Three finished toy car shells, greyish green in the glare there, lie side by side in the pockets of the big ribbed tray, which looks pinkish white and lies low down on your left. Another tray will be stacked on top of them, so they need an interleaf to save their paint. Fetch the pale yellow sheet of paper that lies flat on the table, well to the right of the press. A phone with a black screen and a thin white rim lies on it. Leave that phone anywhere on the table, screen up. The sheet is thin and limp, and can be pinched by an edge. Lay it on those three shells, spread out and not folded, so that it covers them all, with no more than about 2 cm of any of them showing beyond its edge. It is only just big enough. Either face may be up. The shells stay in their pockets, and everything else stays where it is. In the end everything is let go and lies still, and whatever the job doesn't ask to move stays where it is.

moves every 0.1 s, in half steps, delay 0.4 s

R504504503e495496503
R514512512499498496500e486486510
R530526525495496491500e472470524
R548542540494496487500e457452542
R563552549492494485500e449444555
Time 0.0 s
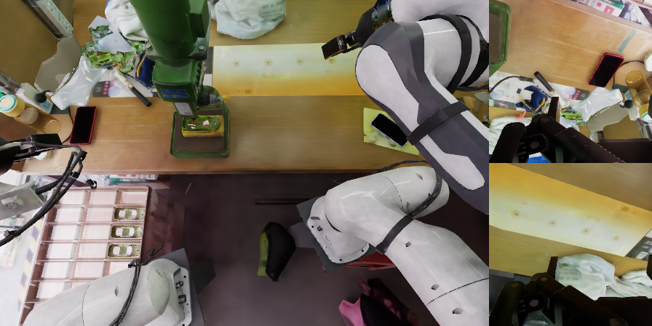C571 R558618361486588545406503465088e589572215 L388622298485589542406501466088e447575161

R579564549491492482500e445440568
R594576547487490482500e444438584
R605590541485488481500e449440601
R614600532484486483500e460444613
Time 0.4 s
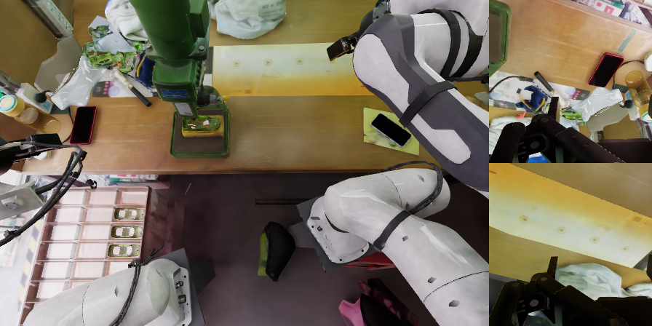C571 R567627368492591540408509462088e583566223 L388622298485589542406501466088e447575161

R622610520482486487500e475454622
R629618506482484489500e489462630
R627622492481484491500e507472635
R621624475481484495500e522484627
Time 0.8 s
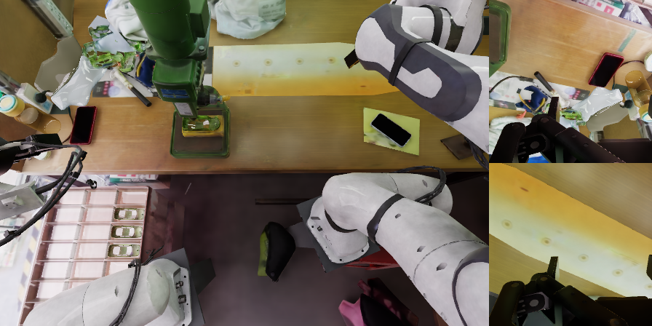C571 R588645375501595530414516452088e574554242 L388622298485589542406501466088e447575161

R612622459480484497500e536496619
R603616452484484499500e549504609
R588610445486486502500e556512594
R572600443487488504500e558518578
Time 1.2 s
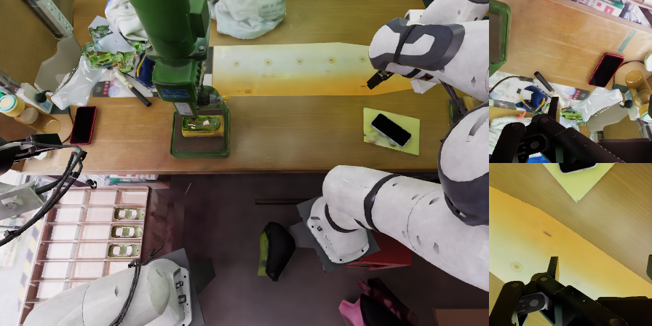C571 R615671372505599515421513440088e575548267 L388622298485589542406501466088e447575161

R559586447491488505500e555520563
R544570454493490505500e547520548
R528550464495494503500e538516530
R515526482e522510516
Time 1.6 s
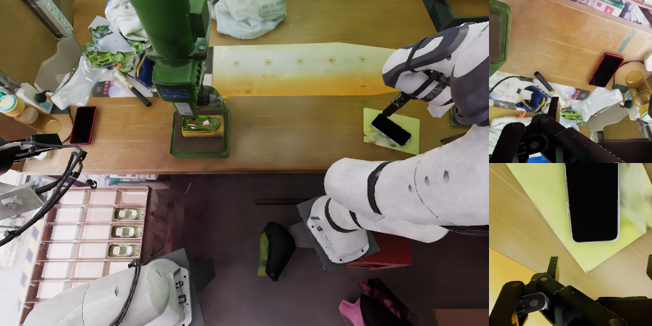C571 R633695360503600503427504431088e584550286 L388622298485589542406501466088e447575161

R505508497e507504505
hold
hold
hold
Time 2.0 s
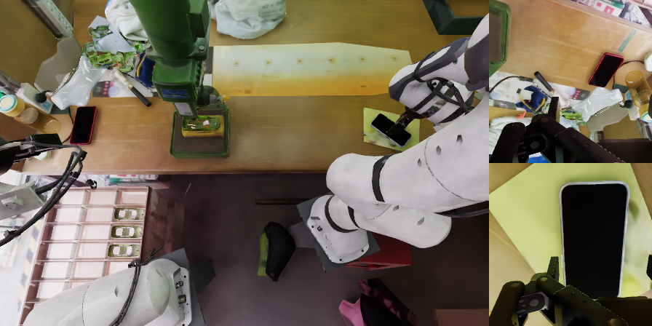C571 R640706352500600500431500428088e592553295 L388622298485589542406501466088e447575161

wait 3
R502506500
R502512500
R502514502
R503514505500498502500
R503514505
R504514503
R502514502
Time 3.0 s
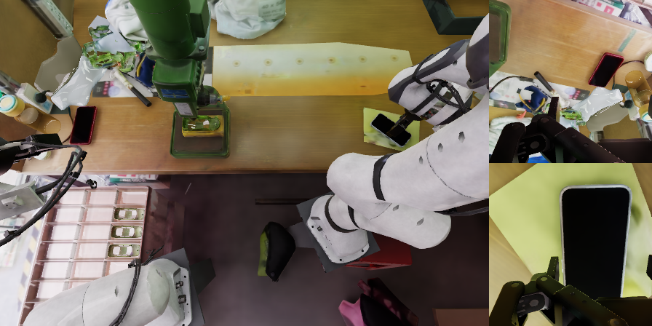C571 R640708352500600500431500428088e594554296 L388622298485589542406501466088e447575161

R501514504
R502514502
R502516502
R502514502
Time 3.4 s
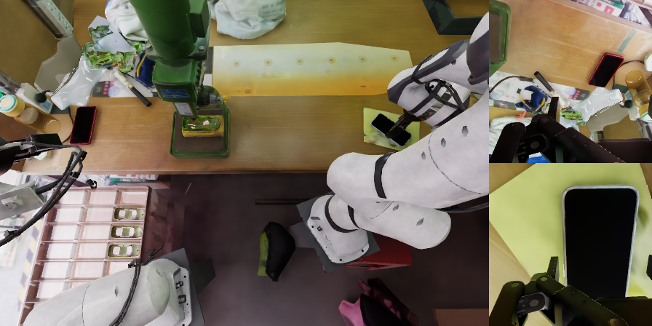C571 R641710352500600500431499427088e596555299 L388622298485589542406501466088e447575161

R500514502
R500514502
R500514500
R502512500
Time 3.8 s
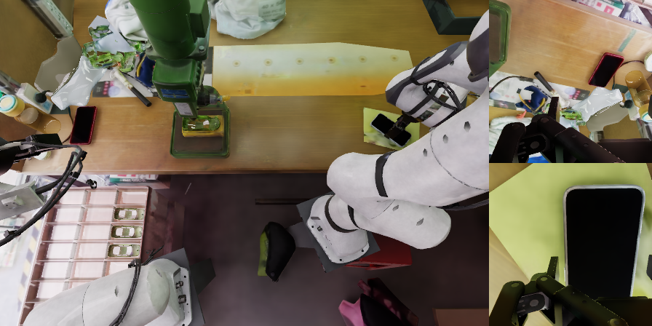C571 R641713352500600500431499427088e597556300 L388622298485589542406501466088e447575161

R502512500
R502510502
R500510502
R500510502
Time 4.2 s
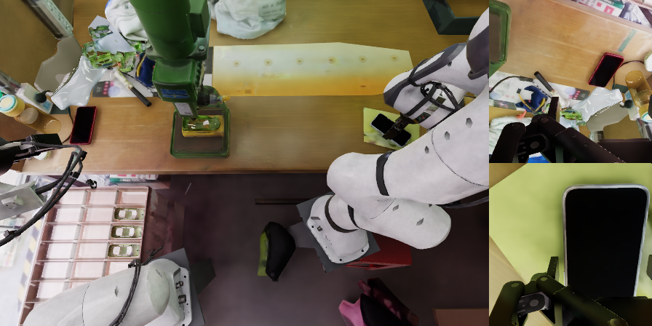C571 R641715352499600500431499427088e598557302 L388622298485589542406501466088e447575161

R500510500
R500510500
R500512500
R500514500
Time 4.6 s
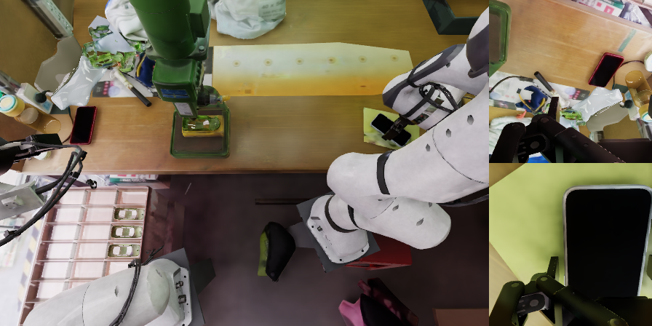C571 R641717352500600500431500427088e599558303 L388622298485589542406501466088e447575161

R500500500
hold
R500498500
hold
R498494498
R498488498
R498490498
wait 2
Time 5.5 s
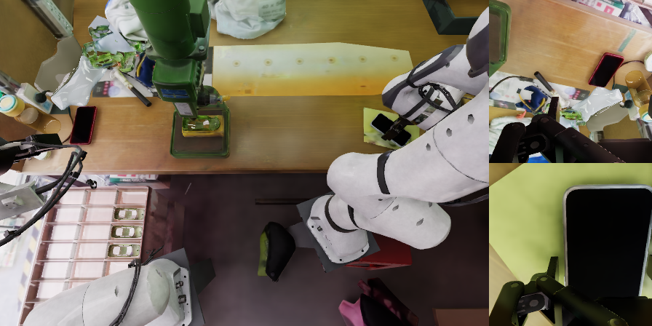C571 R641717353500600500431500427088e599558303 L388622298485589542406501466088e447575161

hold
hold
hold
hold
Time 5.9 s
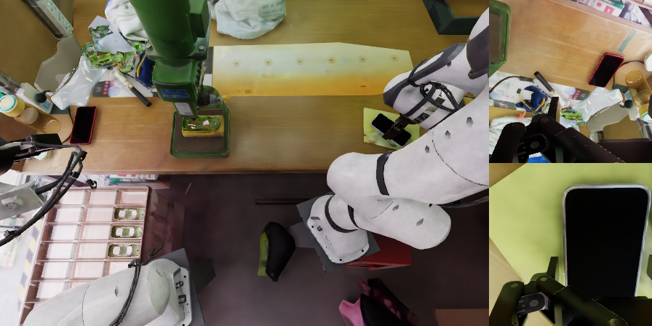C571 R641715352499600500431499427088e598557302 L388622298485589542406501466088e447575161

R502500502500500500460
R502500502500500500460
R500500500500500500460
R498502500500500500460
R498502498500500500460
R498500500500500500460
R498500500
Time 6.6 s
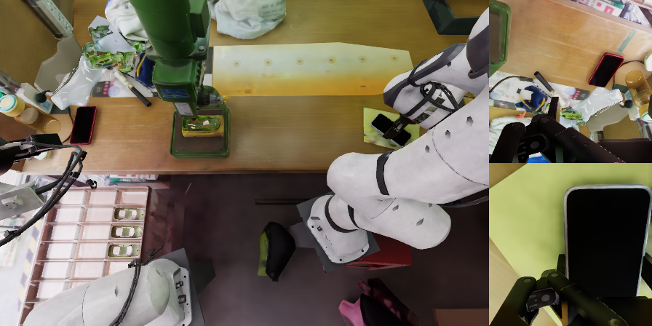C571 R641715353499600500431500427074e599557302 L388622298485589542406501466088e447575161

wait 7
R500476498
R500452498
R505434519500506500490
R508438538500510500490
R513470561500516500490
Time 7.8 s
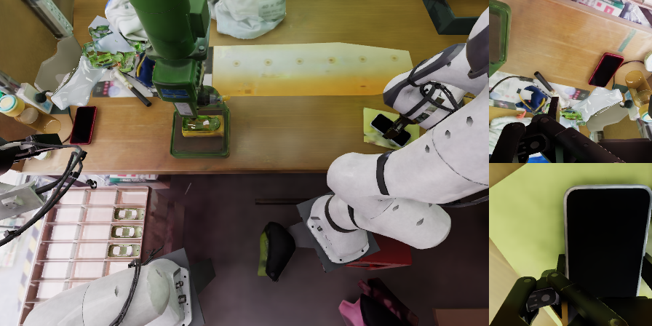C571 R641715352499600500432499427074e597556301 L388622298485589542406501466088e447575161

R517492570500520498490
R519502574498520498490
R513500547498510500490
R515494545500512500490
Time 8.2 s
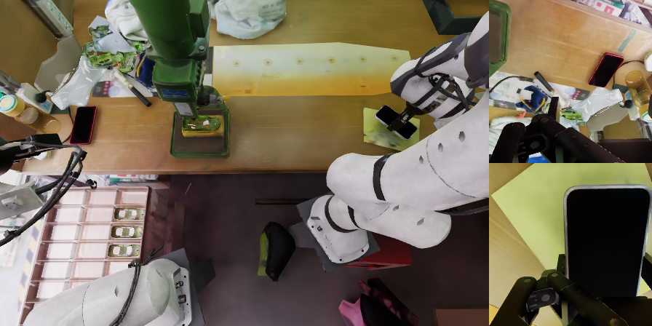C571 R641704359499600500426500432074e594554298 L388622298485589542406501466088e447575161

R518492553500518500490
R516496577500520498490
R510498552498512500490
R515496543500512498490
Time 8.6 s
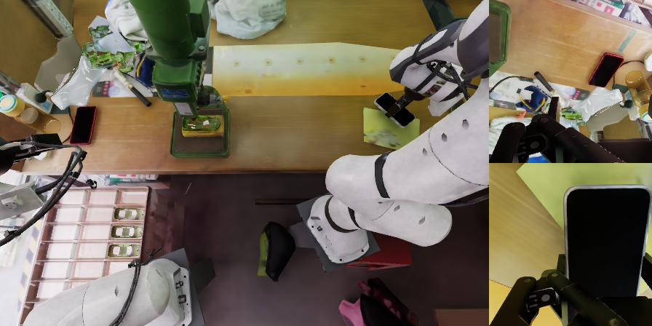C571 R643705369499600500419499441074e596557304 L388622298485589542406501466088e447575161

R520494552500518500490
R520494580500520500490
R512500553498512500490
R514508541500510498490
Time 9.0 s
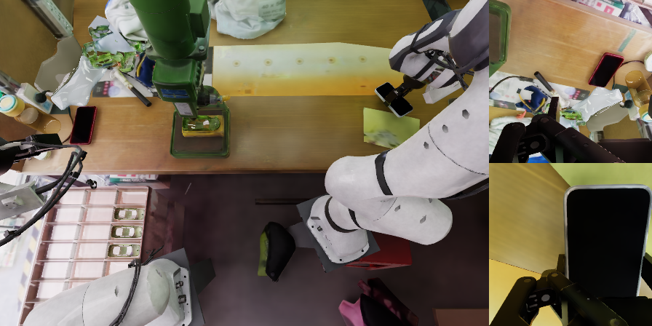C571 R644705381499600500413499451074e597561310 L388622298485589542406501466088e447575161

R514514537500514498490
R514518551500514498490
R513516545500510500490
R511500520
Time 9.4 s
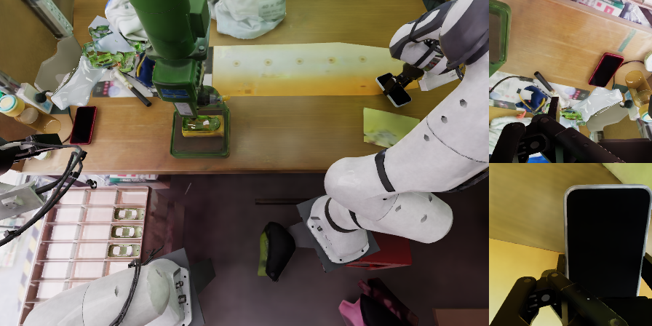C571 R646706392499600499408499461074e599566317 L388622298485589542406501466088e447575161

R509504506
R506512501
R506518503
R507514505
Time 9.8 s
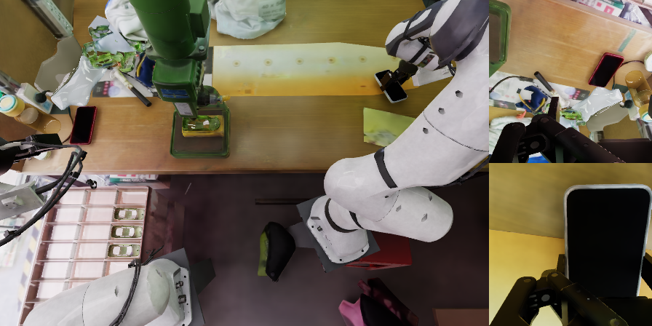C571 R648710400500600500405500468074e600570322 L388622298485589542406501466088e447575161

R505508505
R505506505
R505510505
R507508507
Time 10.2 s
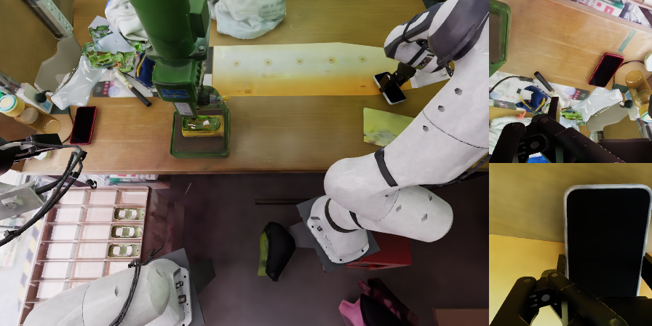C571 R648713399500600499405499468074e601571323 L388622298485589542406501466088e447575161

R507502507
R505500505
R506500503
R506500503
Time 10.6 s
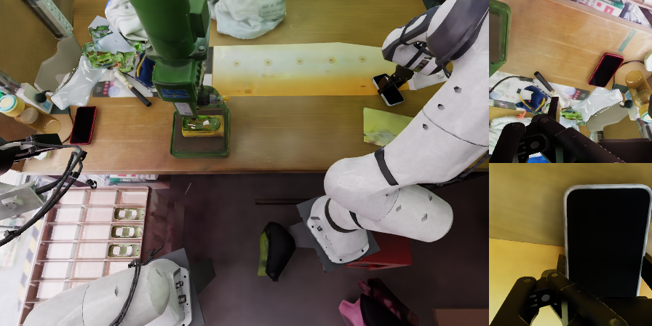C571 R647716399500600499405500468074e602573324 L388622298485589542406501466088e447575161

R506500503
R506498503
R504500503
R504500503
R504500503
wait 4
R500498500500500500514
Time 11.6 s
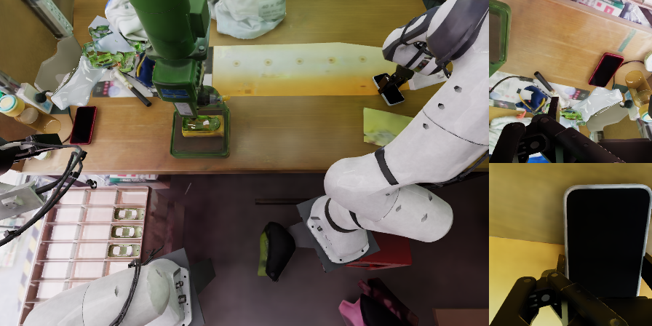C571 R648716400500600500405500468074e602573324 L388622298485589542406501466088e447575161

R500498500500500500514
R500472500500500500514
R500446500500500500507
R481436477498508500500
R465450452498514500500
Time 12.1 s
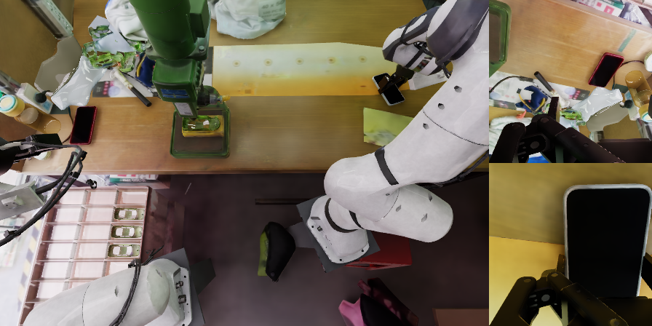C571 R648716400500600500405500468081e602572323 L388622298485589542406501466088e447575161

R451482438498518500500
R453496440500518498500
R455502440500518498500
R468500458502514498500
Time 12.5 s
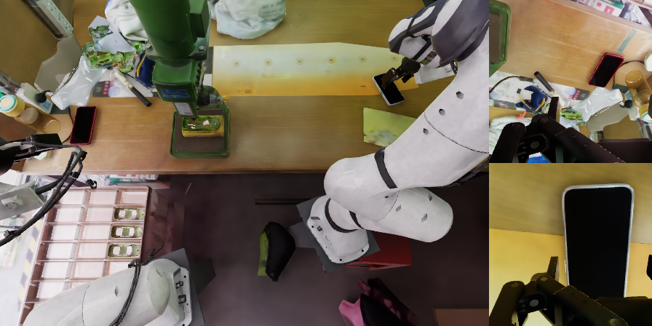C571 R645706396499600499404499473088e599567319 L388622298485589542406501466088e447575161

R468498458500514500500
R463500452500518500500
R451502438500518500500
R462498458502512498500
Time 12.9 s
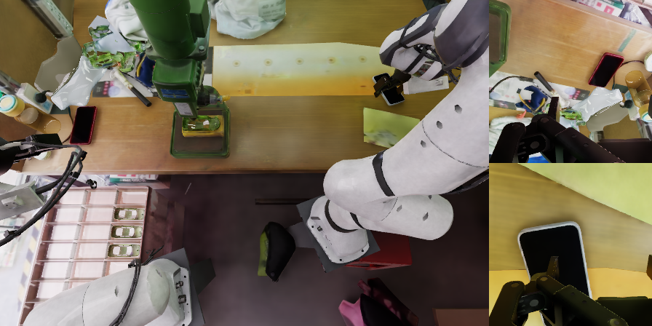C571 R637706385500600500401500484088e594561312 L388622298485589542406501466088e447575161

R468498458500514500500
R466500456500516500500
R460500449500514500500
R466498458500512498500
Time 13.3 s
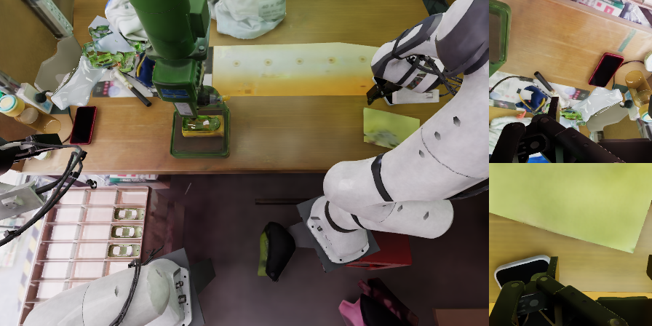C571 R629706376500600500400500496088e590557307 L388622298485589542406501466088e447575161

R482498475500508500500
R487500480500506500500
R485498479500508500500
R483498479500508500500
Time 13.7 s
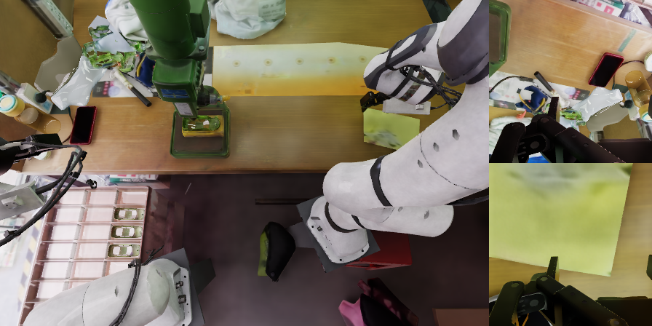C571 R622707367500600500400500506088e587554302 L388622298485589542406501466088e447575161

R484498483
R490498484500504500500
R490498486
R488498486500504500500
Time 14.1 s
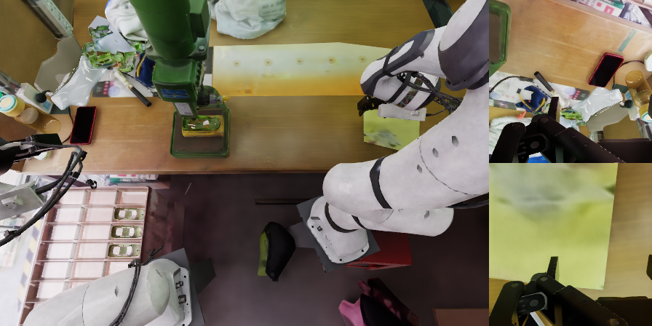C571 R619707364500600500401500511088e586553299 L388622298485589542406501466088e447575161

R488498486
R492498489500504500500
R497498493
hold
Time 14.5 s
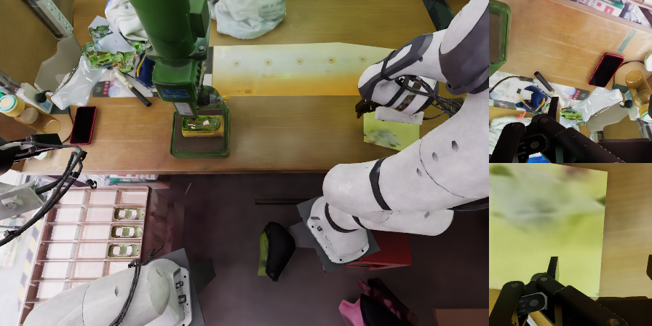C571 R618707362500600500401500514088e585553298 L388622298485589542406501466088e447575161

hold
hold
hold
hold
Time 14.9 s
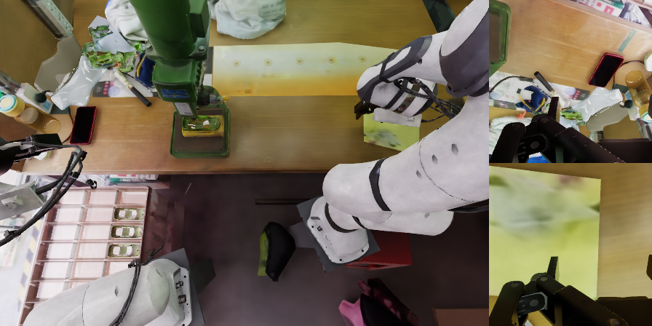C571 R617707361500600500401500515088e585552297 L388622298485589542406501466088e447575161

hold
hold
hold
hold
hold
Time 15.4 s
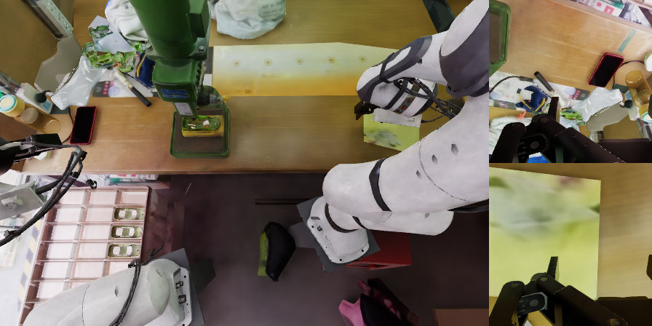C571 R617707360500600500401500515088e585552297 L388622298485589542406501466088e447575161

R500504500500500500460
R500510500500500500460
R500514502500500500460
R500518502500500500469
R499518504500500500479
R499514504500500500489
R501514504
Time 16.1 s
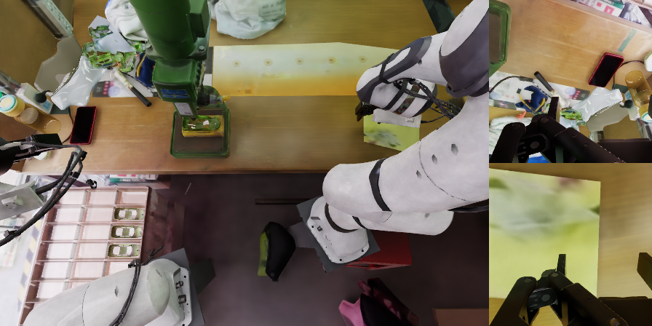C571 R617708360500600500401500515064e585552298 L388622298485589542406501466088e447575161

R500516502
R500514502
R500512502
R501508504
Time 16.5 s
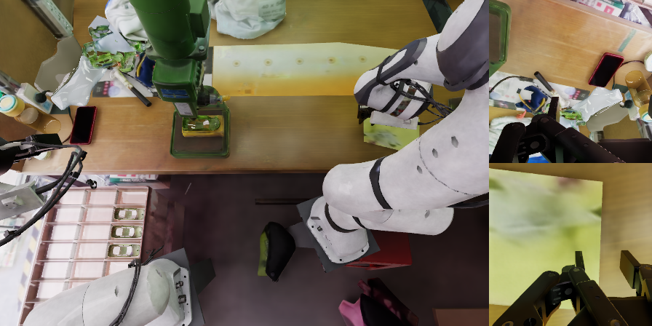C571 R617711360500600500401500515042e586554301 L388622298485589542406501466088e447575161

R502512502
R502516502
R502514502
R500500500
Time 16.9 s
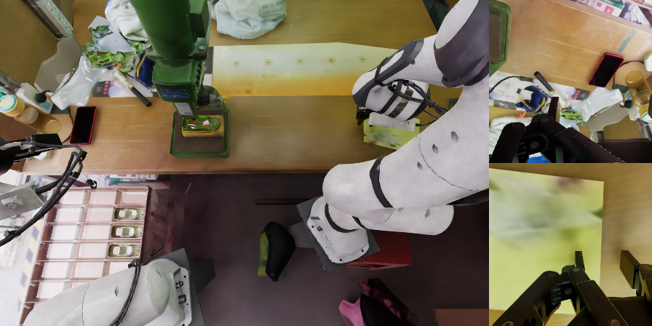C571 R617713360500600500401500515042e587555303 L388622298485589542406501466088e447575161

hold
hold
hold
hold
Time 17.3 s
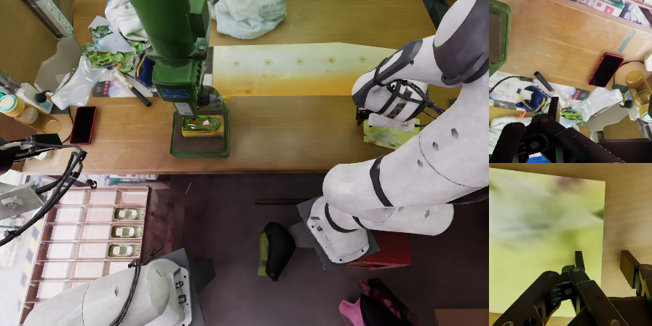C571 R617714360500600500401500516042e587555304 L388622298485589542406501466088e447575161

R500502500500500500460
R500502500500500500460
R498502500500500500462
R496504497500500500472
R496506497498500500482
R503506496500500500491
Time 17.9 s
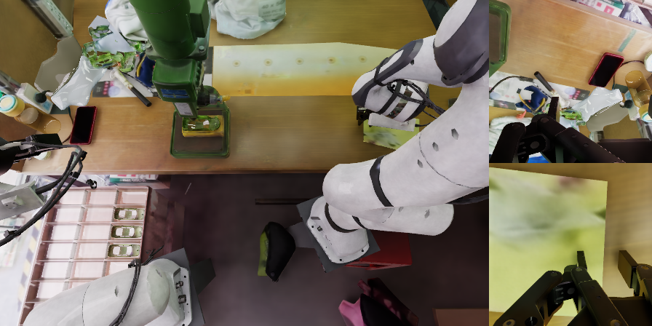C571 R617713360500600500401500516023e587555303 L388622298485589542406501466088e447575161

R502504498500500500491
R502504498500502500491
R502504498
R502504498
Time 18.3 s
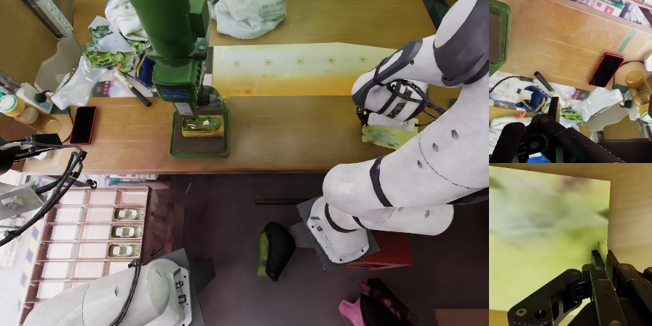C571 R617713360500600500401500515009e587555303 L388622298485589542406501466088e447575161

R502504498
R502504498
R502504498
R500504498
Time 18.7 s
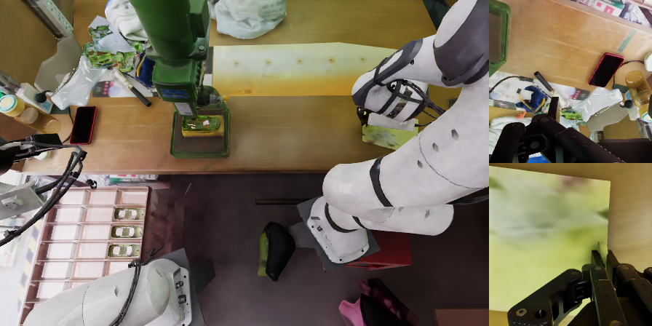C571 R617714360500600500401500516009e586554302 L388622298485589542406501466088e447575161

R500504498
R500504498
R502504498
R502504498
R500504498
R500504498
R485486496500498500491 L528512502496500499500
R466468495500494500491 L556522503492502499500
R468470495 L548516504
R464478496500496500491 L542514501496500497500
R457492493498494500492 L551520500494502497500
R436488496500494500491 L574528504492502497500
R454486497 L550516504
R459492493502496500491 L546516501494502499500
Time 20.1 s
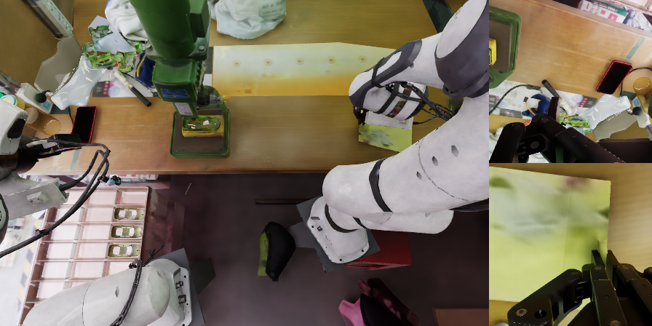C571 R611709359500600500401500512009e583552297 L397625299487591539406500467088e446575160

R450498494500492500491 L556522503492502499500
R430496495500492498491 L574528506490502496500
R454494497502496498492 L548518506
R460494496502494500492 L544518503494502497500
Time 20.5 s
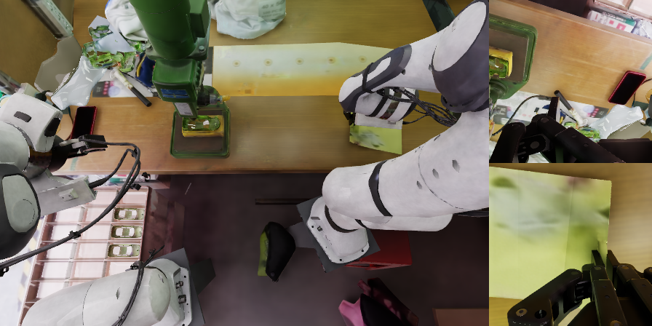C571 R599708357499600499400500507009e580550293 L410630299488593534405500468088e444575160

R452496494502494500491 L556522503494502499500
R430496495500492500492 L574528506492502499500
R450496496 L550518506
R458496497500496500491 L546516505494500497500
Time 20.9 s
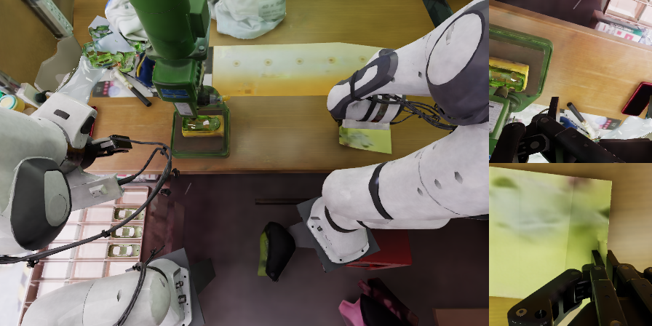C571 R590707356500600499400500503009e577550291 L419634300490595530405500470088e442574161

R452496496502494500492 L556520503492502497500
R430496493502492500491 L574528506490502496500
R452496494 L550516506
R458502497500496500491 L546516505494502499500
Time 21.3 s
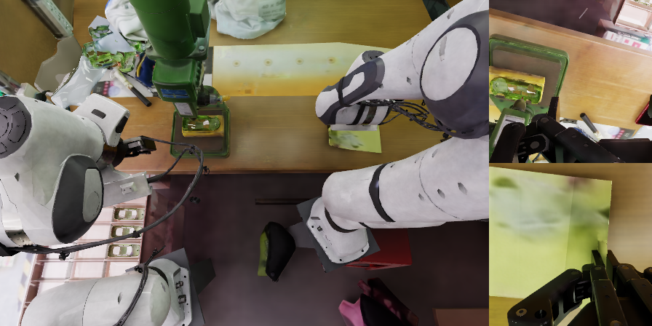C571 R578707355500600499400500498009e574549289 L433639301492596525404500471088e440570164

R452510496500494500491 L556520503492502499500
R434514496500492500491 L574528506490502498500
R456510499 L549518508
R473512502502498500491 L546516505496500497500
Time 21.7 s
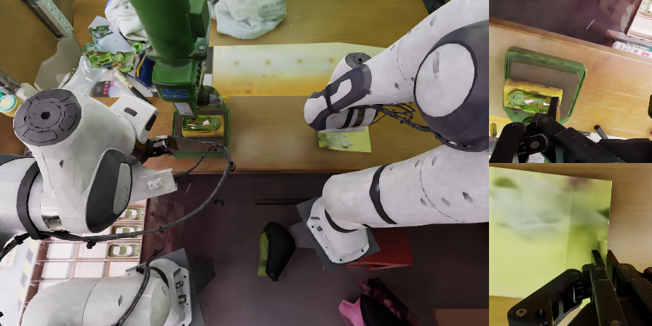C571 R569707354500600499400500494009e572549289 L442643301493597522404500472088e438566169

R475516502502496500492 L556520503494502497500
R464522498 L574526506490502496500
R473514502 L549518508494500499500
R489504504 L545516507494502497500
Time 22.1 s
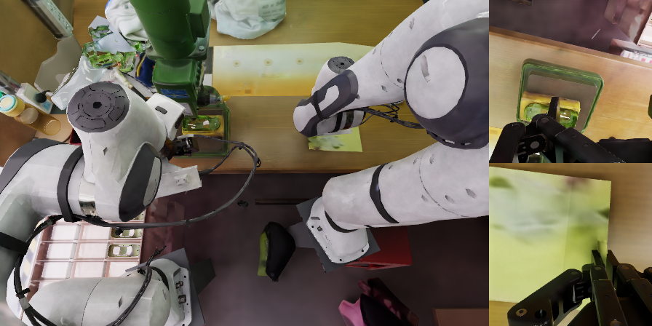C571 R559710352500600499401500489009e570550293 L455648302495599516404499474088e438560177

R499498504 L554520503494502497500
L574528506492502497500
L551520508
L548516506494502499500
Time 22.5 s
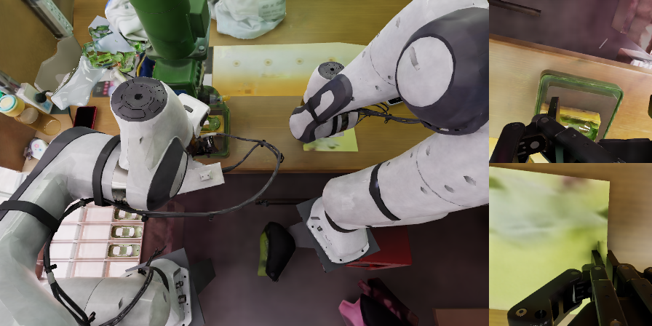C571 R555713352500600499401500489009e570551296 L465652303496599512403499475088e438556184

L550518502492502499500
L560522504492500499500
L547518508494500497500
L526508504
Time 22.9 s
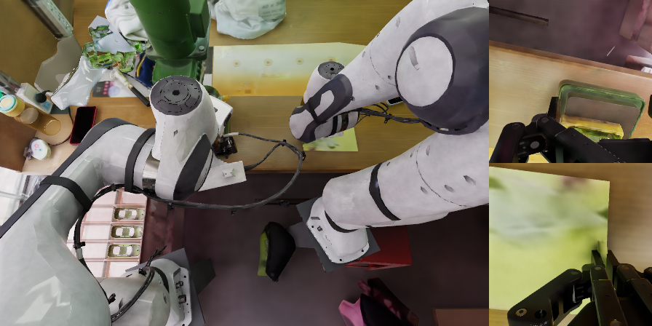C571 R555713352500600499401500489009e570551296 L476656304498600508403500477088e439553192

L522506501498500500500
L524508502498500500500
L524510504
L515508504498500500500
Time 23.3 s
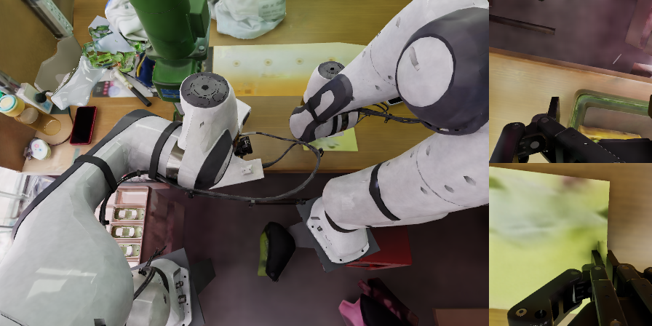C571 R555712352500600500401500489009e570551296 L486660304499600503403500477088e441551200

L514504502
L514504502498502500500
L514504502
L514506504498500500500
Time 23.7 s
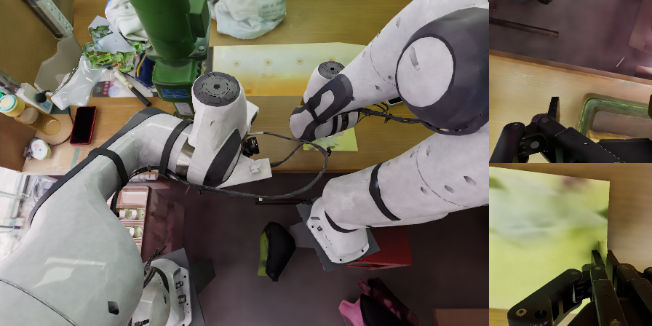C571 R555712352500600500401500489009e570551296 L490662304500600502403500477088e441550204

L510504504
L504502503
hold
hold
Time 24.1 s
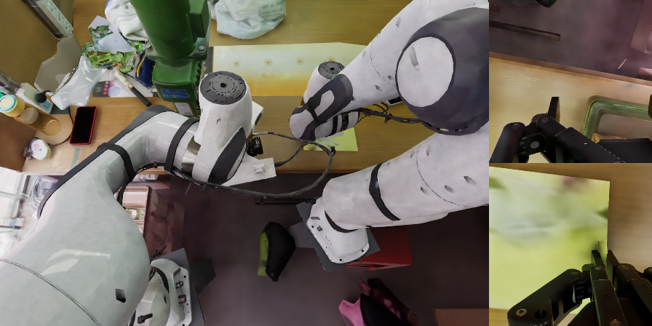C571 R555712352500600500401500489009e570551296 L493663304500600500402500478088e442549206

hold
R500500500500498500540 L520508513
R500500500500498500540 L540518527500502500500
R500482500500500500540 L557528537498504500500
R502464500500500500540 L556530543
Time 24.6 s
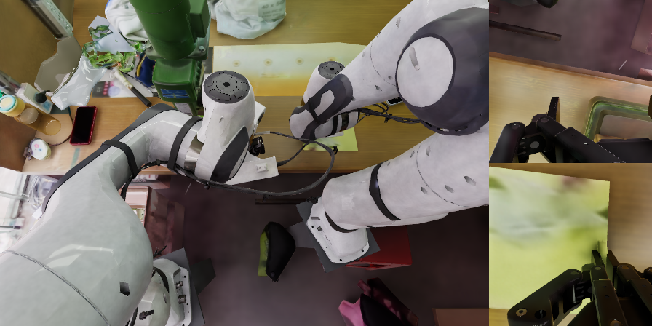C571 R555712352500600500401500489009e570551295 L493663305500600500402500478088e442549209

R500454498500500500540 L553526539500504500500
R514460500498500500540 L555526537
R528468502498498500538 L555526537500504502500
R524482504498498502529e508496475 L532516525e501510559
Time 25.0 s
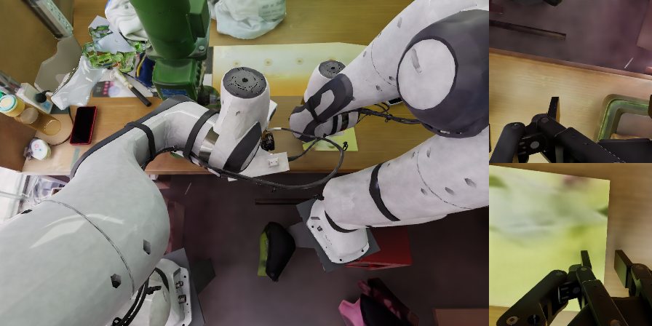C571 R555709353500600500401500488041e570550292 L503668311501600500402500480088e443549221

R506494501500500502519e508498491 L511506510e501504520
R508490501500500500509 L515506510
R512488504e508498485 L521506507e502506525
R510490502e510498489 L515510508e500506524
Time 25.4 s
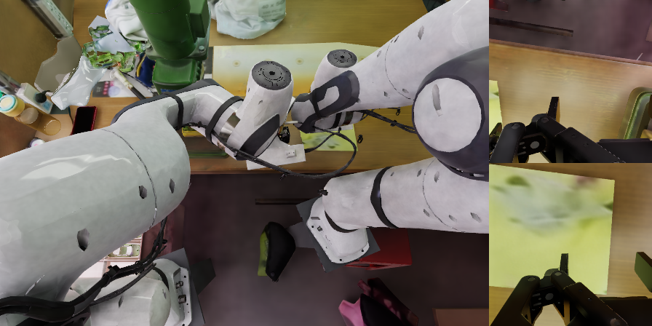C571 R560702353500600500401500488079e570548282 L513673318500600500401500483088e444550236

R492500497e508500501 Le499500504
R522494503 L520506511500502500500
R527492506e511500494 L523508510e502510529
R517494505e511500496 L515510508e500508524
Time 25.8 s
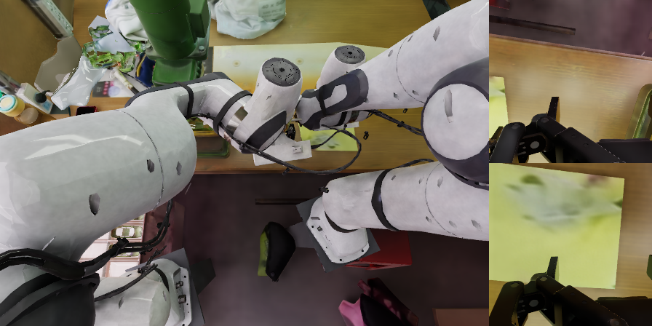C571 R561700353500600500401500488088e572548279 L515674320500600500402500482088e444552242

R522490503 L518514515
R522492503e511500494 L518506513e502510525
R549484510 L537518522500504500500
R525490506 L521514518
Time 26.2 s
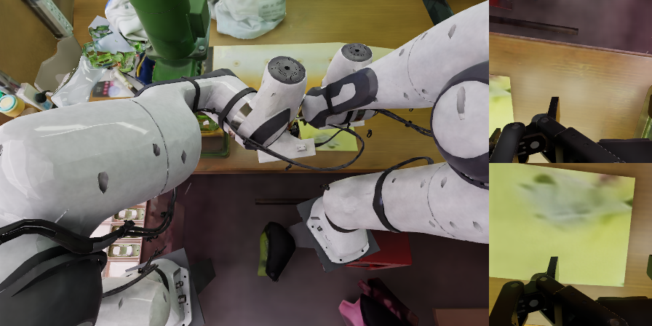C571 R565699354500600500401500488088e574548277 L519675322500600500401500483088e445554247

R543486509 L535518524
R555482511 L542524529
R571476513 L553530537500504502500
R545482507 L534522526
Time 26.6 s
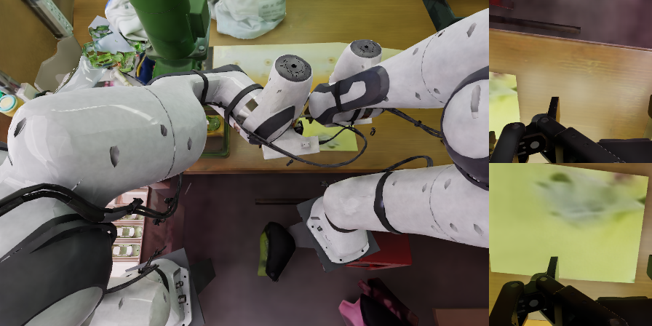C571 R572697355500600500401500489088e576548275 L524677325501600500401501485088e446557254

R539486506 L526522524
R551484510 L532524529
R573476514 L547540538
R545482509 L532532527
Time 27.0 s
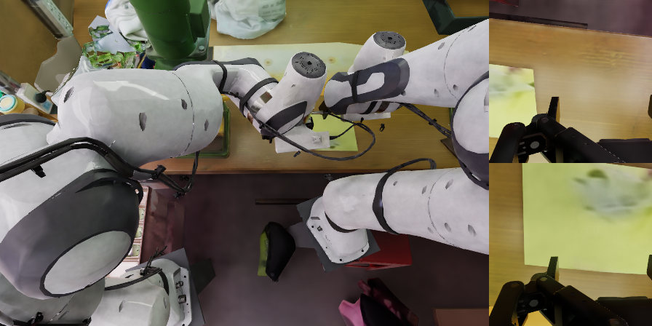C571 R584693357500600500401500488088e578548273 L533683331500600500401500487088e450564265

R537486508 L524526526500502502500
R551484510 L526528530
R575476514 L538546539
R547486510 L526540526
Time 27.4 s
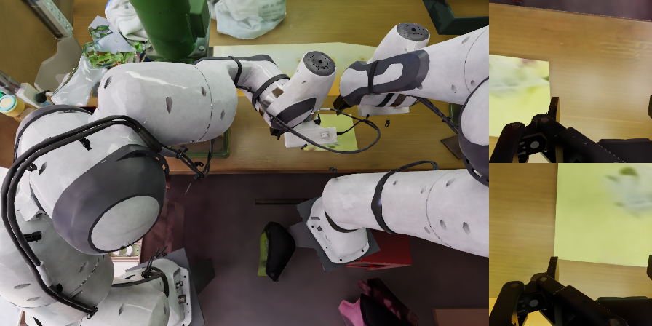C571 R594689359500600500401500489088e580548272 L540689337500600499401500487088e453571272

R539490510 L520530526
R545488511 L520526526
R559482511 L526538530
R543486507 L522540526
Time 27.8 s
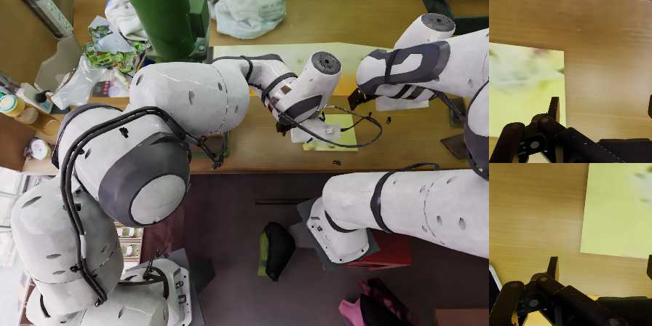C571 R605685361500600500401500489088e581548271 L545696343500600499401500488088e458579278

R519494507 L512516516
R519496507 L509510509
R519496505 L509514509
R521496505 L508518511
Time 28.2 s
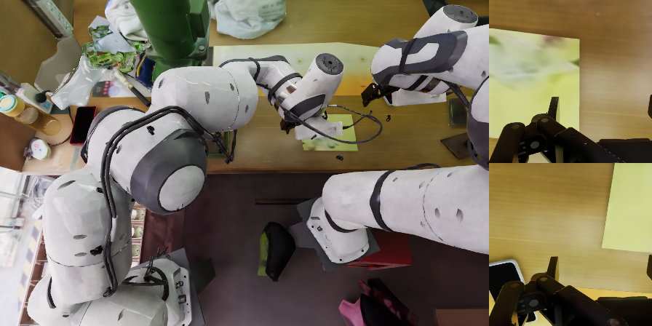C571 R615682363501600500401501488088e582548273 L550703348500600500401500487088e462587282

R515496504 L509516509
R511496506 L507510507
R514496504 L507510507
R514498504 L505512507
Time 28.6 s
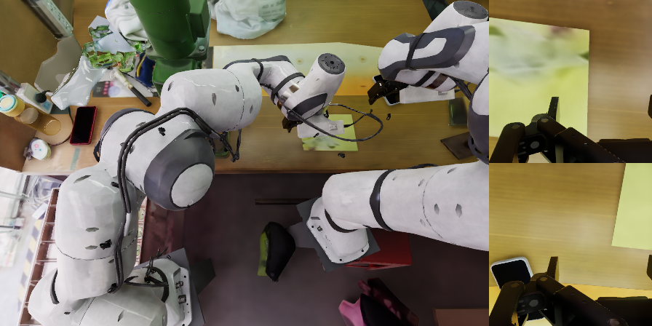C571 R619681364501600500401501488088e582548273 L551705350500600500401500487088e464590283

R514498504 L505512507
R506500503 L503506505
R502500502
hold
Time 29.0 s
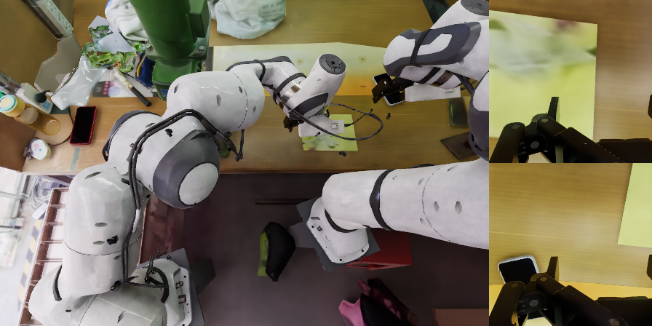C571 R621680364501600500401501488088e583548274 L553706352500600500401500487088e465593284

hold
hold
hold
hold
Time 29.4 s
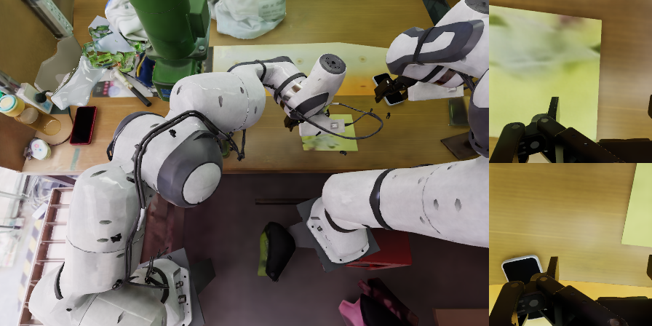C571 R622680364501600500401501488088e583548274 L553707352500600500401500487088e466594285

hold
hold
hold
L500506500500500500460
L500512500500502500460
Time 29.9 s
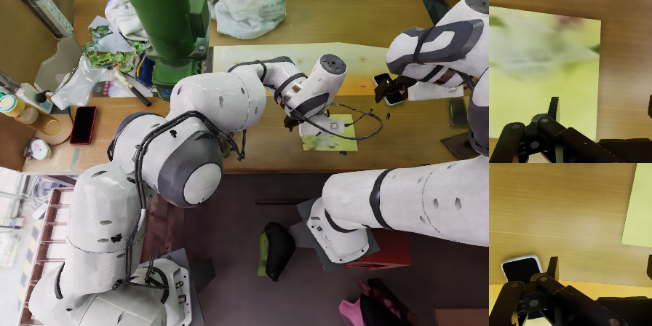C571 R622680365500600500401500488088e583548275 L553707352499600500401499488088e466594285

L500516500500502498460
L502516502500500498467
L500514502500500500477
L500512500500500500486
L502512500
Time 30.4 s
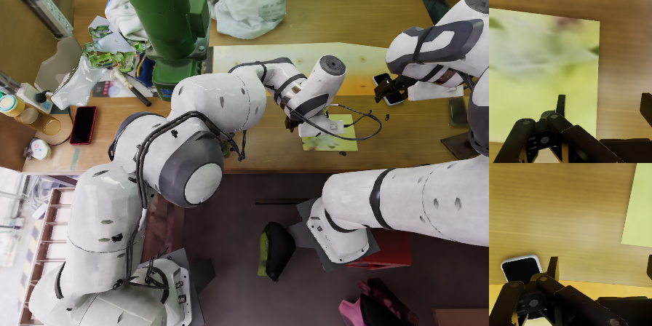C571 R622680365500600500401500488088e583548275 L553709352500600500401499488066e467595285

L500514500
L500510502
L502508502
L502508500
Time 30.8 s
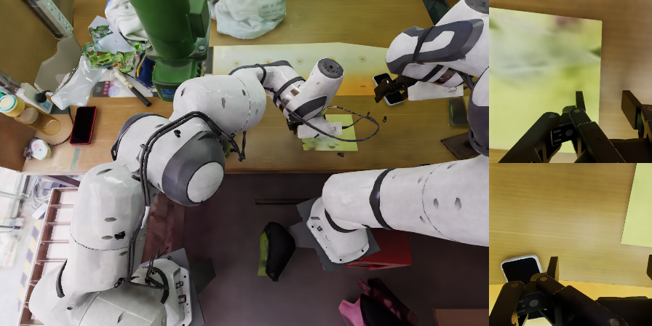C571 R622680365500600500401500488088e583548275 L553712352500600499401499489042e467596285

L502514500
L500516500
L500500500
hold
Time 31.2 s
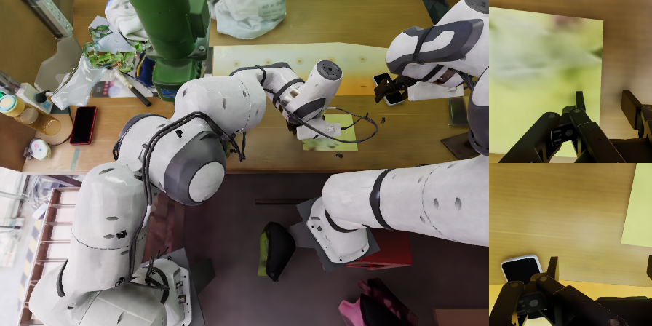C571 R622680365500600500401500488088e583548275 L553713352500600499401500489042e467597286

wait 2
L500502500500500500460
L500502500500500500460
L498502500500500500461
L496504499500500502471
L494504497500500502480
L502506498500500500490
L502504498500500498492
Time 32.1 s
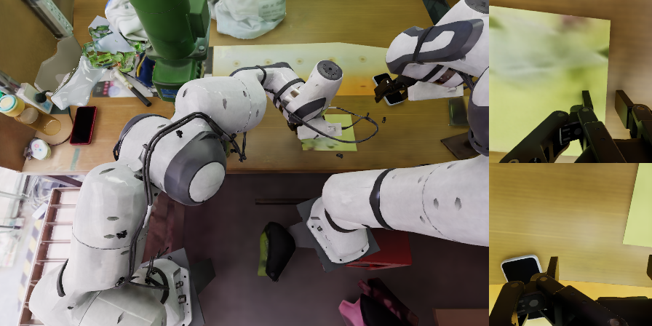C571 R622680365500600500401500488088e583548275 L553713353500600500401500489020e467597286

L502504498500500498492
L502504498500500500492
L502504498
L502504498
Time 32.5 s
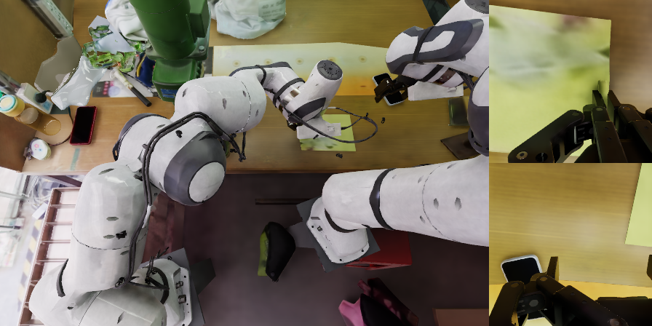C571 R622680365500600500401500488088e583548275 L552713352499600500401499488009e467597286

L502504498
L502504498
L502504498
L502504498
L502504498
L502504498
L502504498
L502504498
L502504498
L502504498
L493478491498498500492
L483452481500494500492
L466412470500492500492
L459390465500490500492
L458390461498490500492
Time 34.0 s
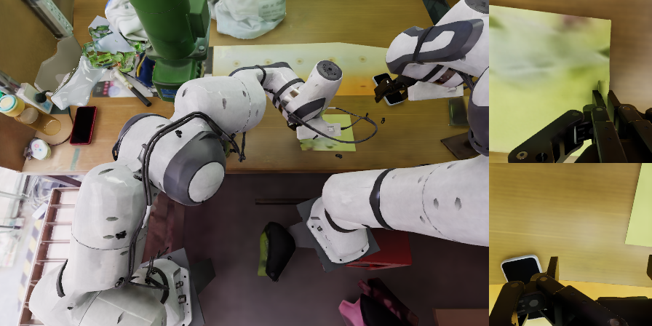C571 R622680365500600500401500488088e583548275 L552712352499600500401499488009e466594284

L459396463500490500492
L458402459500488500492
L453402454500486500492
L442414444500484500492
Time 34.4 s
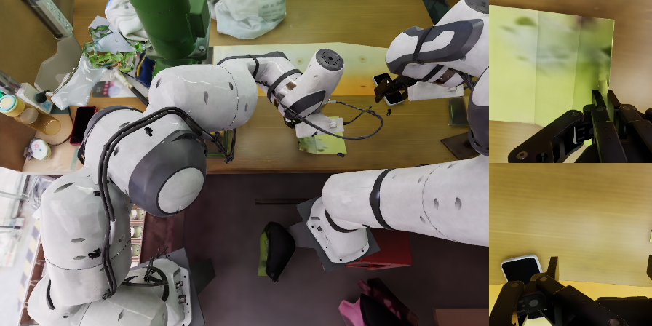C571 R622680365500600500401500488088e583548275 L544690346499600500402499480009e458578276

L435424439500480502492
L438446442500480502492
L449462449500482500492
L453474454500484500492
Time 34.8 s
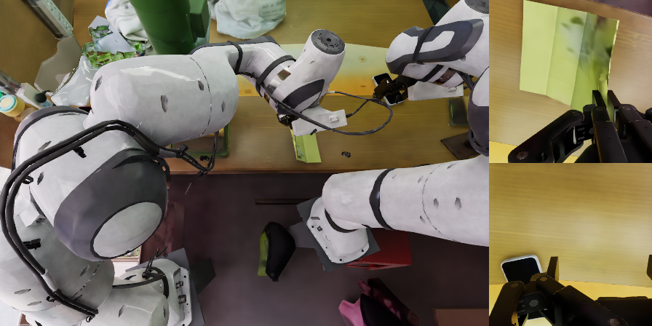C571 R622680365500600500401500488088e583548275 L535673338499600500404499471009e452565264

L469482469500490498492
L467478468502490500492
L459480463500486500492
L442478456500484500492
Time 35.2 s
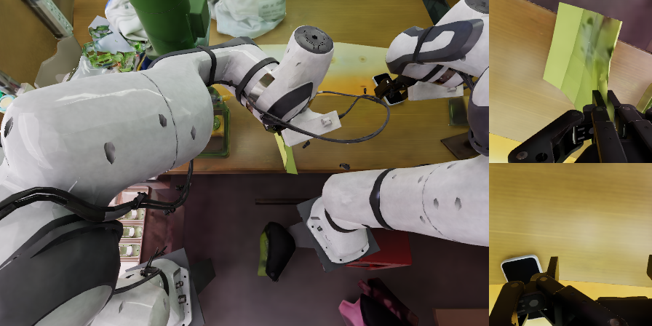C571 R622680365500600500401500488088e583548275 L524665327497600500410498457009e446555249

L463480468500490498492
L464486472502492500492
L454490470500488500492
L437484464500486500492
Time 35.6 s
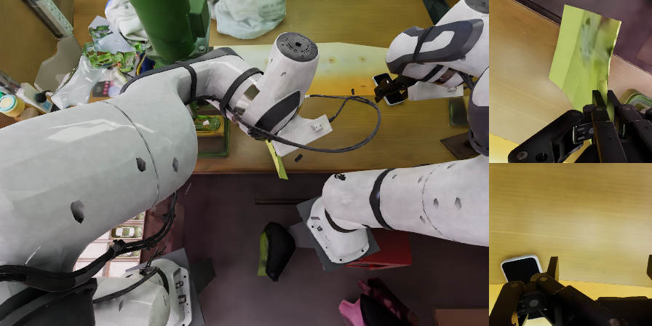C571 R622680365500600500401500488088e583548275 L515661320497600500414498448009e444551237

L458484471500492500492
L461490476500494500492
L451494476500492500492
L432488469502488500492
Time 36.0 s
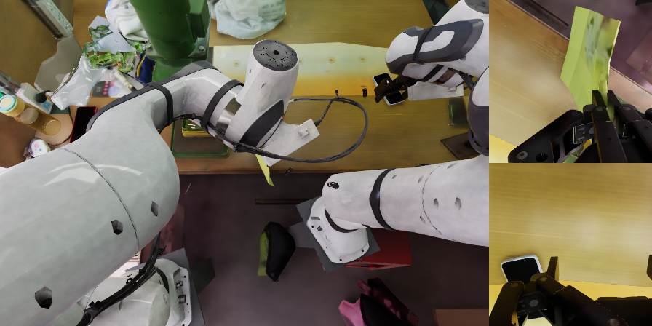C571 R622680365500600500401500488088e583548275 L505659314497600501419498441009e443549224

L458486473502494500492
L461492476500494500492e482504461
L451496480498490498492e480504462
L429492475500488500492
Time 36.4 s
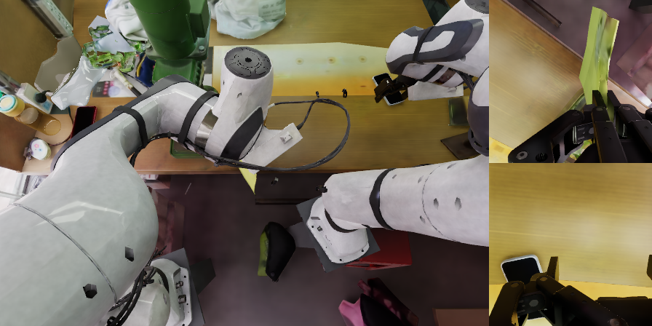C571 R622680365500600500401500488088e583548275 L494657310496600501424498435009e441549213

L457490479502494500492
L460494482500492500492
L448498486500488500492
L426496480500486500492
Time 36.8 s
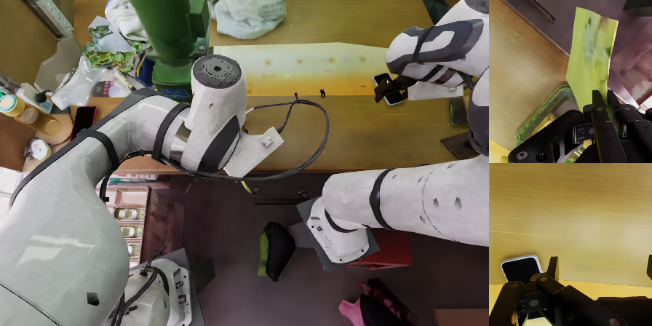C571 R622680365500600500401500488088e583548275 L482656305496600501429498430009e438550202

L454492483502494500492
L458494485500492500492
L447498490500486500492
L425498486500484500492
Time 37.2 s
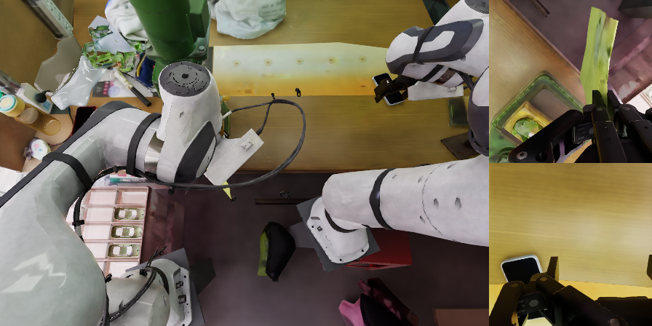C571 R622680365500600500401500488088e583548275 L471656302495600501435498424009e437552195

L453496488502492500492
L457496491500492500492
L444498495500488502492
L422500492500484502492
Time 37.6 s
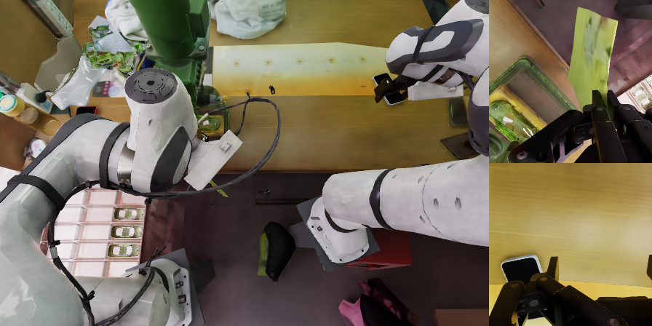C571 R622680365500600500401500488088e583548275 L459655299495600501442498418009e437555187

L453498492502490500492
L457498493502490500492
L444498493502488500492
L422500492500484502492
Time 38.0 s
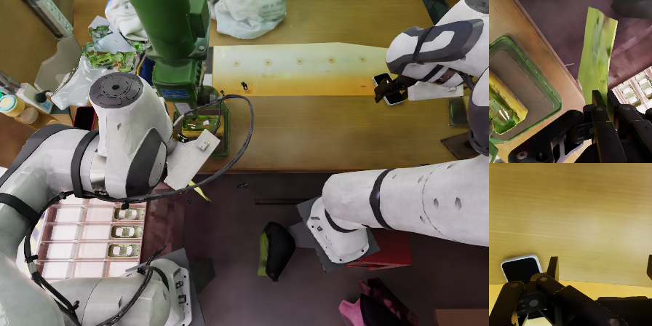C571 R622680365500600500401500488088e583548275 L448656298494600500450498414009e438557183

L453498492500490500492
L456498495500490500492
L444498493502488500492
L423498490502484502492
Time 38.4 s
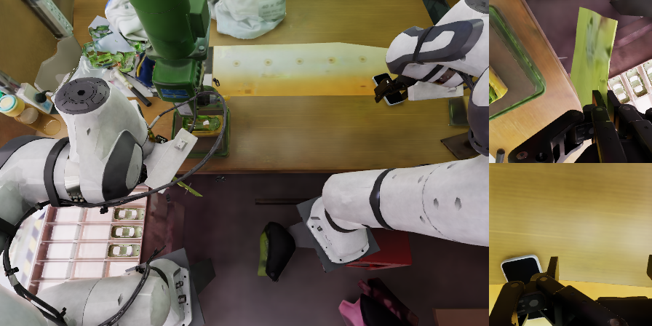C571 R622680365500600500401500488088e583548275 L435656297494600501459498409009e440558180

L452498494502490502492
L456502497500492502492
L444506497500488500492
L424508496502484500492
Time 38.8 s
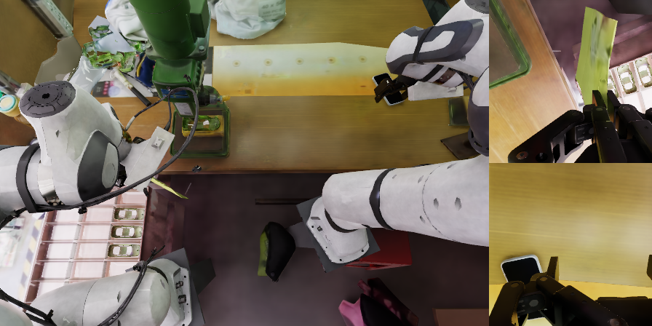C571 R622680365500600500401500488088e583548275 L425656295494600500468499405009e442559180

L452504498502490500492
L458510499500492502492
L447518500500488500492
L427526500502486500492
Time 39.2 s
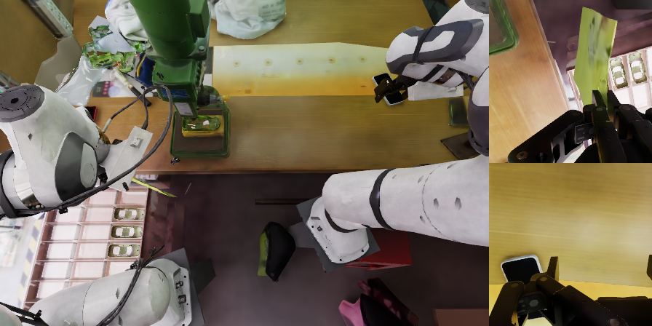C571 R622680365500600500401500488088e583548275 L413658294493600500477499403009e444558181

L453516501502492500492
L463522504500494502492
L455532505500490502492
L436546506500488502492
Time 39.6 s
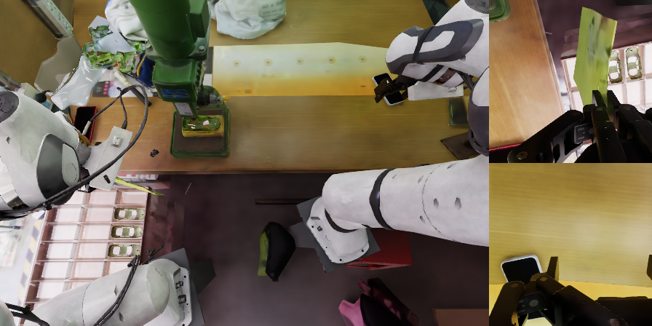C571 R622680365500600500401500488088e583548275 L402661294493600500486499401009e445556186

L459528506500494500492
L470528507502496500492
L466538509502494500492
L452560509500492500492
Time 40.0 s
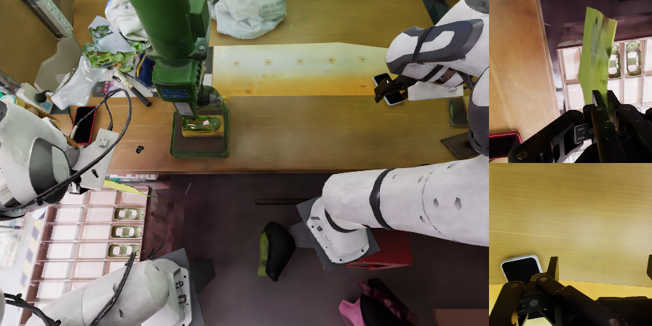C571 R622680365500600500401500488088e583548275 L392668294492600499493499400009e443553194

L466540511
L473534514500496502492
L474542510
L466566511502496502492
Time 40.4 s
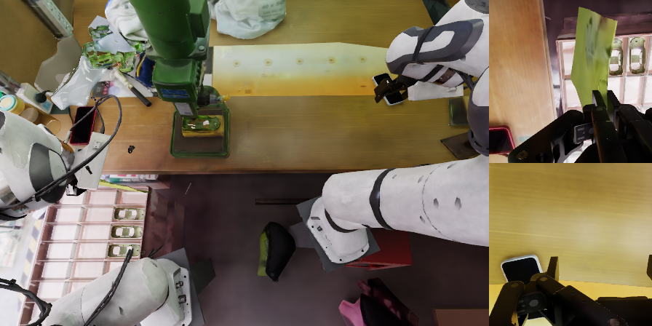C571 R622680365500600500401500488088e583548275 L384679295493600499498499400009e438549206

L476546512
L476536512500496500492
L474542512
L465566515500496500492
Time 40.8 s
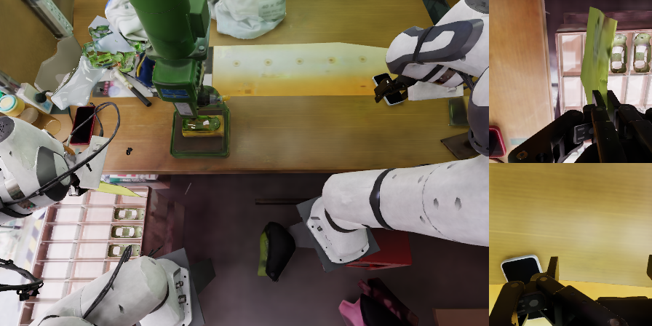C571 R622680365500600500401500488088e583548275 L380688296492600499501499400009e432548217

L475548514
L476538512502498502492
L474536510500496502492
L472552512
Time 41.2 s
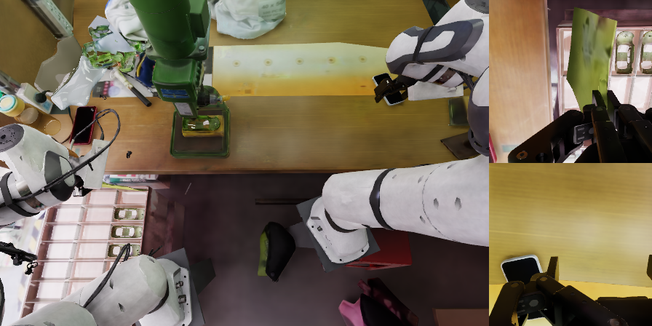C571 R622680365500600500401500488088e583548275 L374699298493600499504499400009e423549231

L475546514500498500492
L486520512
L487514504
L489516506502498502492
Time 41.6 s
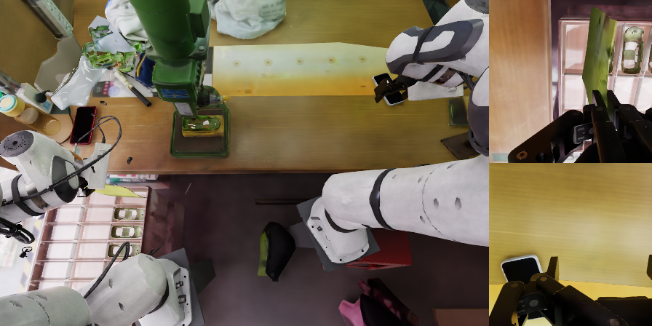C571 R622680365500600500401500488088e583548275 L370707299492600498506499400009e416552240

L487520508
L491516507
L491510507
L491510507
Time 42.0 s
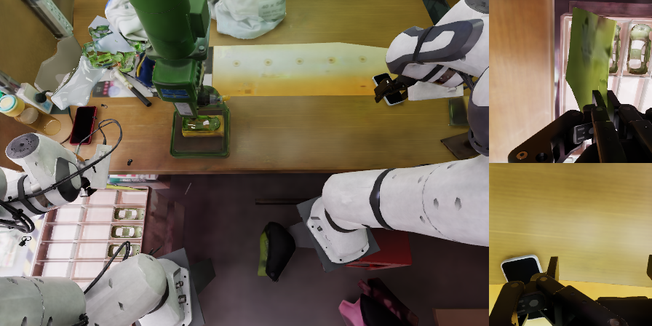C571 R622680365500600500401500488088e583548275 L368712300492600499508500400009e411555247

L491512507500498500492
L493512507
L495506505
L497500506
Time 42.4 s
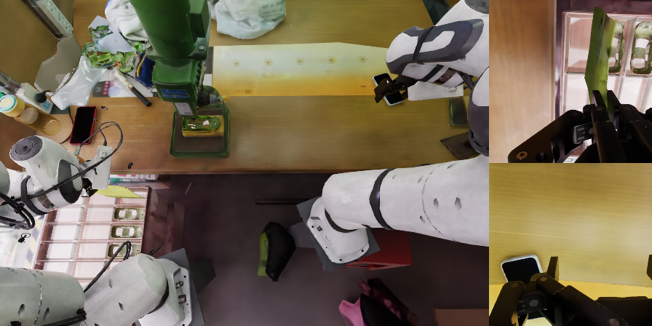C571 R622680365500600500401500488088e583548275 L366715301492600499508500400009e408557250

L497498504
L497496504
L497498504
L497498504
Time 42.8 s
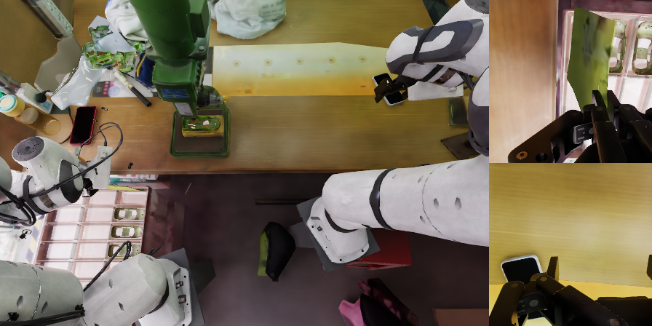C571 R622680365500600500401500488088e583548275 L366717301492600499509500400009e407558252

hold
hold
hold
hold
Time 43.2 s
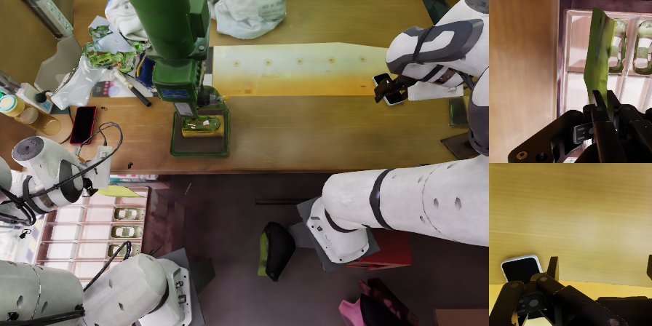C571 R622680365500600500401500488088e583548275 L365717302492600499509500400009e407558252

hold
hold
hold
hold
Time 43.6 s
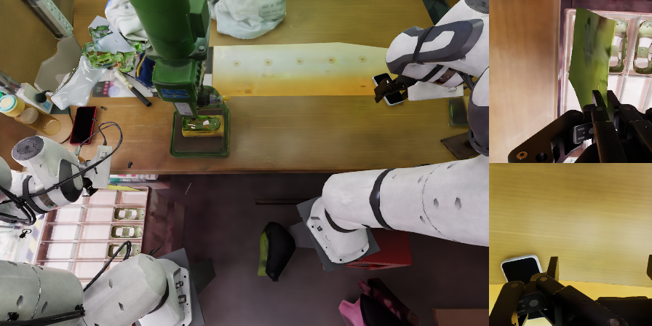C571 R622680365500600500401500488088e583548275 L365717302492600499509500400009e407558252

hold
hold
hold
hold
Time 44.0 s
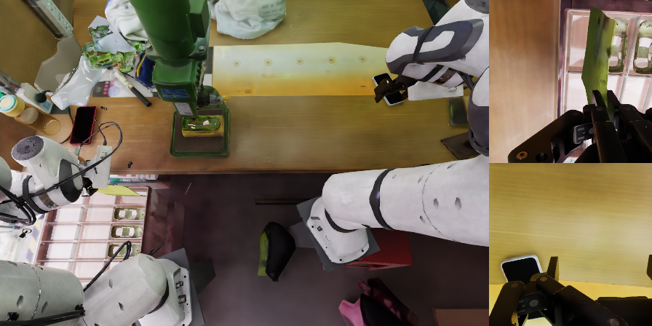C571 R622680365500600500401500488088e583548275 L365717302492600499509500400009e407558252

hold
hold
hold
hold
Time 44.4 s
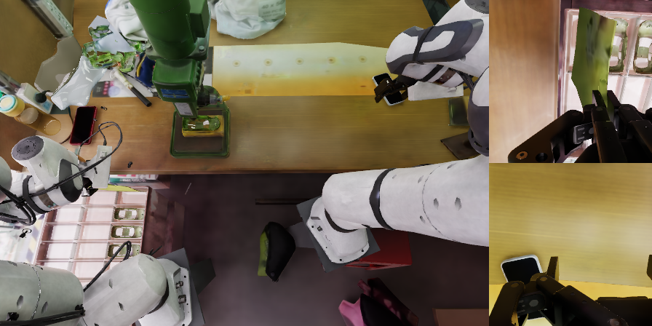C571 R622680365500600500401500488088e583548275 L365717302492600499509500400009e407558252

hold
hold
hold
hold
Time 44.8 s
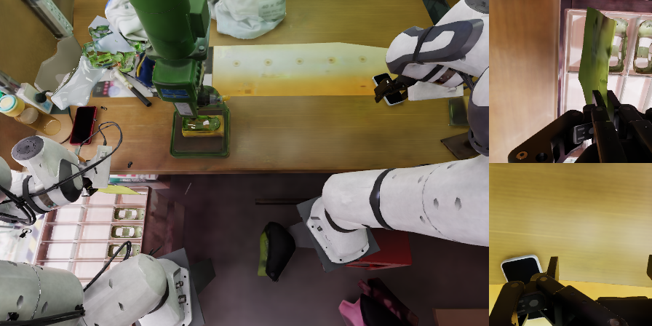C571 R622680365500600500401500488088e583548275 L365717302492600499509500400009e407558252

hold
hold
hold
hold
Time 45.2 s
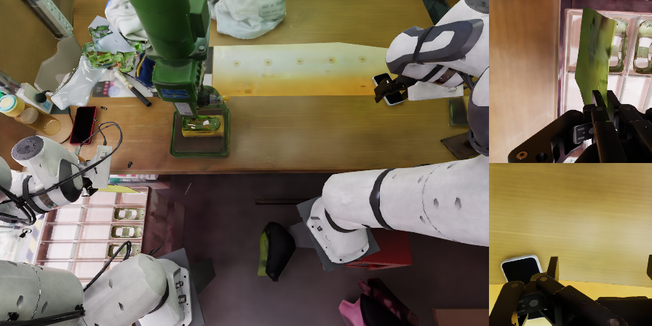C571 R622680365500600500401500488088e583548275 L365717302492600499509500400009e407558252

hold
hold
hold
hold
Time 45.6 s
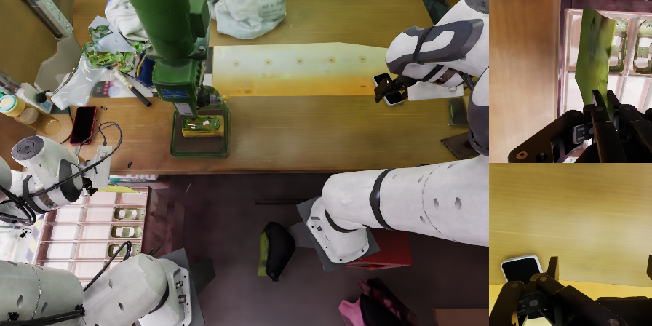C571 R622680365500600500401500488088e583548275 L365717302492600499509500400009e407558252

hold
hold
hold
hold
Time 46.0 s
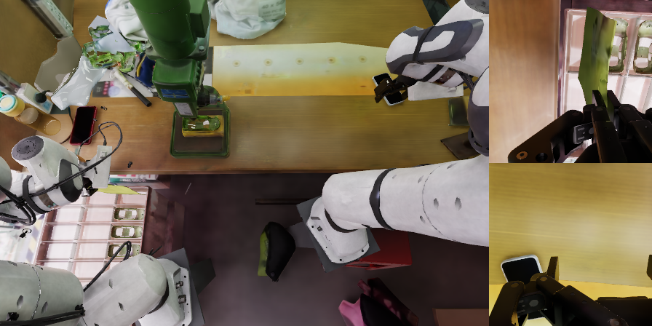C571 R622680365500600500401500488088e583548275 L365717302492600499509500400009e407558252

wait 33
L500516476502500500492
L501534454504500499492
L502548439508500499492
L499548443508500499492
L498544447508500501492
L499528467
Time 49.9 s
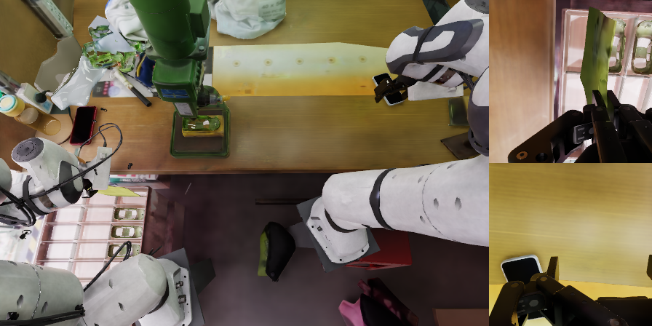C571 R622680365500600500401500488088e583548275 L366721296492600500509501400009e404560253

L501530468506500499492
L502536460506498499492
L501548441509498497492
L502534462506500499492
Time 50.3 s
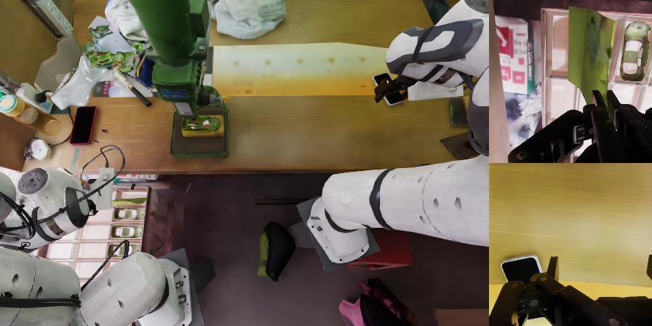C571 R622680365500600500401500488088e583548275 L365728286492600504509505401009e398564256

L498530471506500499492
L499534465508500499492
L505552446511500496492
L502536462509500497492
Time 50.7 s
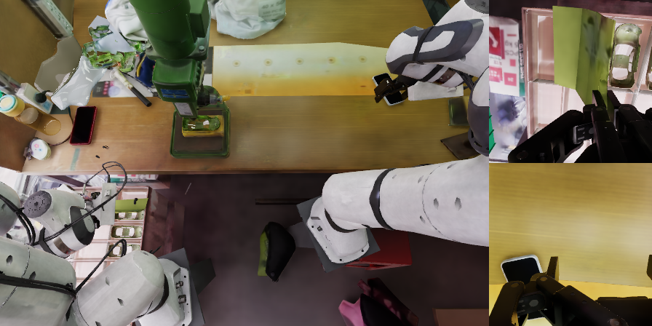C571 R622680365500600500401500488088e583548275 L366736277493599508511509401009e389571258

L499530469507500497492
L501534468506500499492
L504552448511498498492
L500538464509500497492e422546417
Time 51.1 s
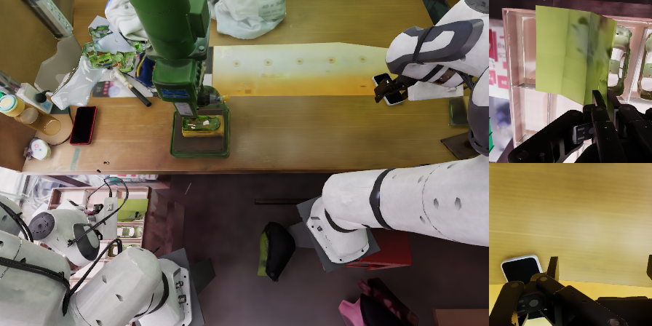C571 R622680365500600500401500488088e583548275 L366743268495599513511513402009e378580258

L497530467509498497492e422534364
L500534462509500497492
L508550453512498498492
L499536467512498500492e458558356
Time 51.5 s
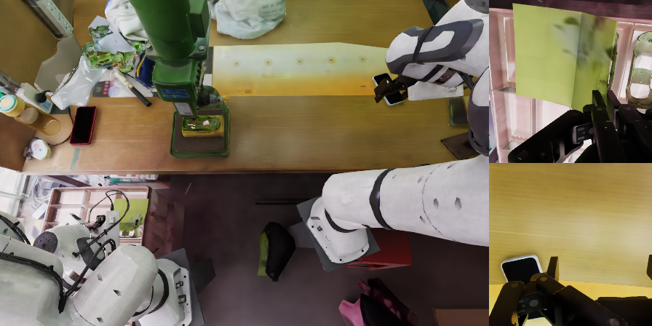C571 R622680365500600500401500488088e583548275 L366751260496599517512517402009e367590249

L495530471512498504492
L500530472510500504492
L501538468512500504492
L498532471512498504492
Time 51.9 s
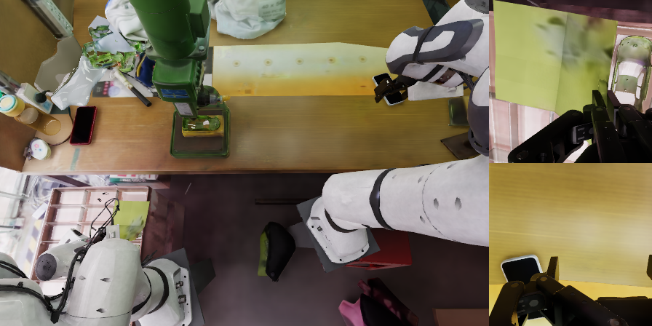C571 R622680365500600500401500488088e583548275 L366758251498597523513523403009e356600222

L496516485508498503492
L497510493506500503492
L495512495e509522467
Re500500502 L497510493e506518473
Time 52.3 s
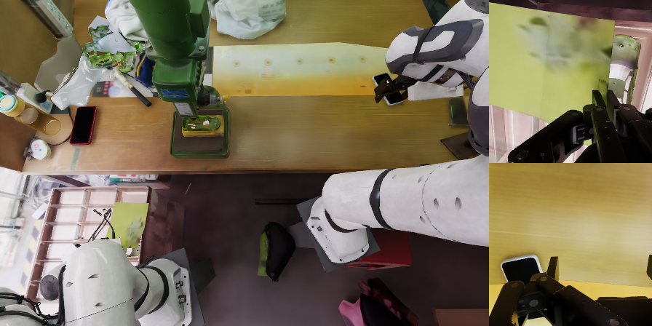C571 R622680365500600500401500488088e583548275 L367765243498596529512529405009e355609200

L499508492506498501492
L498506498
Re502500502 L498508498e501508494
L496508497504498501492
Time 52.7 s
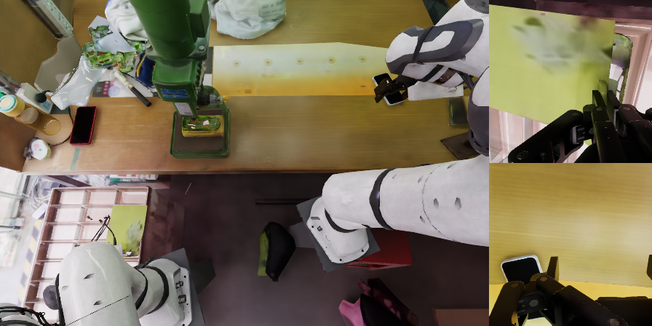C571 R622680365500600500401500488088e583548275 L366767241497595531512531406009e356613190

L497508495
L497510493504498501492
L499508494506500501492
L498504498
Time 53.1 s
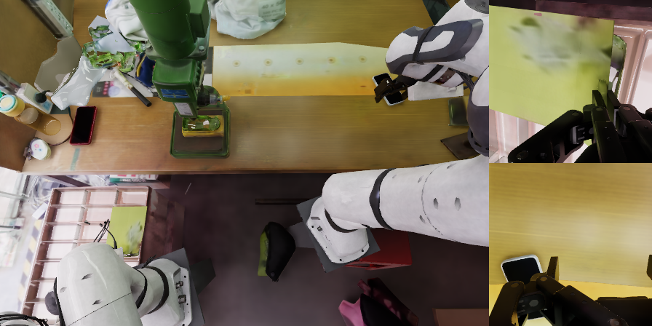C571 R622680365500600500401500488088e583548275 L367768240497595532512533406009e358615186

hold
L497500506
L497500508
L497500504
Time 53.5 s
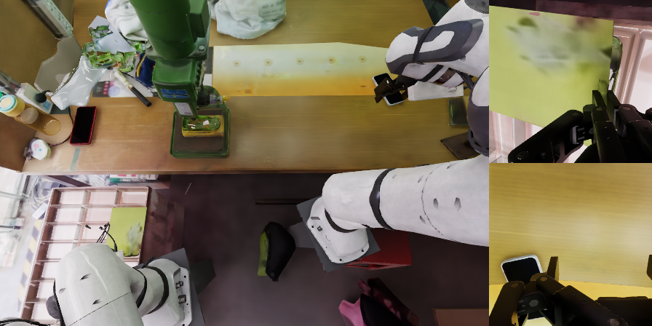C571 R622680365500600500401500488088e583548275 L367770238497594535512535407009e359617183

hold
hold
hold
hold
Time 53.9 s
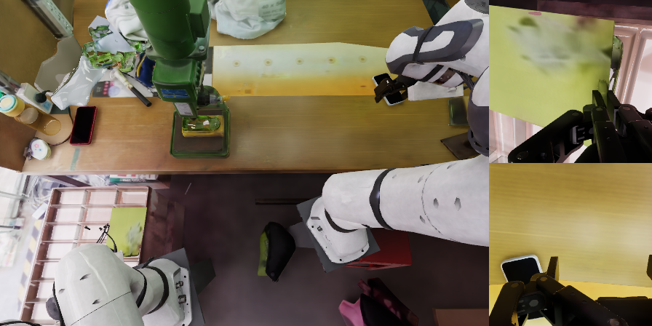C571 R622680365500600500401500488088e583548275 L366770238497594535512535407009e359617183

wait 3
L500500500500500500540
L500500500500500500540
L500498500500500500540
L500498500500500500540
L500474500500500500540
L500448498500500500540
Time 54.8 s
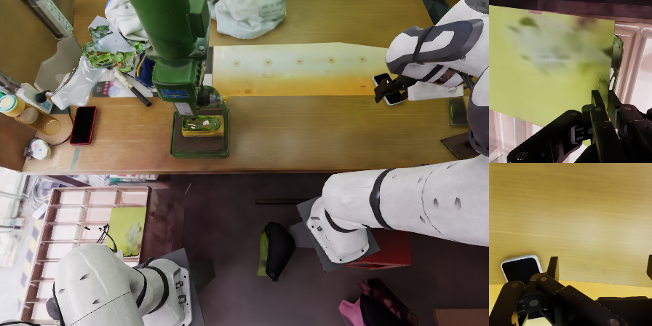C571 R622680365500600500401500488088e583548275 L366770238497594535512535407020e359617182

L502424502500500500540
L503420505498500498532
L503408517500500498523
L502396523498500498514
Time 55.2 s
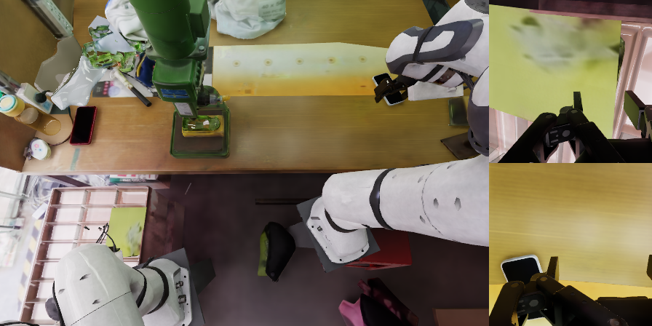C571 R622680365500600500401500488088e583548275 L366765239496593535512535407056e361612183

L505404519498500498505
L504424513
L501464508
L502490502
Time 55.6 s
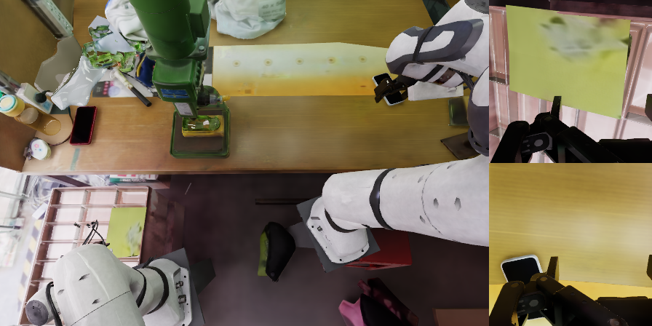C571 R622680365500600500401500488088e583548275 L366747242496593535512536407088e366594186

L504504501
hold
hold
hold
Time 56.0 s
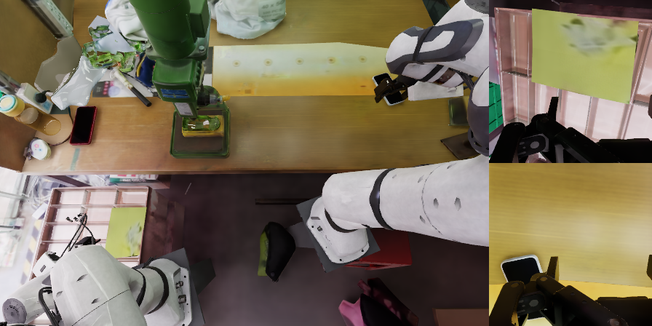C571 R622680365500600500401500488088e583548275 L366737243497594535512535407088e374580189

hold
hold
hold
hold
hold
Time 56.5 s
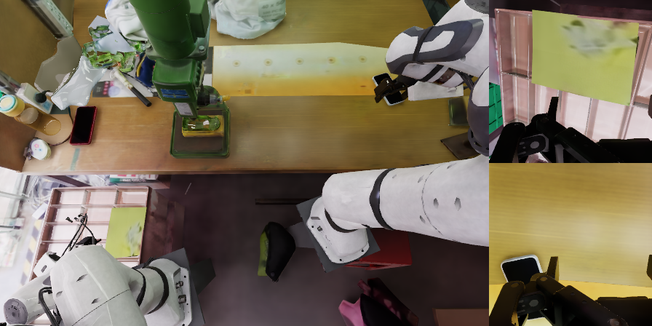C571 R622680365500600500401500488088e583548275 L366737243497594535512535407088e373580189

hold
hold
hold
hold
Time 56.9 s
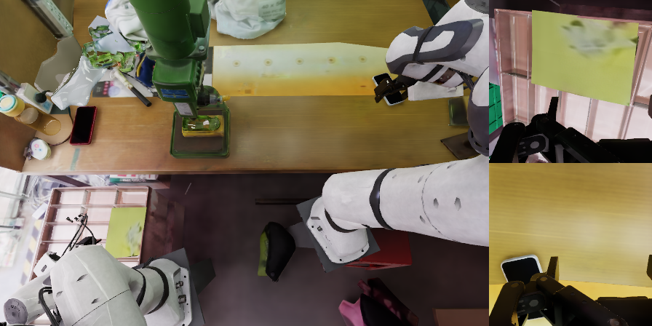C571 R622680365500600500401500488088e583548275 L366737243497594535512535407088e373580189

hold
hold
hold
hold
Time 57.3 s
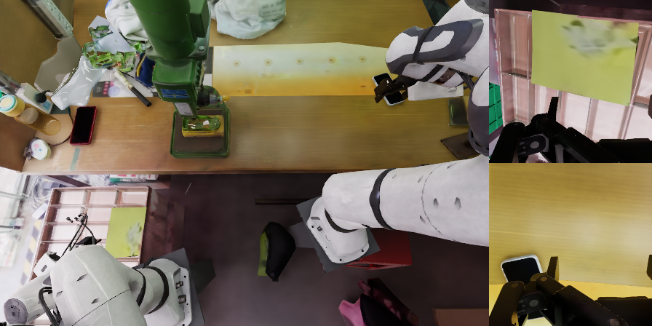C571 R622680365500600500401500488088e583548275 L366737243497594535512535407088e373580189

done
